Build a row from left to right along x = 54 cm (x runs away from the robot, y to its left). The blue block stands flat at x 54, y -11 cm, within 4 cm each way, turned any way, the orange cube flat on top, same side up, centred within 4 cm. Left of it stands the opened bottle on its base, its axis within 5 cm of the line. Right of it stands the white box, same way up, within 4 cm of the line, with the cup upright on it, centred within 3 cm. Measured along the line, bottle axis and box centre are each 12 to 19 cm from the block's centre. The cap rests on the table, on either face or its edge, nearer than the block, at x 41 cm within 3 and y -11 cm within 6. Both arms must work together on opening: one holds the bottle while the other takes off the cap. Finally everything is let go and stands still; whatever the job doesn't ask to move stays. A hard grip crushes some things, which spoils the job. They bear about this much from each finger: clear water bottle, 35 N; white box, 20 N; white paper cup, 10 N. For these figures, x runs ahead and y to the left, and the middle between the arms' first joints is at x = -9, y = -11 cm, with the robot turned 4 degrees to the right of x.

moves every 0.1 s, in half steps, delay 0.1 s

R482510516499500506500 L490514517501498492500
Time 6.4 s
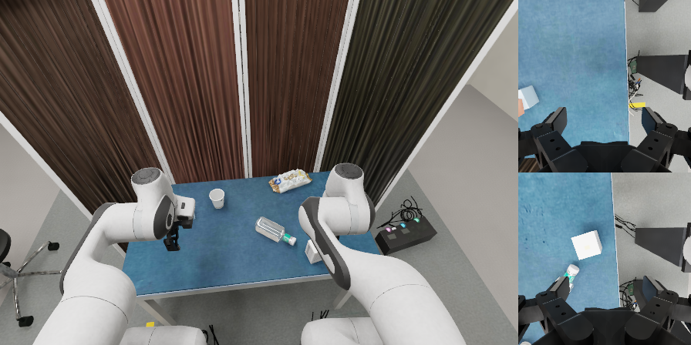C548 R558709362502600502502502400085e559625243 L431708359502600502502502400085e434625240

R464522532501502512500 L479530532502496484500
R451532547500502516500 L469544545502496478500
R451532549500502516500 L471544547504496478500
R451526547500502516500 L475538548504496478500
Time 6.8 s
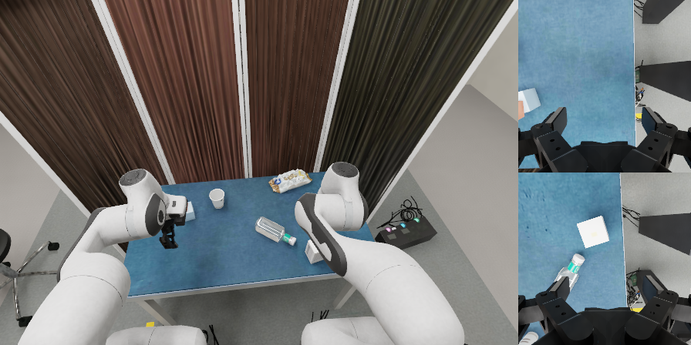C548 R550714369492600502501502400085e560622251 L426715366514599505506504400085e431621249

R451526545502502518500 L475538546504494478500
R451530545502504518500 L473540547502494478500
R451532547500502518500 L475540550504496478500
R449530547500502516500 L473540549504496478500
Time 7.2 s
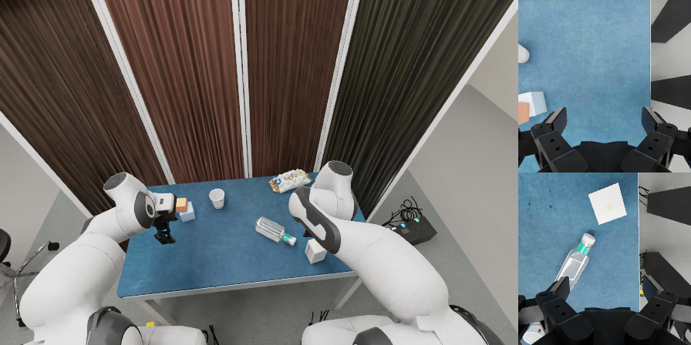C548 R539720378480598503499503400085e561618263 L420724375529595508511505401085e428618263

R451528549500502516500 L473540549504496478500
R451528547502502516500 L473538547502496478500
R451530547500502518500 L473538549504496478500
R451530549500502518500 L473540547504496478500
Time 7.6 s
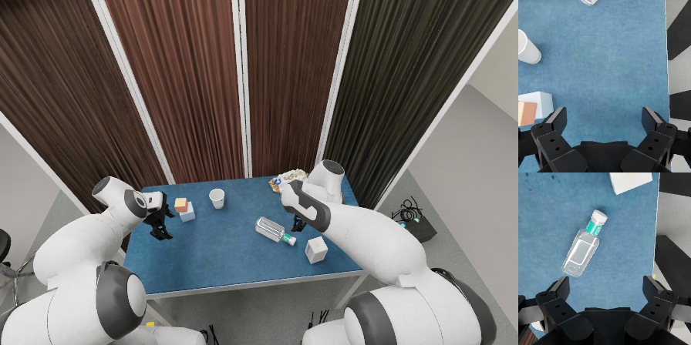C548 R530725386470595504497503400085e560617275 L415731383541591511515505401085e426617278

R453530547502502518500 L473540547504496478500
R451528547502502516500 L473540547502496478500
R451530545502502516500 L472538551504494478500
R451528549500502516500 L471538549504494478500
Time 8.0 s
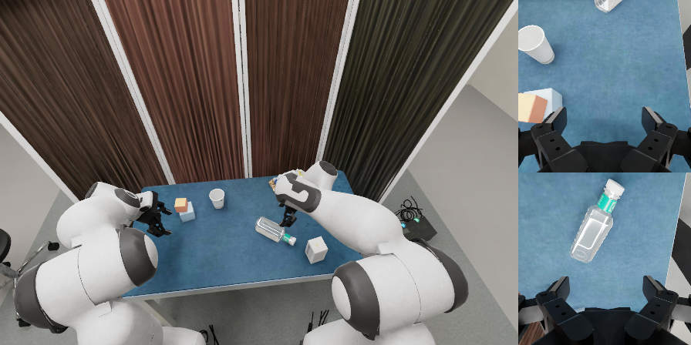C548 R520731395459591505495503400085e558617288 L409739392553583515519505402085e425620297

R451528549502502518500 L471538547504496478500
R451530549502502518500 L471538547504496478500
R451530549502502516500 L470540551504496478500
R451530549500502516500 L471540549504496478500
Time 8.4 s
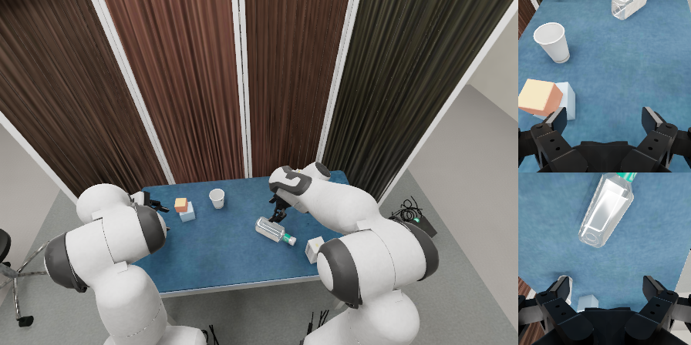C548 R510737404448585507493503400085e553620301 L403748401564574519524504403085e422628315

R449528549500502516500 L471538549505496476500
R451530547502502518500 L471538549504494478500
R451530547502502518500 L471538549504494478500
R451528547502504518500 L473538549504496478500
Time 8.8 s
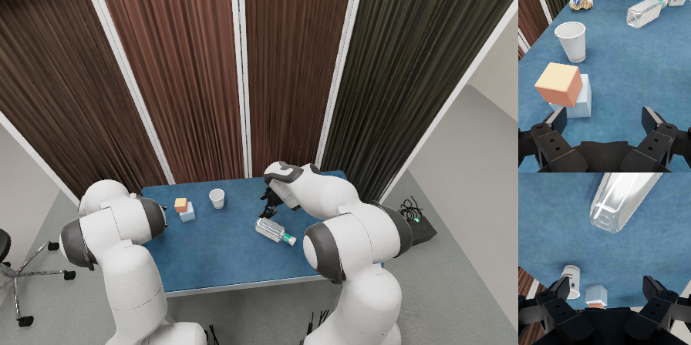C548 R498744414438578508490503401085e549626315 L396757412575561525529502404085e414642330

R451528549500502516500 L473538549504496478500
R451528547502502516500 L469540549504496478500
R451530549500502518500 L471538549504496478500
R453530547502502518500 L483520530501498486500
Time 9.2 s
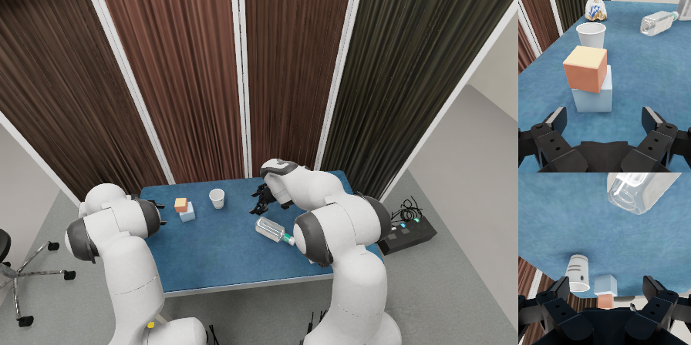C548 R488750423429570510488502401085e545633326 L390765421583548529533500405085e405655338

R451530549502502518500 L495506512
R451528549502504516500 L506490503
R451528547500502516500 L504496500
R471516529501502510500 L500504498
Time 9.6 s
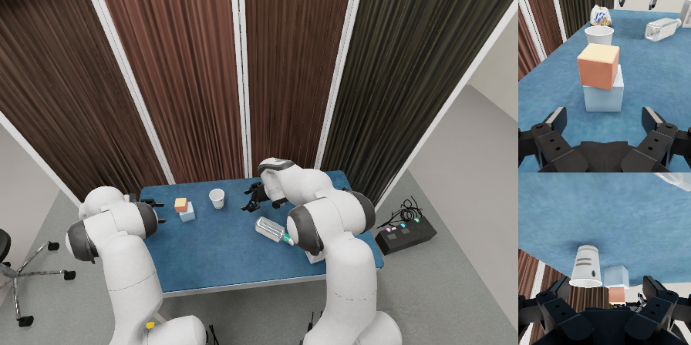C548 R478756432422561512486501401085e543642335 L389765423583547529533500406085e402659340

R477514528501502510500 L500504498
R475512526501502510500
R469518531501500510500
R482518520501500506500
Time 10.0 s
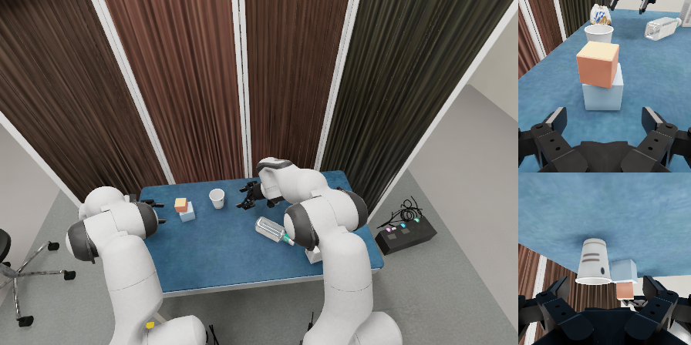C548 R473759437418556512485500401085e543647340 L389766422584547529533500406085e402660340

R488508515501502506500
R486502515501502506500
R484510516501500506500
R486512515
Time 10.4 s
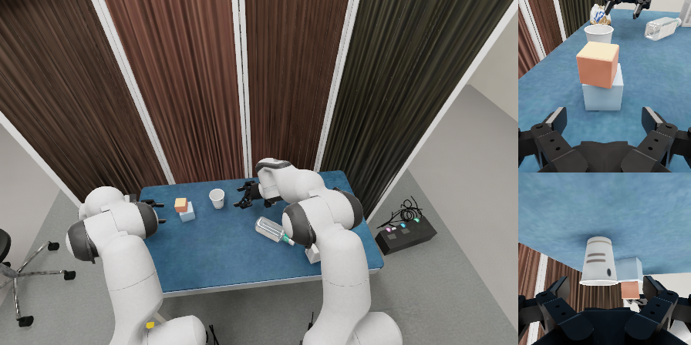C548 R470761440416553513485500401085e542652343 L389766422584547529533500406085e402660340

R491506511500500504500
R491504511500500504500
R489506511499502506500
R491508511
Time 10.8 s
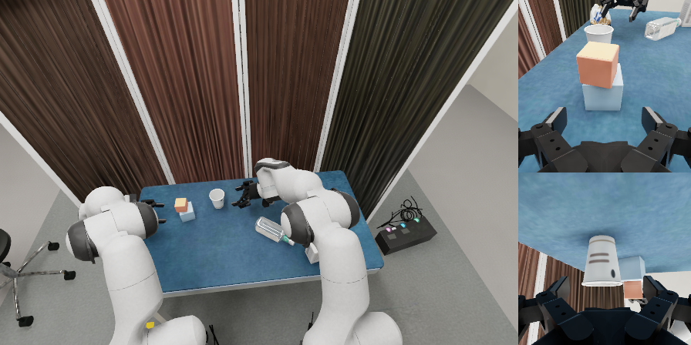C548 R468762442415551513484500401085e541654345 L389766422584547529533500406085e402660340

R495506508
R500500504
hold
hold
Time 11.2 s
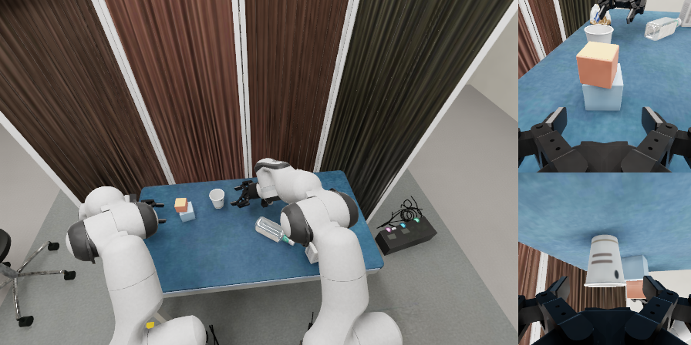C548 R467762443415550514484500401085e541657347 L389766422584547529533500406085e403660340

hold
R481510504 L519510508
R463518508 L540518518
R446526512 L556530524
R446528514 L556532526502500502500
R450526513 L550532519
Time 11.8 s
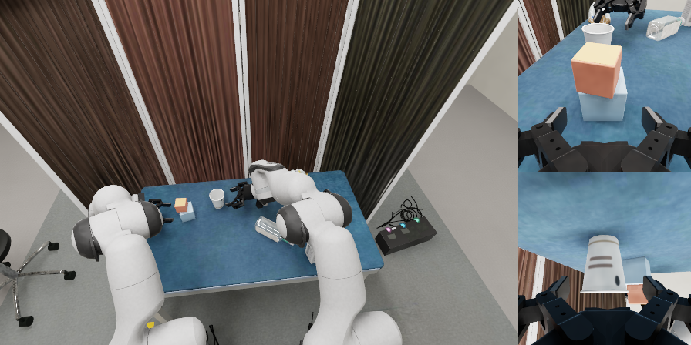C548 R458767444415550513484499401085e538662348 L399770426584547528532500405085e406660342

R452528513 L550530519
R452528513 L542526517
R450528513 L531522513
R463520510 L511510507500498500468
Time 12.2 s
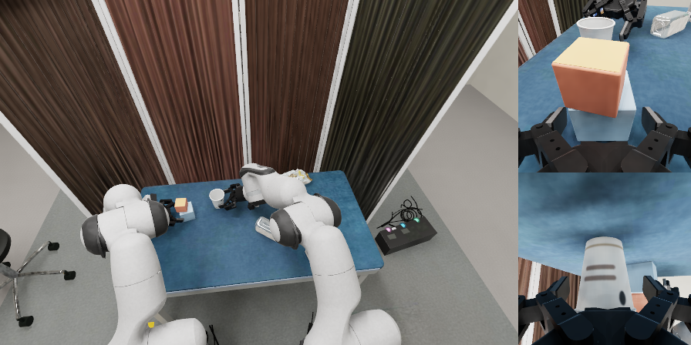C548 R448772446414550513484499401085e533669350 L408775429584547528532500405085e409662344

R471516507 L502504502500498498468
R487506507502500500483 L500502502500500498471
R495502506502500500483 L500500502500500500480
R500502502500500500487 L500502504502500500489
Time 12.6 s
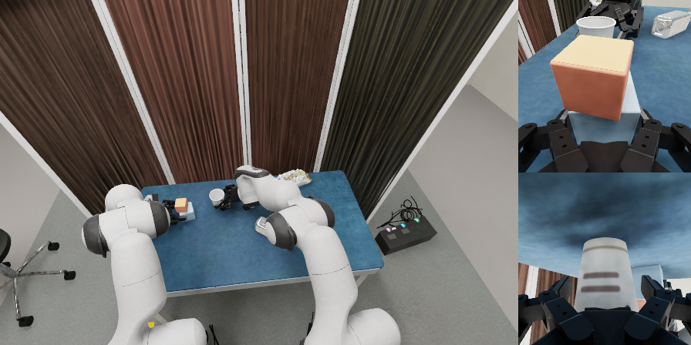C548 R445774447414550514484500401071e531673351 L409776429584547528532500405060e409662344

L500504502500500500494
L500494500500500500494
L500484500500500500494
R500490502 L500468500
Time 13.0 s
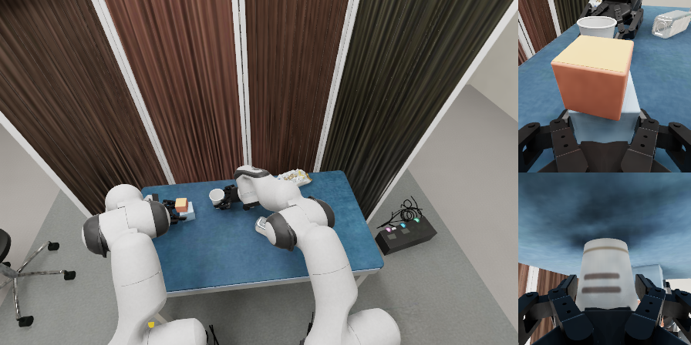C548 R445774447414550514484500401068e531672351 L409775430584547528532500405060e409661344

R500482500 L500458498
R500468500 L500472498
R500464496 L500492496
R502468496 L500506496
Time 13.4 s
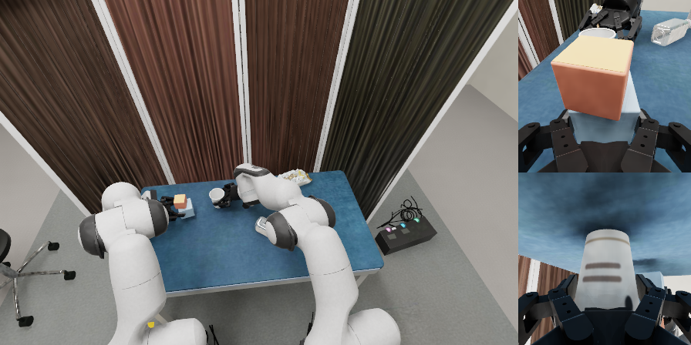C548 R444769447414550514484500401068e531670350 L409769430584547528532500405060e409658342

R502476496
R502482496
R502484496
R502484496
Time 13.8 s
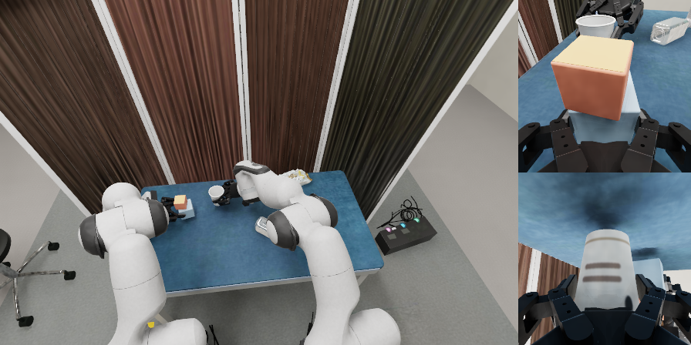C548 R444765447414550514484500401068e532667349 L409770430584547528532500405060e409659342

R502486496
R502484496
R502488496
R502492498
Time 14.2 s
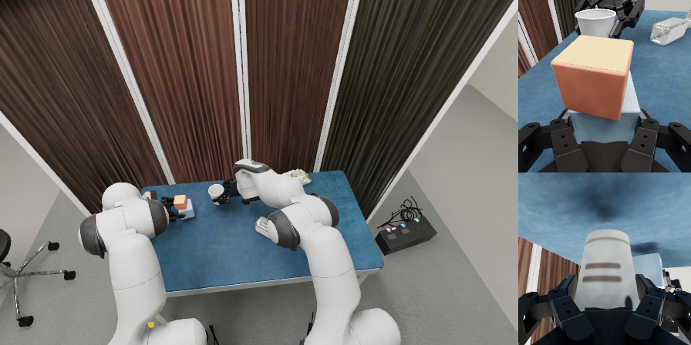C548 R445762447414550514484500401068e532665348 L409770430584547528532500405060e409659342

R502500498
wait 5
R522494484500496500500
R541488472500494500500
R560482462500492500500
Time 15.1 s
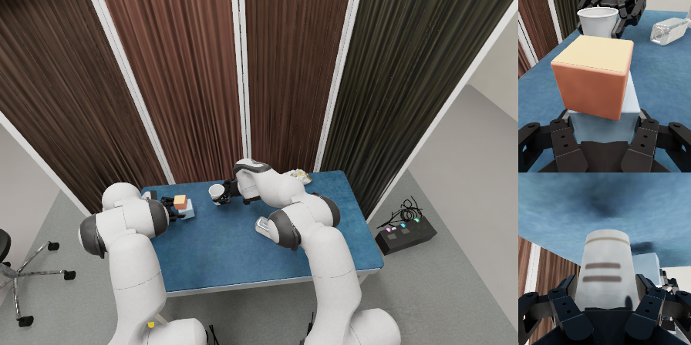C548 R448761444414550512486499401068e534662347 L409770430584547528532500405060e410659342

R562482462500492500500
R557486460500492500500 L526500503500504500490
R557486460502492500500 L552498503500510500490
R559484460502492500500 L572500506500514500490
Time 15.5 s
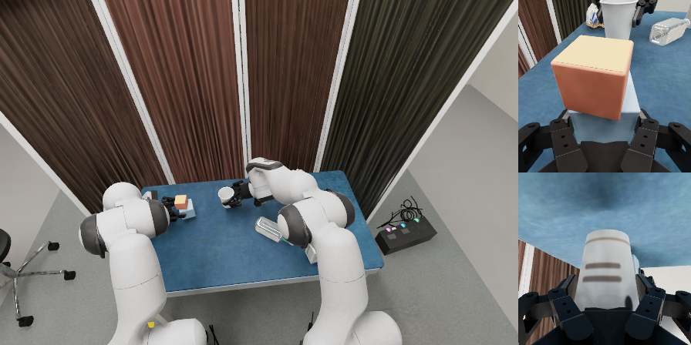C548 R459758438414550508491500400068e540654345 L412770430584547526530500405060e410658342

R558484462500492500500 L570500505500514502490
R558484462500494500500 L564500503500514500490
R556484462500492500500 L566500503500514500490
R559484460502492500500 L568502503500514502490
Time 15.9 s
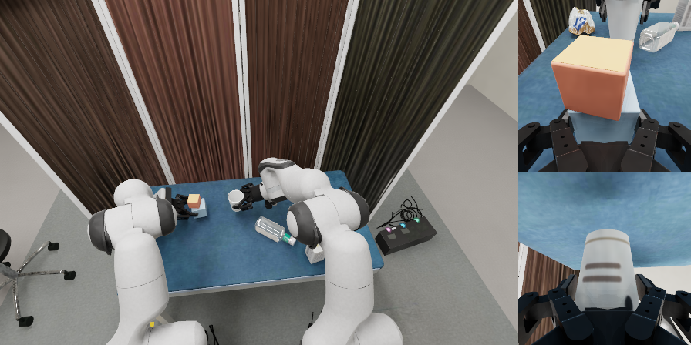C548 R473755429414550503497500400068e546646340 L428769431587546517518500402060e416658344

R558484462500492500500 L566502505498514502490
R558486462500494500500 L566500505498516500490
R556486462500492500500 L566500507500516500490
R556484464502492500500 L566502507500514500490
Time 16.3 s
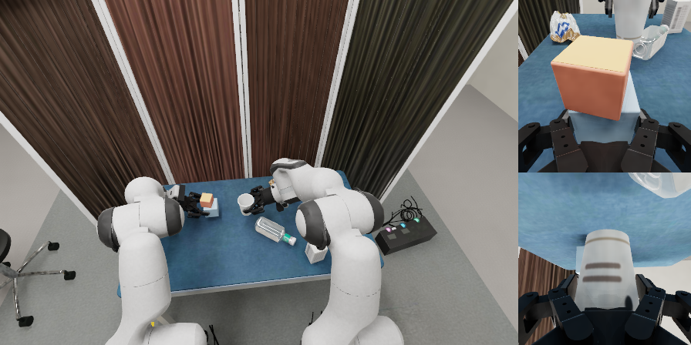C548 R485752422414550498502499400068e551640335 L443769431588547507508500400060e421658345

R558484464502492500500 L568502505500514502490
R558484462500492500500 L566500505498514502490
R556484462500492500500 L566500507498514500490
R556484464502492502500 L565502509500514500490
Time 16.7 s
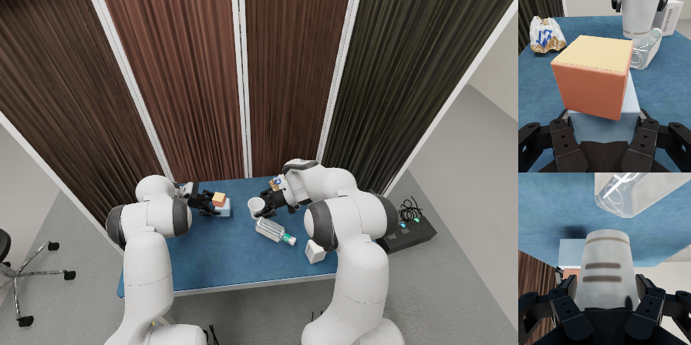C548 R497749414414550493508499400068e555636331 L457769432588547498498500400060e426660347

R556484464502492502500 L566502507500516500490
R558486462500492500500 L566502507500516502490
R558484464500492500500 L566500507498514502490
R556484464502492500500 L560514506498512500490
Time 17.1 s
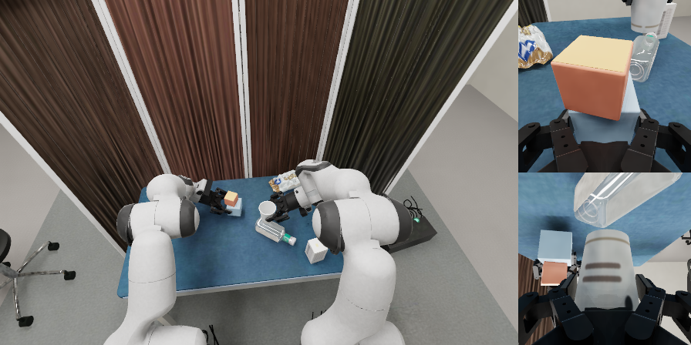C548 R509746407414550488513499401068e559632327 L472769433587547489487500401060e430664349

R556484462502492500500 L554528506500512500490
R558486462500494500500 L526538505500508500490
R556484464500492500500 L506536505
R558484464502492500500 L494518503
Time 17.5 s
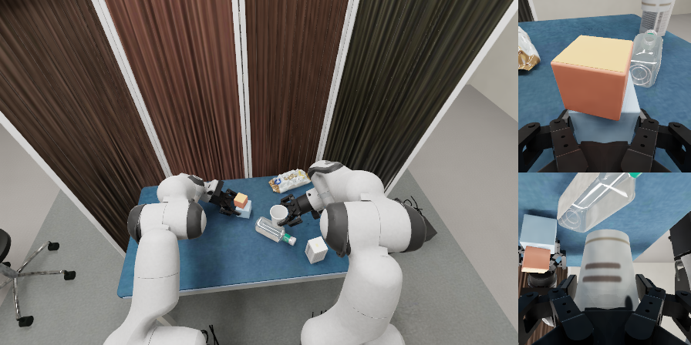C548 R521743399415550483519499402068e563629322 L479775434587547484482500402060e433669351

R556484464502492500500 L496506504
R556484464502492500500
R558486464500492500500
R558488466500492500500
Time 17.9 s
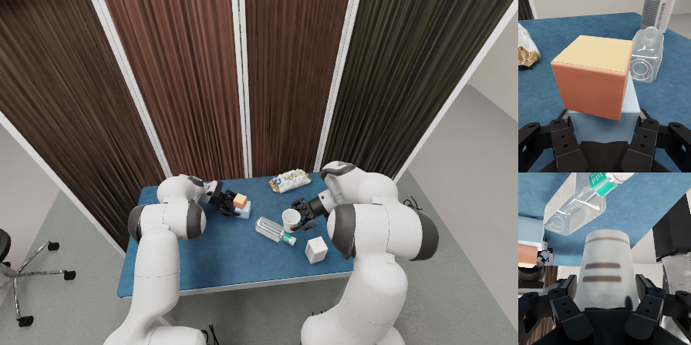C548 R533740391416550479524499403068e566627318 L479776434587547484481500402060e433670352

R558488464502492500500
R556488464502492500500
R556490464502492500500
R558494464502492500500
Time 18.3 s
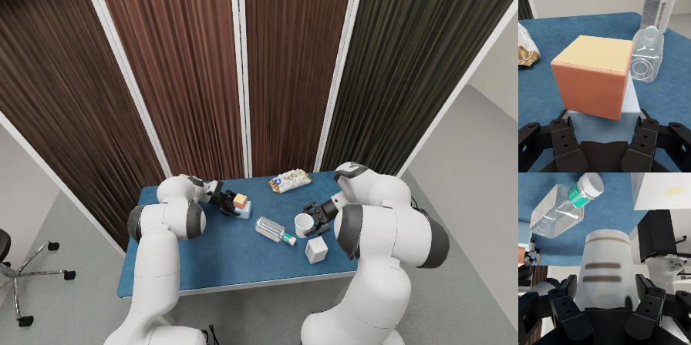C548 R545738384417550474530499404068e569626316 L478776434587547484481500402060e432670352

R560496464500492500500
R556500466500494502500
R547502473502494502500
R534506481
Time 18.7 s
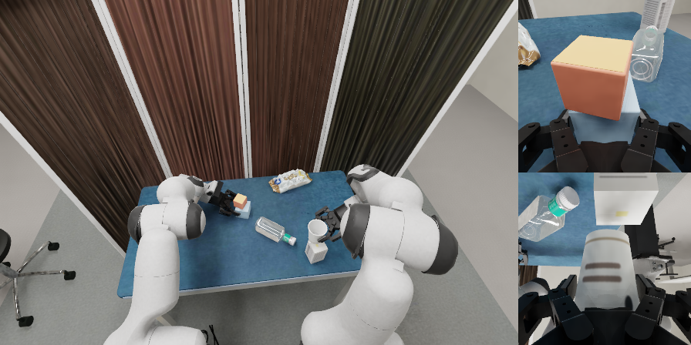C548 R556737377418550471533499406068e571626315 L478776434587547484481500402060e432670352

R519516490500496500500
R510522497
R508526499
R508522501
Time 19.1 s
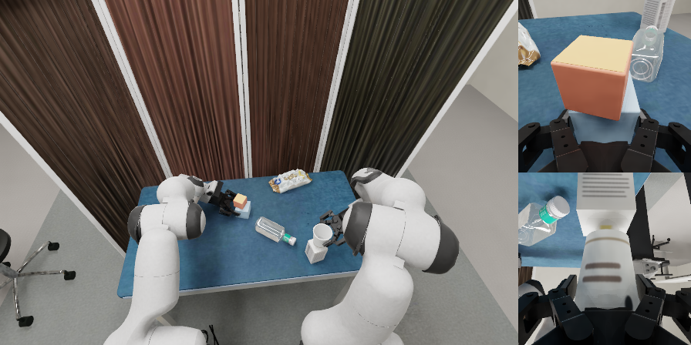C548 R560741374419549469535499406068e573627316 L478776434587547484481500402060e432670352

R506514501
R502514502
R502516502
R500518502
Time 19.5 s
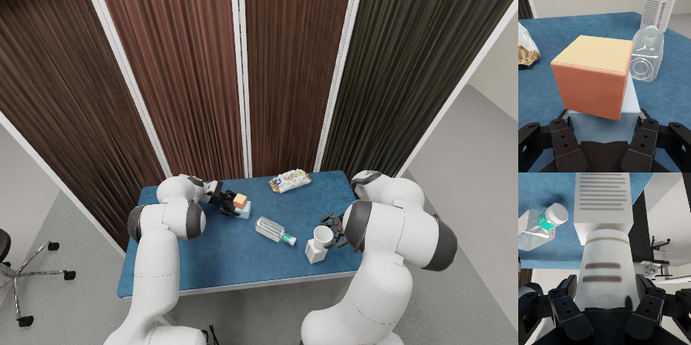C548 R561743374419549469535499406068e573628318 L478776434587547484481500402060e432670352

R500516504
R500510504
R499504506
R497500506
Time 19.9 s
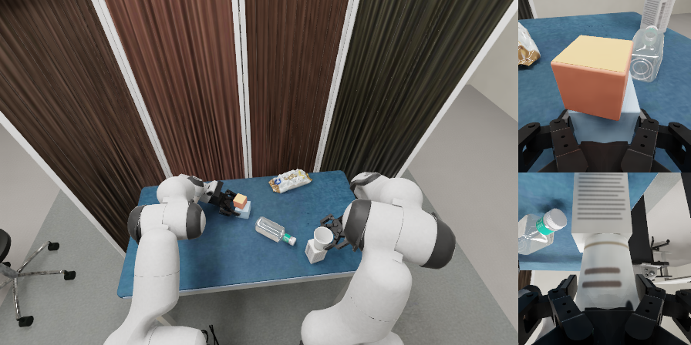C548 R561746374419549469535499406068e574629319 L478776434587547484481500402060e432670352

R497500506
R498502504
R498502504
hold
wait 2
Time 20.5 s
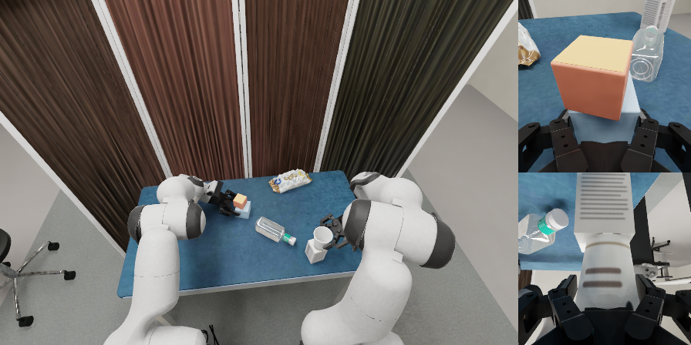C548 R561746374419549469535500406068e574629319 L478776434587547484481500402060e432670352

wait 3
R500500500502498500517 L500500500500500500525
R502498500500498500517 L500500500500500500525
R502498500500500498513 L500498500500500500525
L500498500500500500516
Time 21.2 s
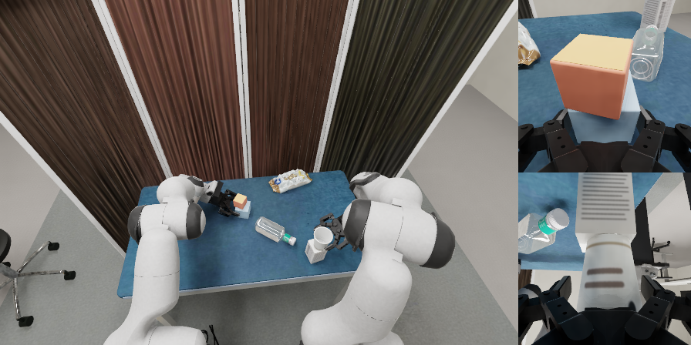C548 R561746374419550469535500407085e574629319 L478776434587547484481500402077e432670352

R521486506 L477484504500500500508
R539476512 L455474507
R556464520 L437462509
R558464522 L437462507
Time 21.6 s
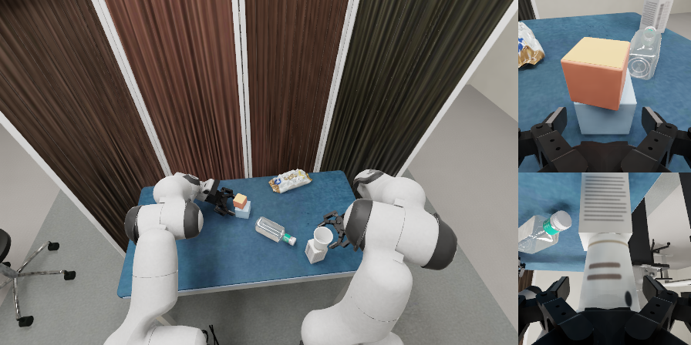C548 R567742377419550470535501406085e575630320 L470772436587547484482500402085e430669351

R556478522 L455456505501502506500
R558488522 L463446504503504510500
R545522515500502496500 L486432501506506519500
R529550507503502494500 L499432494508506521500
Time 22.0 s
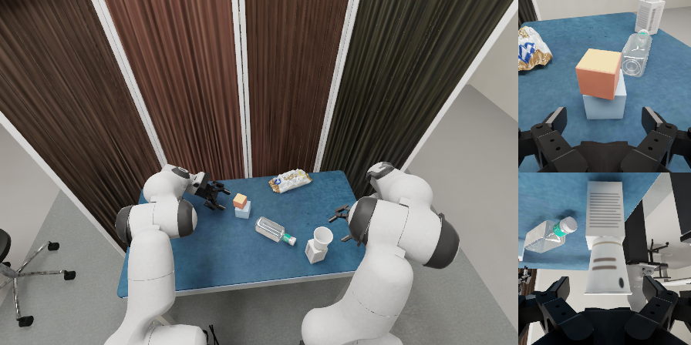C548 R579740381419551470534500406085e579633323 L462761437583553483479502402085e429662348

R512568501503502492500 L526446481509508527500
R510568501503502492500 L539456472509508529500
R512564503503504492500 L552476465511508529500
R510562503503504494500 L554484462511508527500
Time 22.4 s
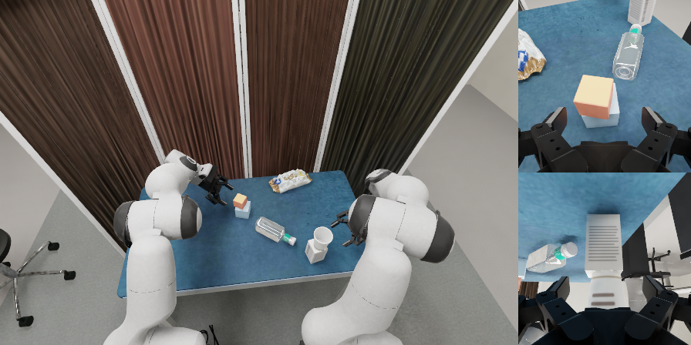C548 R581754381422556473533499405085e581636327 L470751433570570483472504404085e436649340

R506538503 L555498458509506525500
R502512504 L554500462508506523500
R500492504 L554502462508506523500
R500492502 L554502462508506523500
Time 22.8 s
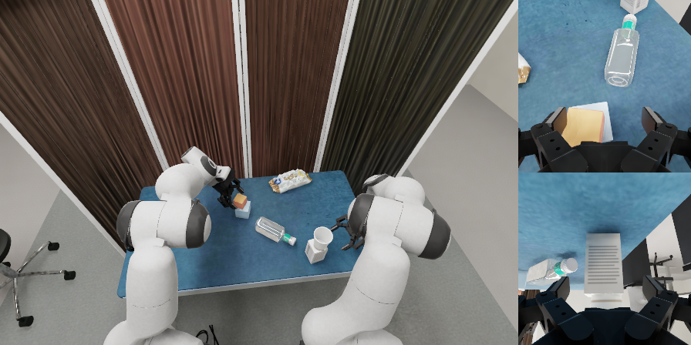C548 R582759381422557474532500405085e581638329 L482750426556581484466505406085e444640331

L556500462510506523500
L554500462510506523500
L554502462510506523500
L554502462508506523500
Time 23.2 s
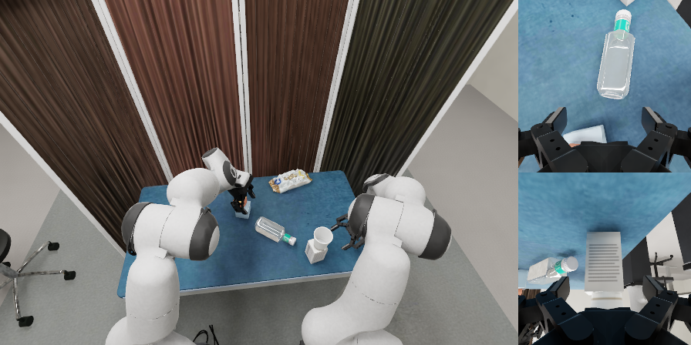C548 R582759381422557474532500405085e581638329 L493751419543589487461505408085e450636324

L554500462508506523500
L552500463510506523500
L552502463510506523500
L552504463510504523500
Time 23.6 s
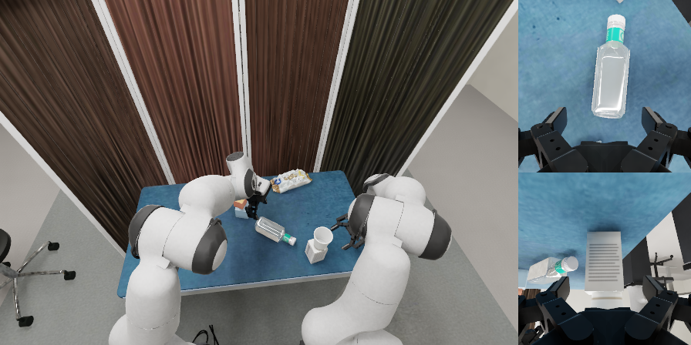C548 R582758381422557474532500405085e581638329 L507751410525596492455504411085e456633318

L528502479504502515500
L522506484504502515500
L516510484504504515500
L533510477506504517500
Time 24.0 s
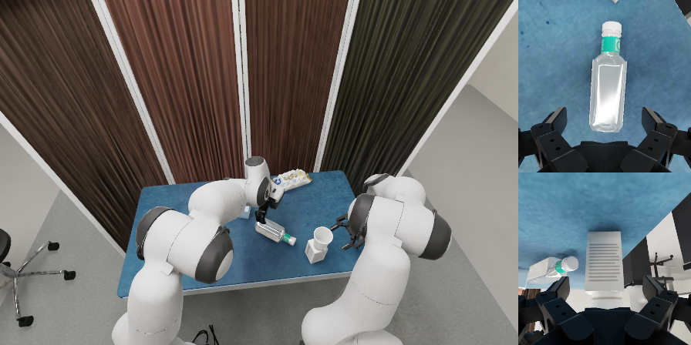C548 R582758381422557474532500405085e581638329 L513752406513599495452502412085e460632315

L526506485505502511500
L502512496503502508500
L498516500503502508500
L509520495503502508500
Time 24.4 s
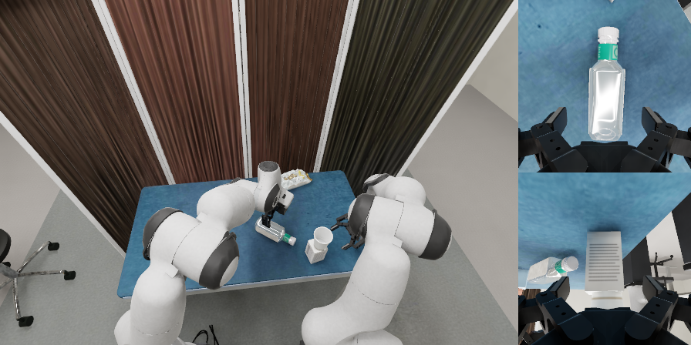C548 R582758381422557474532500405085e581638329 L516754404508600497450501413085e463633314

L511514495503502506500
L504510496501500506500
L500510498501500506500
L507512495501502506500
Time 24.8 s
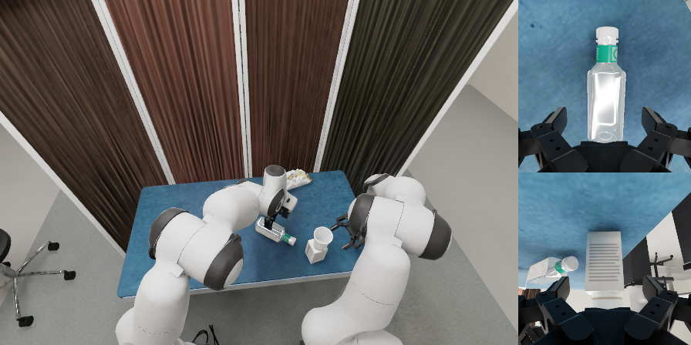C548 R582758381422557474532500405085e581638329 L518757403502600499449500414085e466634314

L504510496501502506500
L500504500
hold
hold
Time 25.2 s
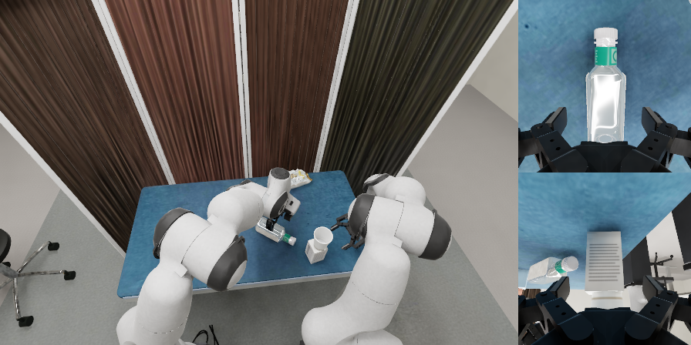C548 R582758381422557474532500405085e581638329 L519758403500600500448500415085e468635314

hold
hold
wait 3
R480512496 L500522500
R459524490500502500500 L500544498
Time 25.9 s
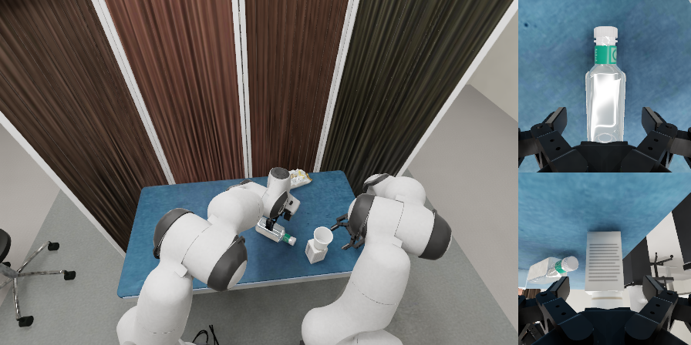C548 R581759381422557474532500405085e581638329 L519759402499600499448499414085e468636315

R441538484 L500564500
R442540482 L500566500
R449538485 L500558500
R452538483 L500558500
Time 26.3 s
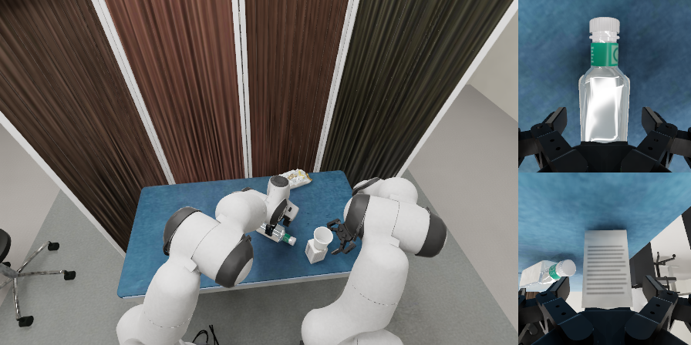C548 R569766378422557474531499405085e578638329 L518772402499600500448499414085e472641319

R459532486 L502548500
R467526488 L502536502
R486514497502502500477 L502514502500500498475
R496506498502502500477 L502504500500500498475
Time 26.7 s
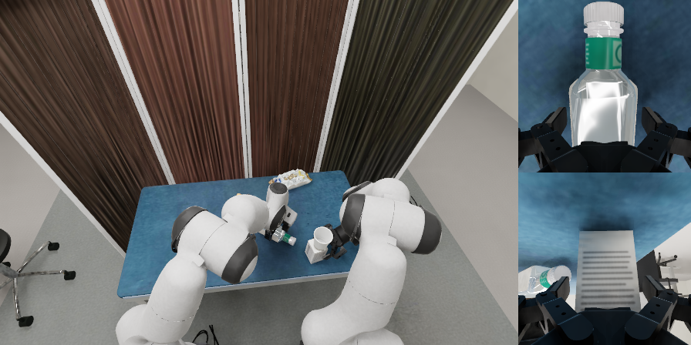C548 R563771376422557475531500405081e577638330 L518779402499600500448499414082e474644321

R500502498500500500481 L502502500500500498478
R500502498500498500491 L502502500500500498487
hold
hold
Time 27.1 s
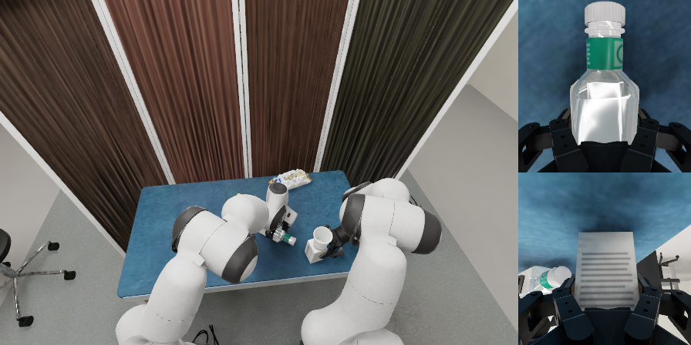C548 R563771376422557475530500405062e577638330 L518779402500600500448500414060e473644322

R500492500 L500492498
R500484500 L500482498
R500468500 L500464498
R500460498 L500452500
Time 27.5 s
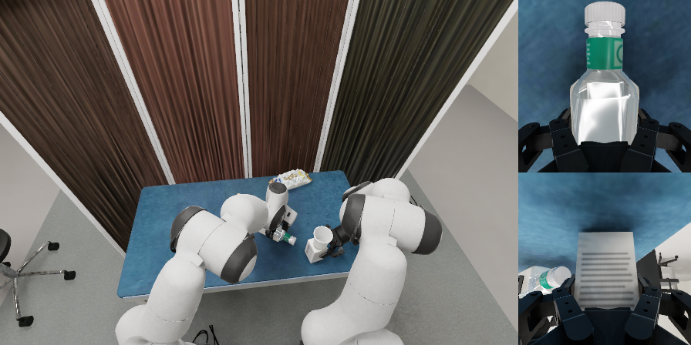C548 R563768376422557475531500405062e576637329 L519776402501600500448500414060e472643321

R500472496 L498460500
R500490496 L496474500
R498504496 L496488498
L498486500
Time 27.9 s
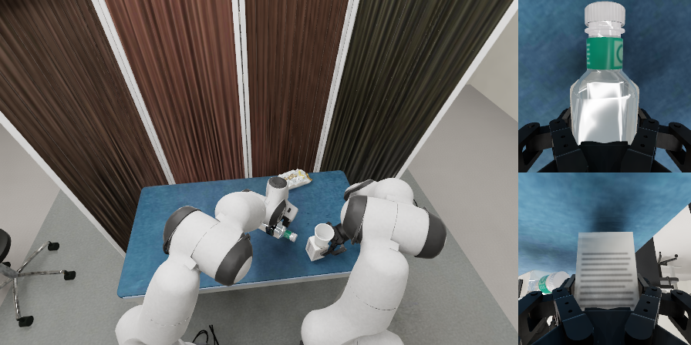C548 R563765376422557475531500405062e576635327 L519771402501600500448500414060e470640319

L496480500
L496480500
L496486500
L498494498
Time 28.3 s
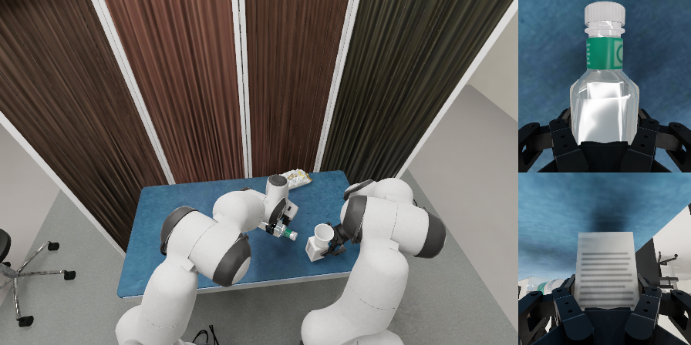C548 R563765376422557475531500405062e576635327 L519768402501600500448500414060e470639318

hold
hold
hold
L498498502
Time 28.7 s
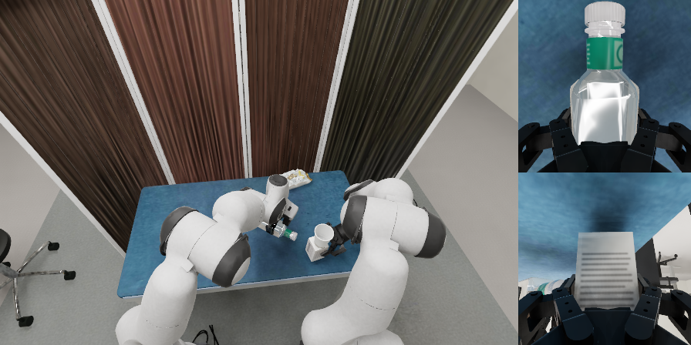C548 R563765375422557475531500405062e576635327 L519767402501600500448500414060e469638317

hold
hold
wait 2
L476492497497498488500
L452484495493494475500
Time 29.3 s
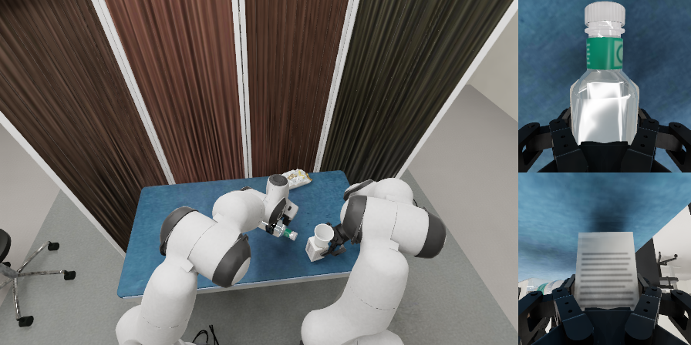C548 R563765375422557475531500405062e575635327 L518767402502600499449500414060e466637317

R488500521500506500500 L430478493490492463500
R473498541500510500500 L433480491490492463500
R462498556500512500500 L445482488490492463500
R461500560500512500500 L443482488490492463500
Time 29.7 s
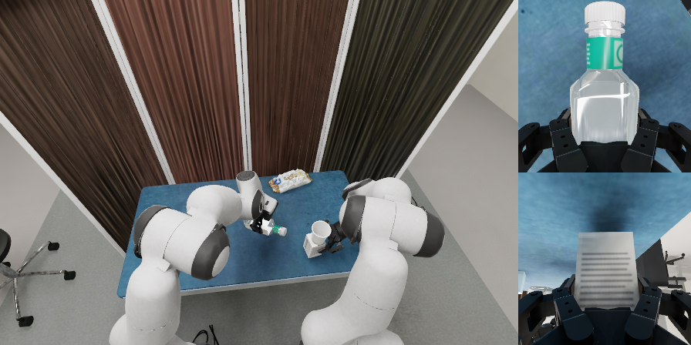C548 R558764382421557479526500403062e574635328 L504763401527596493456506411060e455632317

R466504559500514500500 L438478493490490461500
R466502557498514500500 L438478497490490461500
R464500558498514500500 L441484504490490461500
R461500560500514500500 L441486510490492461500
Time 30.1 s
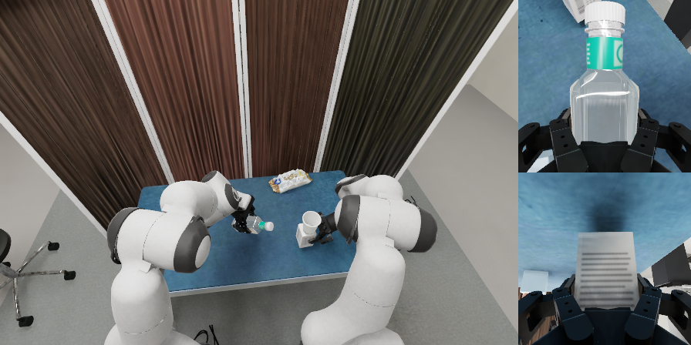C548 R551764394419558487516500401062e572636330 L490758400552585488465509407060e444630318

R464502558500514500500 L442488520492490461500
R464502557500514502500 L443490528490490461500
R464502558500514502500 L446494535490490463500
R463502560500514500500 L446494538490492463500
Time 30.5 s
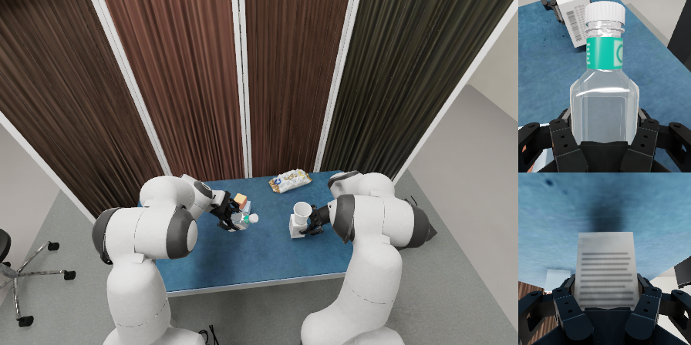C548 R543764405418557496506500400062e570638332 L477756404574566487475510404060e435633324

R463502560498512500500 L447496545492490463500
R461500560500512500500 L449496547492490463500
R465500561500514500500 L449500549492490463500
R466502557500516500500 L448498551492492463500
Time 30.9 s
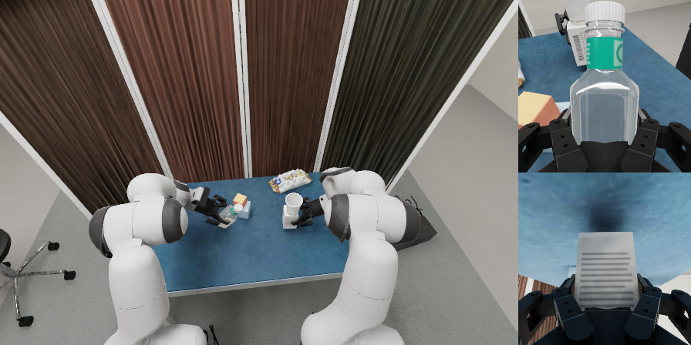C548 R537764416418558502498500400062e568640335 L467755411588547489483509402060e427642333

R462500556500514502500 L448498551492492463500
R461500560500514502500 L448496551492490465500
R465502561500512500500 L451496549490490465500
R468502553500512500500 L455496546491492469500
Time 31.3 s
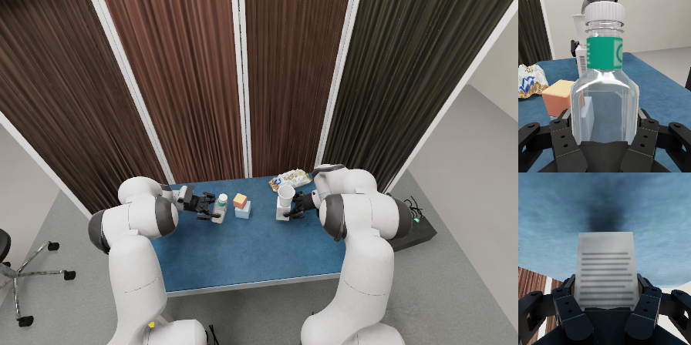C548 R530764427419558510487500401062e566643338 L456755420597523493491505400060e416656342

R478500536498508502500 L468498535494494477500
R483510526500506502500 L477506528498494484500
R489516525500506500500 L486510521497496486500
R488520523 L482516520497496486500
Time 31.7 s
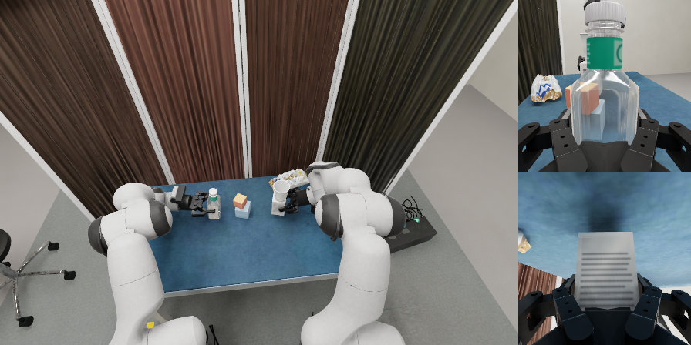C548 R525766434420558515481500402062e564645341 L450755427600506496496501400060e408668347

R486514519500504500500 L482516518497496488500
R492506515 L488506515499496492500
R497510510 L495504510
R498514504 L499510506
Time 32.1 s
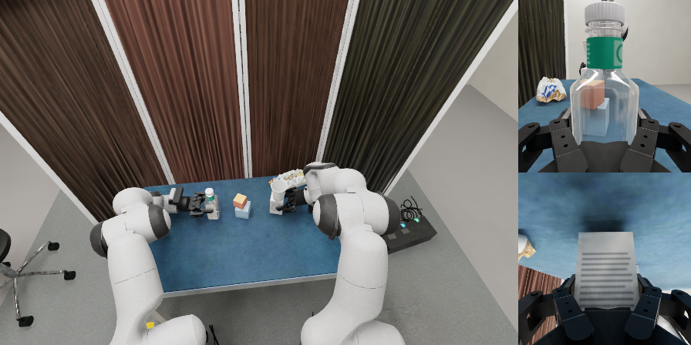C548 R524768436420558517480500402062e563648343 L447758429600501497497500400060e405675348

R498516504 L500514504
R498514504 L500516504
R497512506 L499512506
R500506504 L499506506
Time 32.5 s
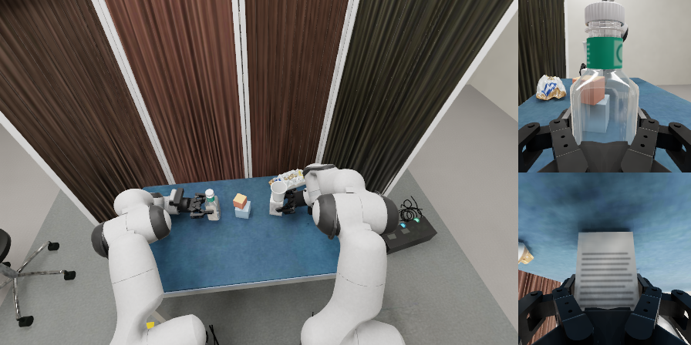C548 R523771436420558517480500402062e563649344 L447761429600501497497499400060e405677349

R500502504 L500502504
L500502504
L500502504
L500502504
L500502504
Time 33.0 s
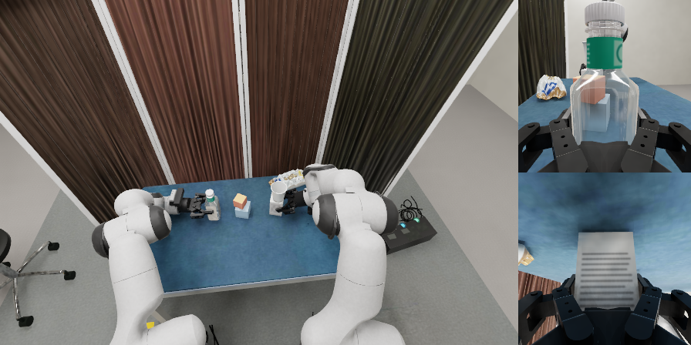C548 R523771437420558517480500402062e563650344 L447761429600501497497500400060e405677349

L500502504
hold
hold
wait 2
R500502500500500500523
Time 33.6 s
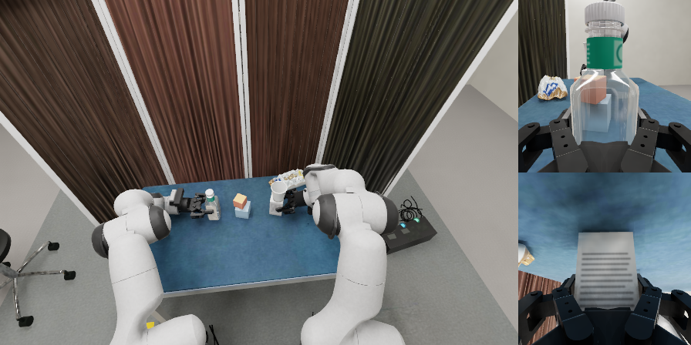C548 R523771437420558517480500402062e564650344 L447761429600500498498500400060e405678349

R500502500500500500523
R500500500500500500519
R500494500500500500510
R523480496
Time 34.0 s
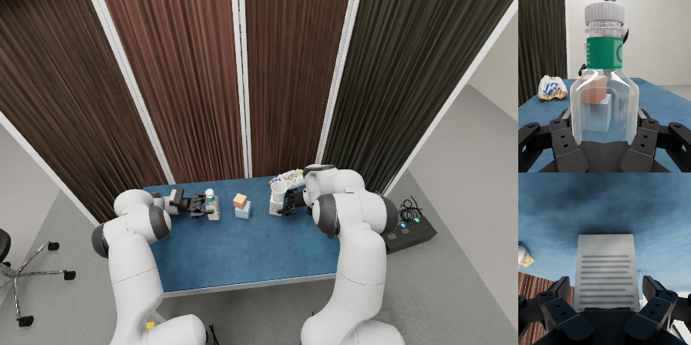C548 R523771437420558517480501402085e564649344 L447761429600500498498500400060e405678349

R543468489
R560456484
R558454482
R542450484498498498500
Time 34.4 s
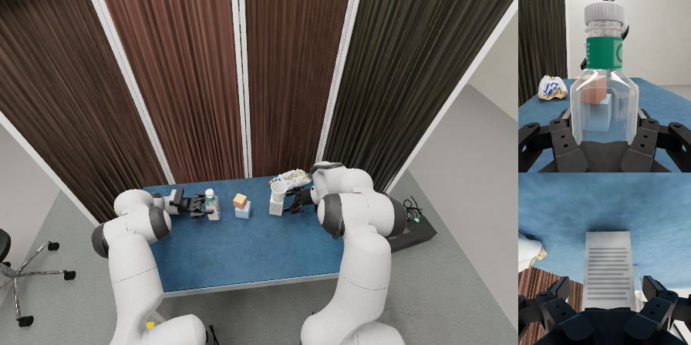C548 R534764436420557518479501402085e566645340 L447761429600500498498500400060e405678349

R532442485497498494500
R517432492497498490470
R505430492497498488470
R497432494495498487474
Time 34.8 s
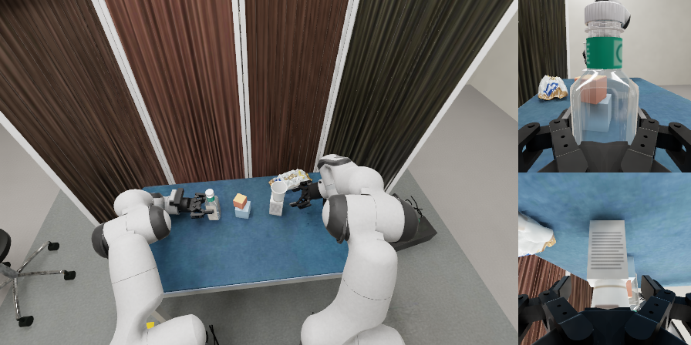C548 R538752435423561516480501402076e567639334 L447761429600500498498500400060e405678349

R499434494496498485484
R500432496497498486494
R500432496497498486500
R497434494496498485500
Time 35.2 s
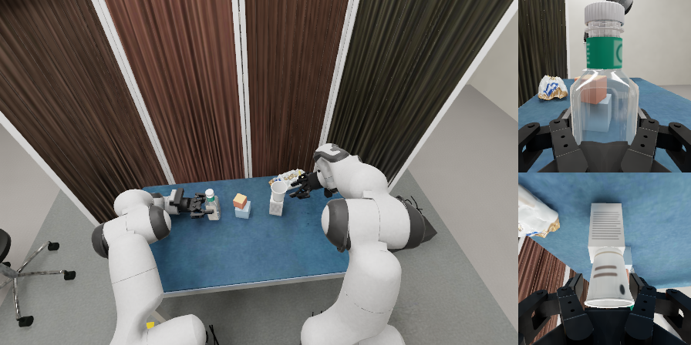C548 R537736434429569514482502402055e563631324 L447761429600500498498500400060e405678349

R494432495496498483500
R484434496496498483500
R476436495496498483500
R460450494496498481500
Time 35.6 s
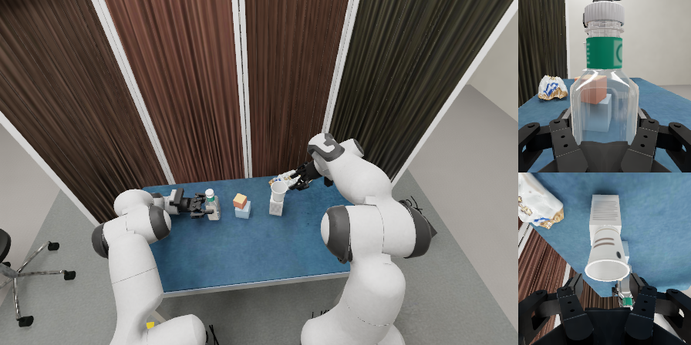C548 R534722434437577512483502401055e560627317 L447761429600500498498500400060e405678349

R452458495496498481500
R440474496496498481500
R436486497498498484500
R436496497498500484500
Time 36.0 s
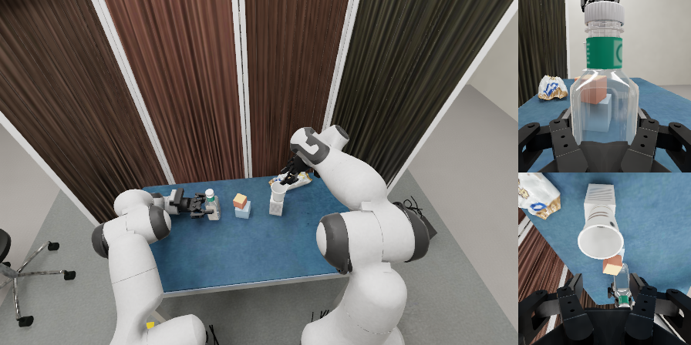C548 R522715433447584509486502401055e556625314 L447761429600500498498500400060e405678349

R434500497497500486500
R434500495497498486500
R434502497497498486500
R436504499497500486500
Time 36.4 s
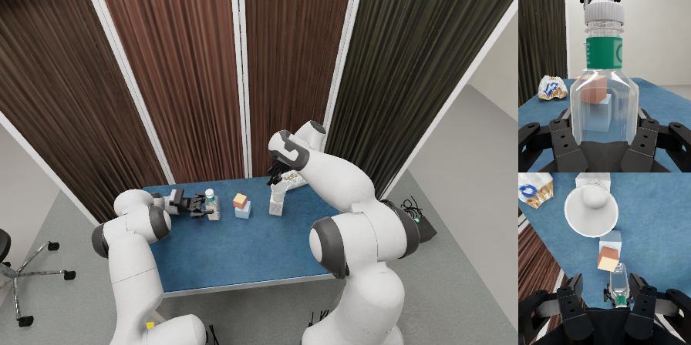C548 R508715432455589507487502401055e552625314 L447761429600500498498500400060e405678349

R434502501497500486500
R434500501497500486500
R434500499498500484500
R434502499497498486500
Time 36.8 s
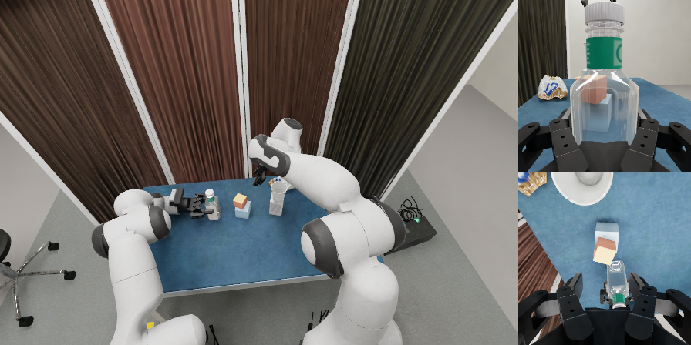C548 R493715432464593506488502401055e547627317 L447761429600500498498500400060e405678349

R434502499497498486500
R436502501497500486500
R434500499498500484500
R432500497497498486500
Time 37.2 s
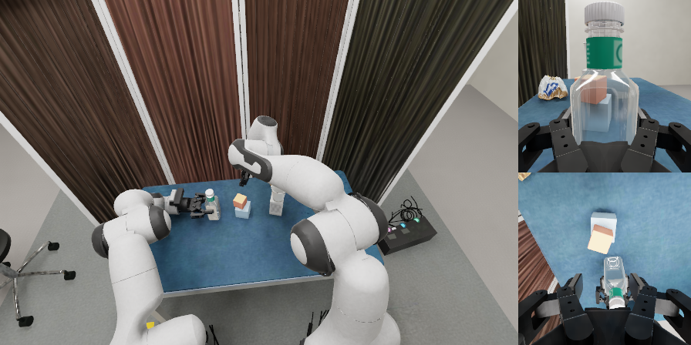C548 R478716431473596505489502401055e541630320 L447761429600500498498500400060e405678349

R434500499497498486500
R436500501497500486500
R436500501498500484500
R434500499498500484500
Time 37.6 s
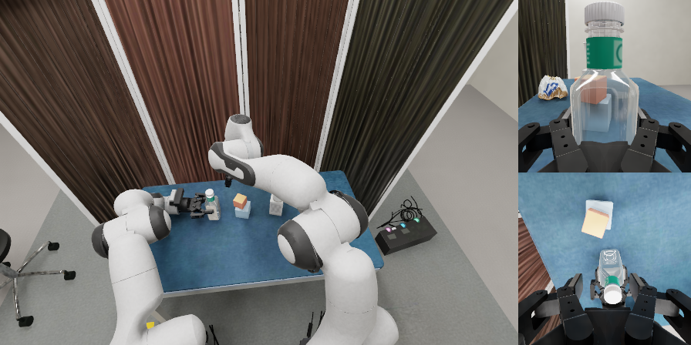C548 R464716430482598503491501400055e534636325 L447761429600500498498500400060e405678349

R436502501498500484500
R462502502497500490500
R470506503499500492500
R474508503499500490500
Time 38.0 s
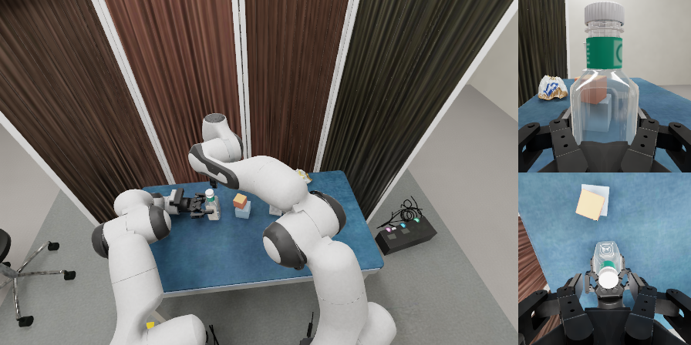C548 R454717430490599501491500400055e526643330 L447761429600500498498500400060e405678349

R462510500499498488500
R472506501499500492500
R491508505499500494500
R498510504
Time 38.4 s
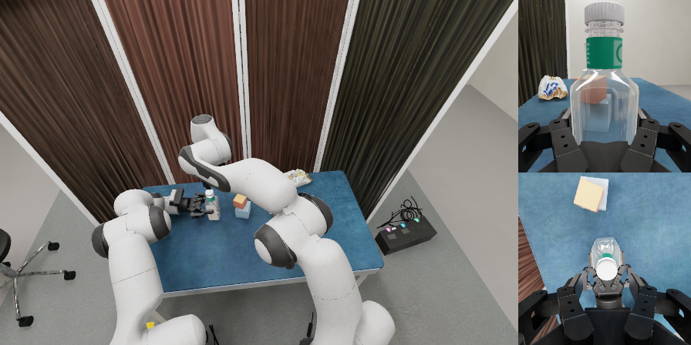C548 R448719430495600500492500400055e522649332 L447761429600500498498500400060e405678349

R488518499501500494500
R488516501
R494510501501500494500
R496508504
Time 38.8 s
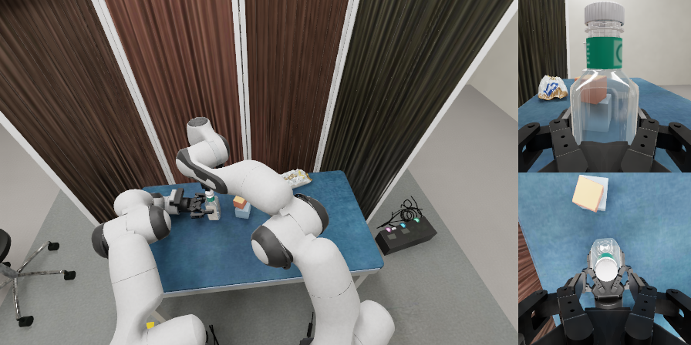C548 R446722429497600500493500400055e520652333 L447761429600500498498500400060e405678349

R494512501499500494500
R494510501
R498504502
hold
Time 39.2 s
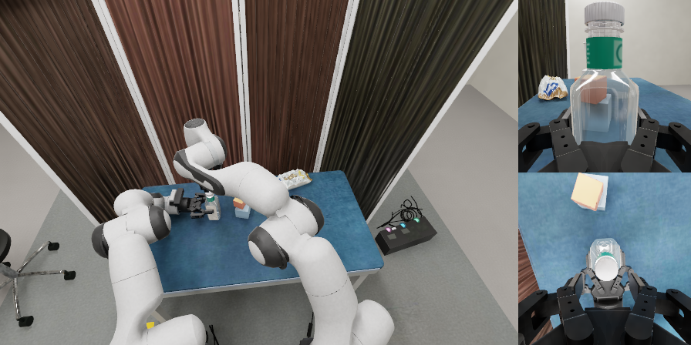C548 R444724429499600500493499400055e518655334 L447761429600500498498500400060e405678349

R504498500
hold
hold
R502518498
R502534498
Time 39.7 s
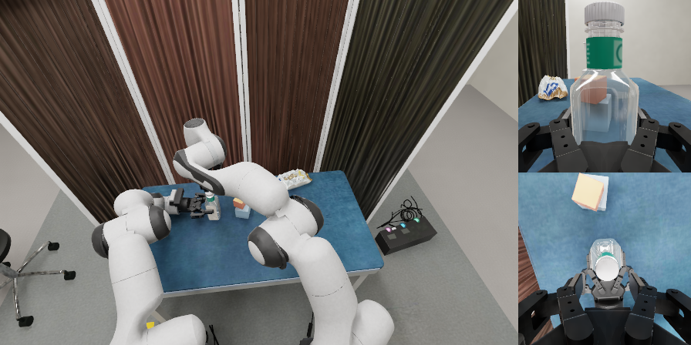C548 R445724429500600499493499400055e518655334 L447761429600500498498500400060e405678349

R500532500
R500524502
R498516500
R500522500
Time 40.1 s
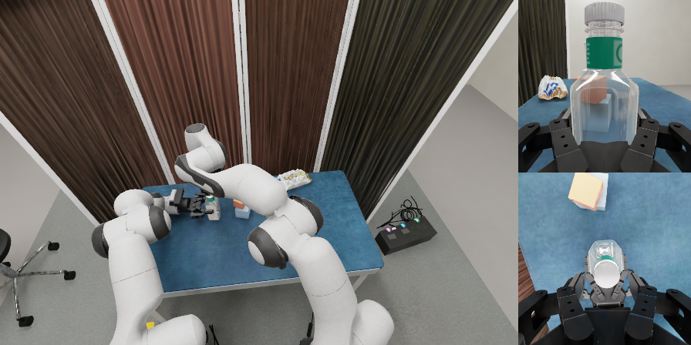C548 R445730429500600499493499400055e518655335 L447761429600500498498500400060e405678349

R498522500
R500514502
R500510500
R500514500
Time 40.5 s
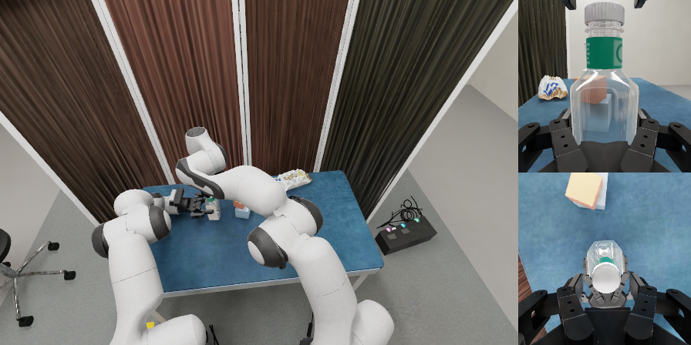C548 R445733429500600499493499400055e518656335 L447761429600500498498500400060e405678349

R500518500
R500514502
R500506502502500500460
R500502502502500498460
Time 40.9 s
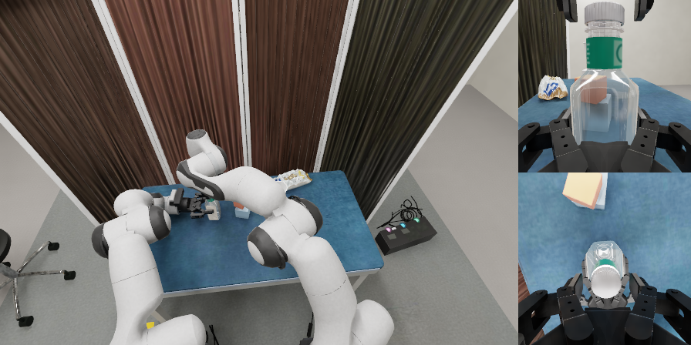C548 R445736429500600500493500400052e517656335 L447761429600500498498500400060e405678349

R500500500500500498460
R500500498500500500468
R500500500500500500477
R500500500500500500477
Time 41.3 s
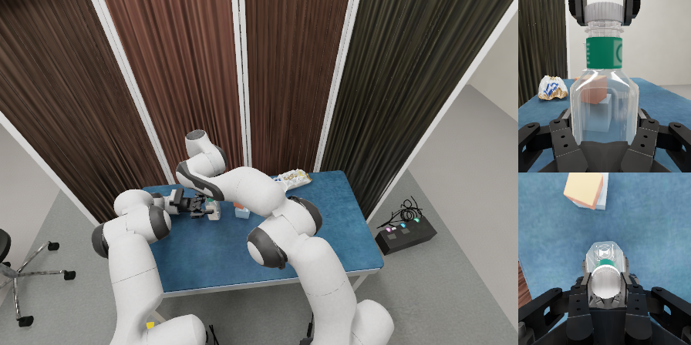C548 R445736429501600500493500400034e517656335 L447761429600500498498500400060e405678349

R500500500500500500477
hold
R500500500500484500490
R500500500500466500490
R500500500500458500490
R500500500498460500490
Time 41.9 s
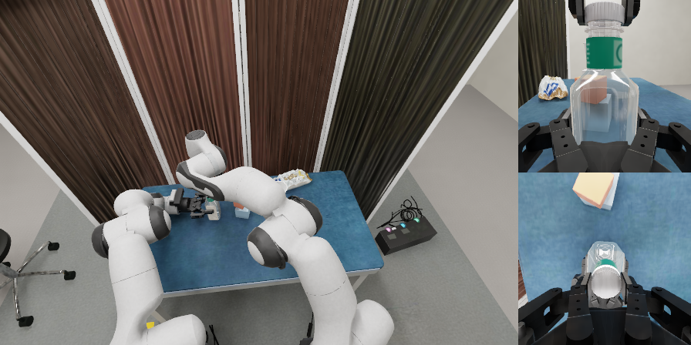C548 R445736429501600500513500401033e518656335 L447761429600500498498500400060e405678349

R500500500498460500490
R500500500500460500490
R500500500500460500490
R500500500500460500490
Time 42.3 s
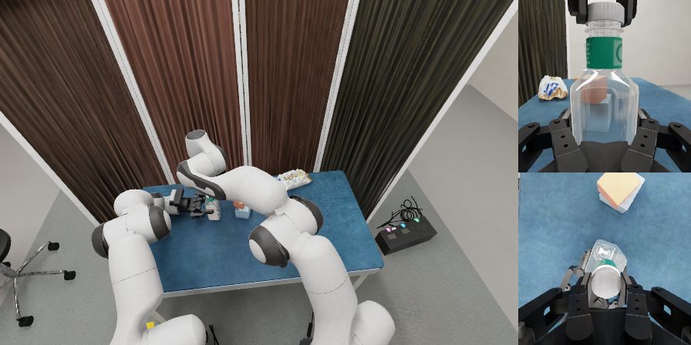C548 R444736429501600500541500409033e519656336 L447761429600500498498500400060e405678349

R500500498500460500490
R500500498500460500490
R500500498498460500490
R500500498498460500490
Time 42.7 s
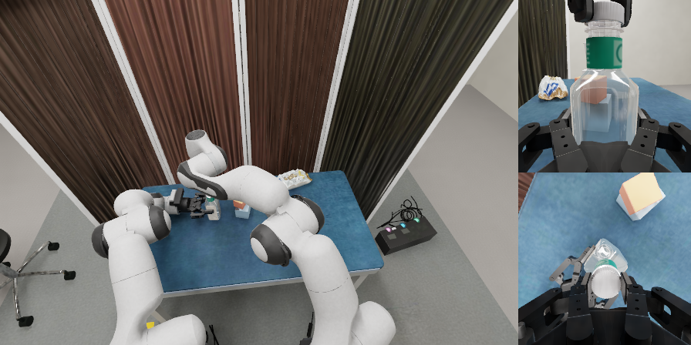C548 R444736429501600501563500423033e519656336 L447761429600500498498500400060e405678349

R500500498498460500490
R500500498500460500490
R502500498500460500490
R502500498498460500490
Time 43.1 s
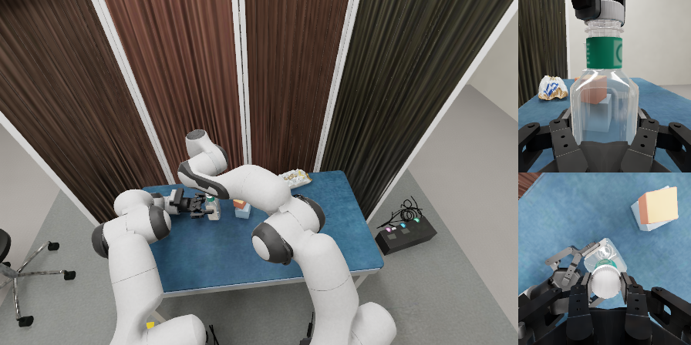C548 R444736429500600500583500445033e520656337 L447761429600500498498500400060e405678349

R502500498498460500490
R502500498498460500490
R500498498500460498490
R500496498500460498490
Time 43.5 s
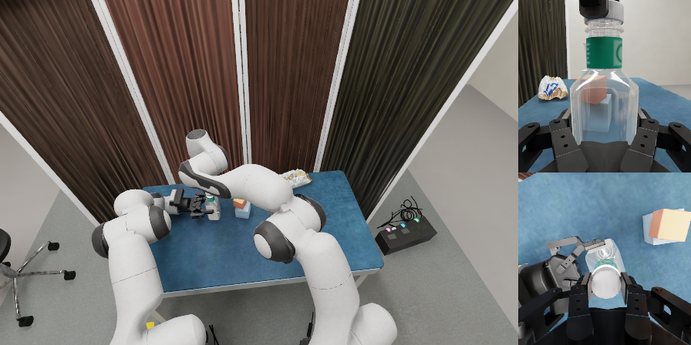C548 R444735429500600500597500475033e521656338 L447761429600500498498500400060e405678349

R502494498498460500490
R502494496498460500490
R502494496498460500490
R500492498500460498490
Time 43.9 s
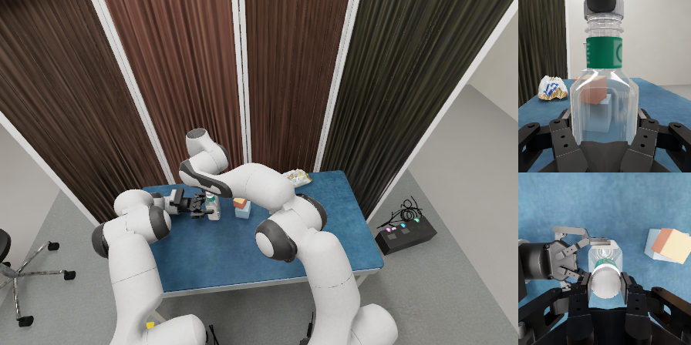C548 R444734429500600501600500505033e522656339 L447761429600500498498500400060e405678349

R502486498498462500490
R502480498498460500490
R502470498498460500490
R500462500500460500490
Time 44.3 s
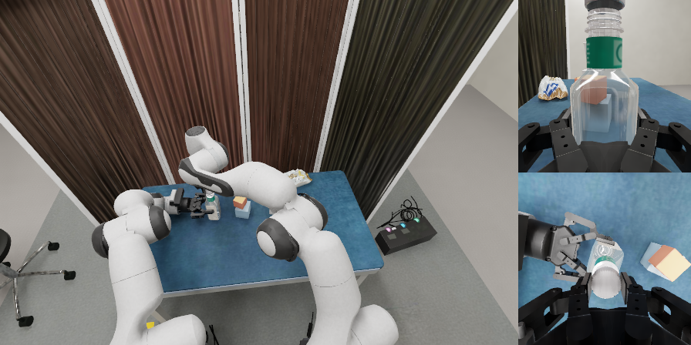C548 R444731429500600500594500534033e523656339 L447761429600500498498500400060e405678349

R500472498500478500490
R500490498
R500506500
R498504500
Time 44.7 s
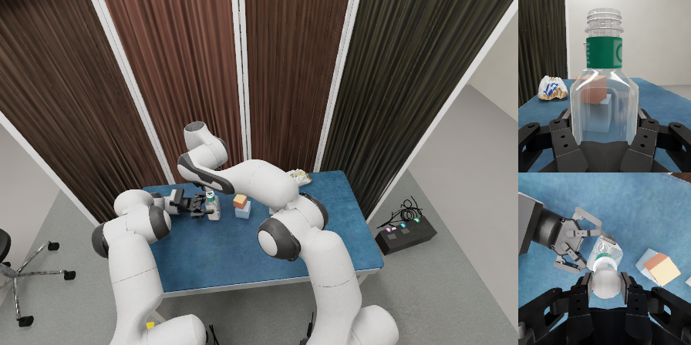C548 R445727429500600500590500543033e523656339 L447761429600500498498500400060e405678349

hold
hold
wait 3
R515482490 L498502498500500500525
R530464479 L498502498500500500525
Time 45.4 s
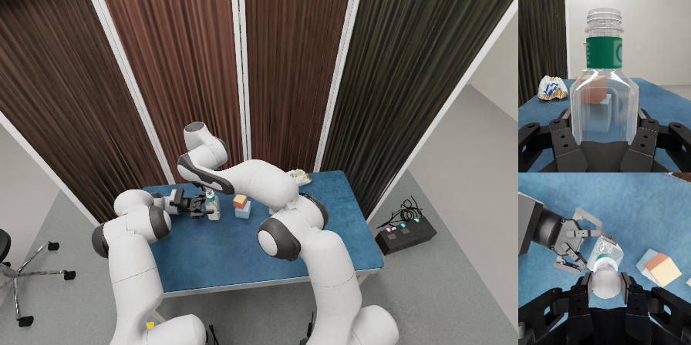C548 R445727429500600500590500543033e525653337 L447761430600500498498500400063e405678349

R548476467 L498500498498502500522
R553504459 L498490498498502498514
R548546463 L476492499500502500505
R542554468 L456498497
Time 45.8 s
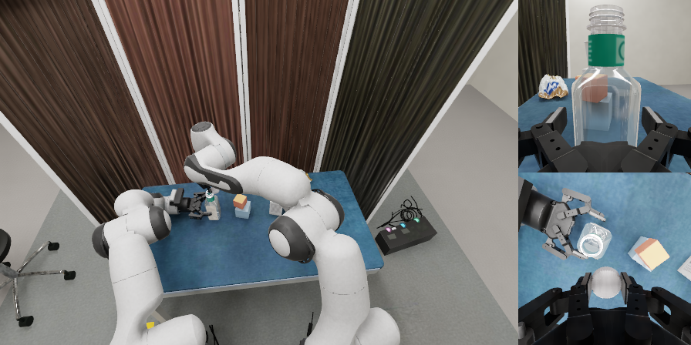C548 R454724423501600500591499542033e531644333 L447762430600501498498500400085e404679349

R537554472 L438498497
R535556474 L438498499
R535556476 L444494496
R535556476 L444488494
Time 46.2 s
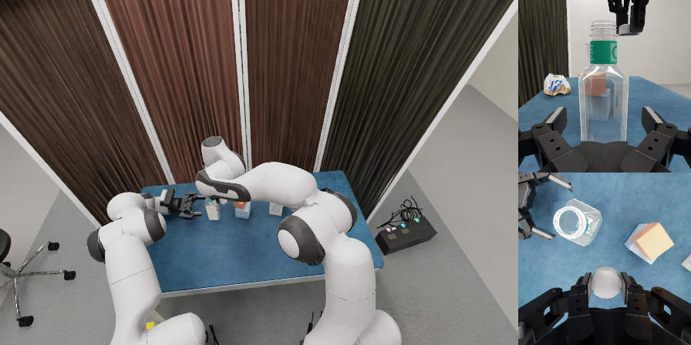C548 R461736417501600500591499542033e536639330 L435761429600501498498500400085e400681347

R535556474 L449472487
R535556476 L456464481
R535558476 L469454475
R537556478 L475452471
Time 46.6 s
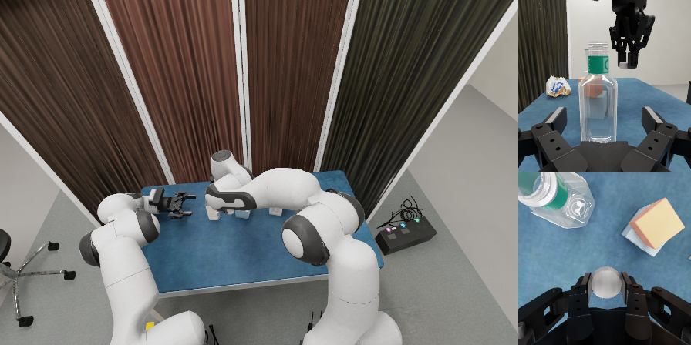C548 R469749411500600499591500542033e539637328 L424754426600500498498500400085e396679345

R537556478 L477452469
R537556478 L475454471
R537556478 L488474481
R537556478 L499492492
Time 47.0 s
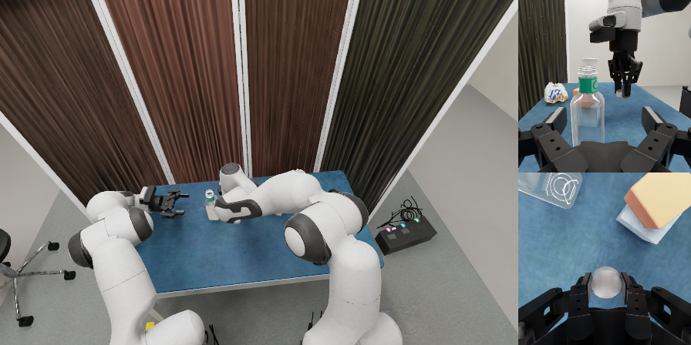C548 R476761406500600499590500543033e540637329 L419745421600501498498500400085e395672342

R536556480 L506506499
R532554481 L502504500
R521536488
R515528494
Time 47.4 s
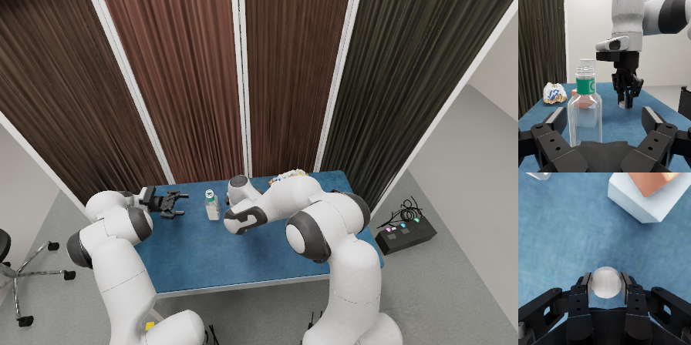C548 R482772402500600500590500543033e541638330 L419746421600501498498500400085e395671341

R510526497
R513532495
R510530497
R508518499
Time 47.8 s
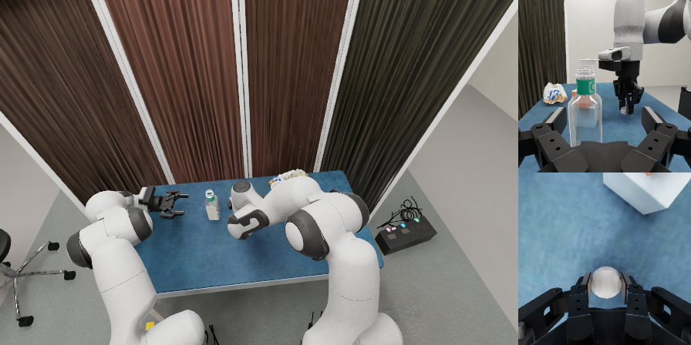C548 R484777401500600500590500543033e541639332 L419746421600500498498500400085e395671341

R504514500
R502514502
R502516502
R502516504
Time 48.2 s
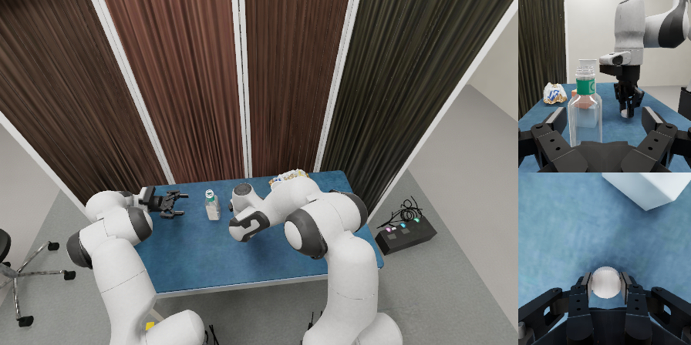C548 R484780400500600500590500543033e541640333 L420746421600500498498500400085e395671341

R502516504
R502512504
R502506502
R502500504
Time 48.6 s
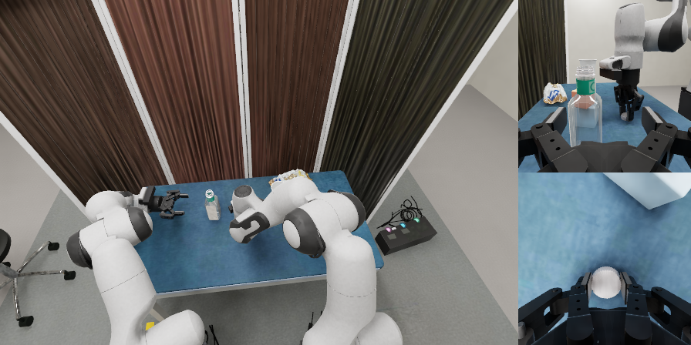C548 R484782401500600500590500543033e540641334 L420746421600500498498500400085e395671341

hold
R502500502
R504502502
hold
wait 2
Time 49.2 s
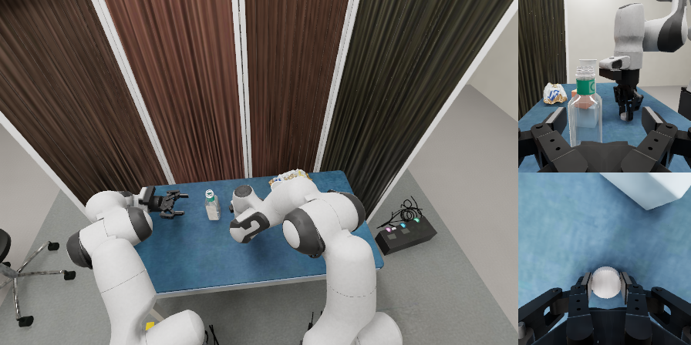C548 R485782401500600500590500543033e540641334 L420746421600500498498500400085e395671341

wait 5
R500498500500498500522
R500498500500498500522
R500498500500500500522
R500498498500500500513
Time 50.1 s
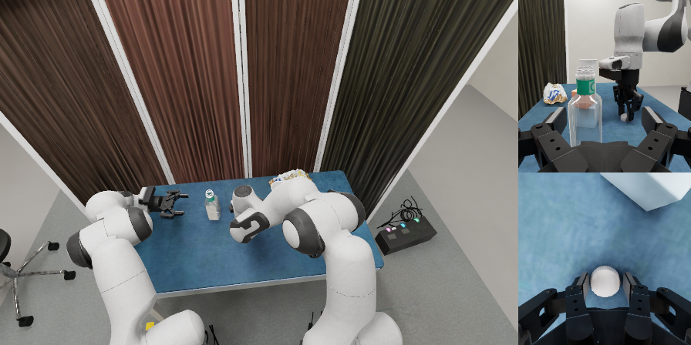C548 R485782401500600500590500543051e540641334 L420746421600500498498500400085e395671341

R500474498
R500450498
R513432495500508500500
R525436491498516500500
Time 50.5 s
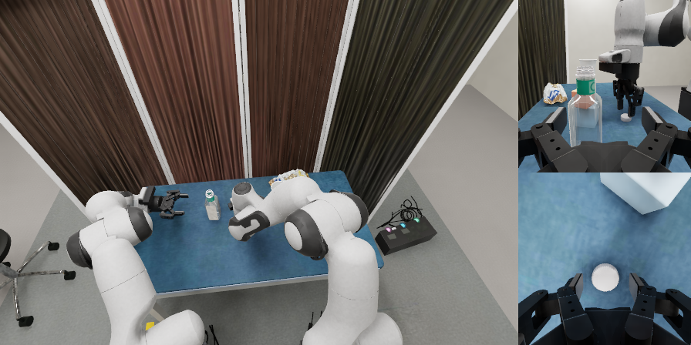C548 R485773401500600501591500541054e542637330 L420746421600500498498500400085e395671341

R541452488498526500530
R550460487500532500530
R556462486500534500527
R556464484500534500518
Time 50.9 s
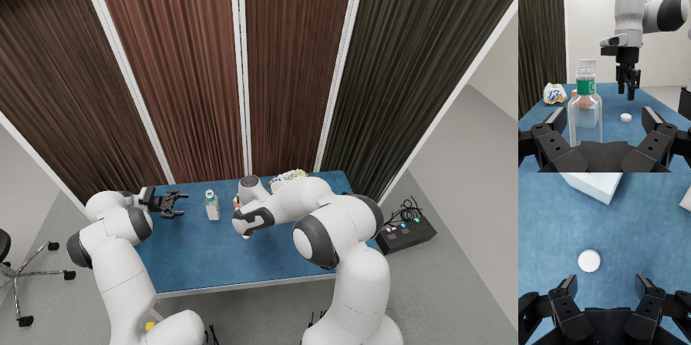C548 R493765400500600500597499523072e545631323 L420746421600500498498500400085e395671341

R556464486500534500508
R556466488502536500500
R556466486500536500500
R556466486500536500500
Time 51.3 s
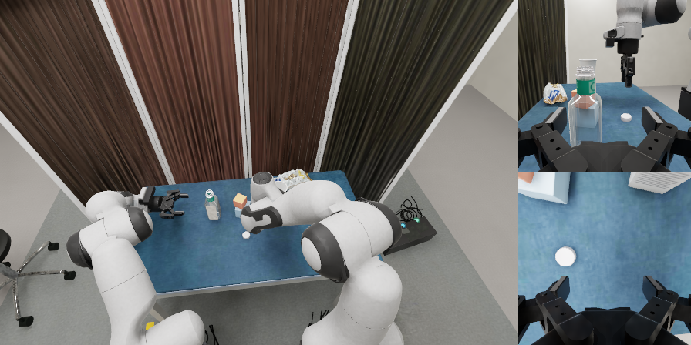C548 R506757398501600501600500493085e549625313 L420746421600500498498500400085e395671341

R554466486500536500500
R556464486502534500500
R556466486500534500500
R556464486500536502500
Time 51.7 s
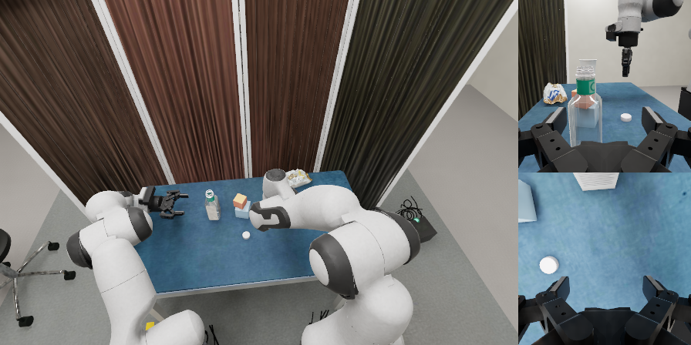C548 R518750396501600502595500468085e551621303 L420746421600500498498500400085e395671341

R554466488500536502500
R554466486500534500500
R531482489500518500500
R507494495
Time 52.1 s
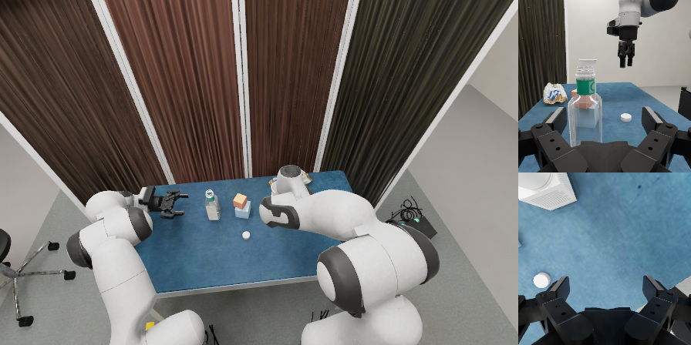C548 R528743394501600502585500448085e553619296 L420746421600500498498500400085e395671341

R494504497
hold
hold
hold
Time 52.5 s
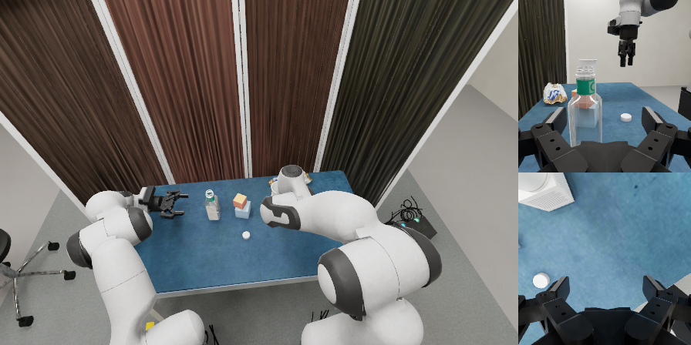C548 R527744394500600502585501448085e553619295 L420746421600500498498500400085e395671341

hold
hold
hold
hold
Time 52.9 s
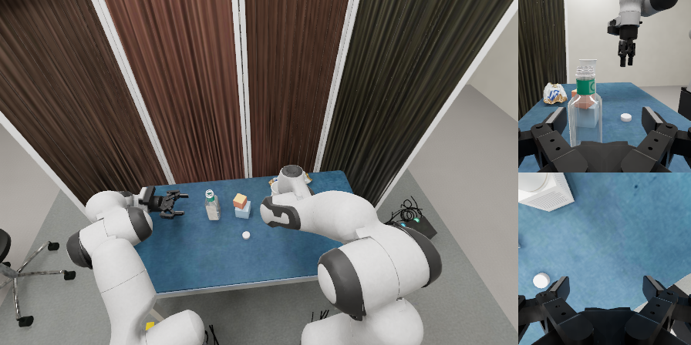C548 R527744393500600502585501448085e553619295 L420746421600500498498500400085e395671341

hold
hold
hold
hold
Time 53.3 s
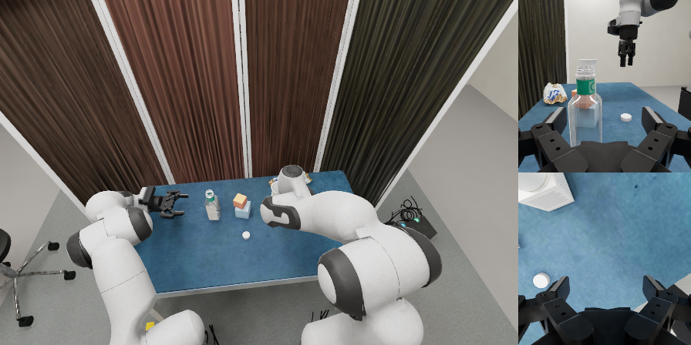C548 R527744393500600502585501448085e553619295 L420746421600500498498500400085e395671341

hold
hold
hold
hold
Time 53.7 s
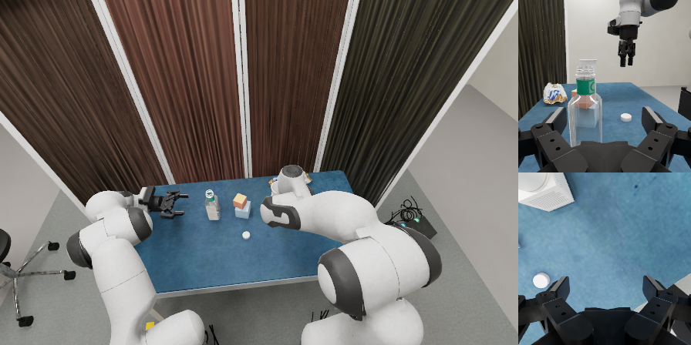C548 R527744393500600502585501448085e553619295 L420746421600500498498500400085e395671341

done
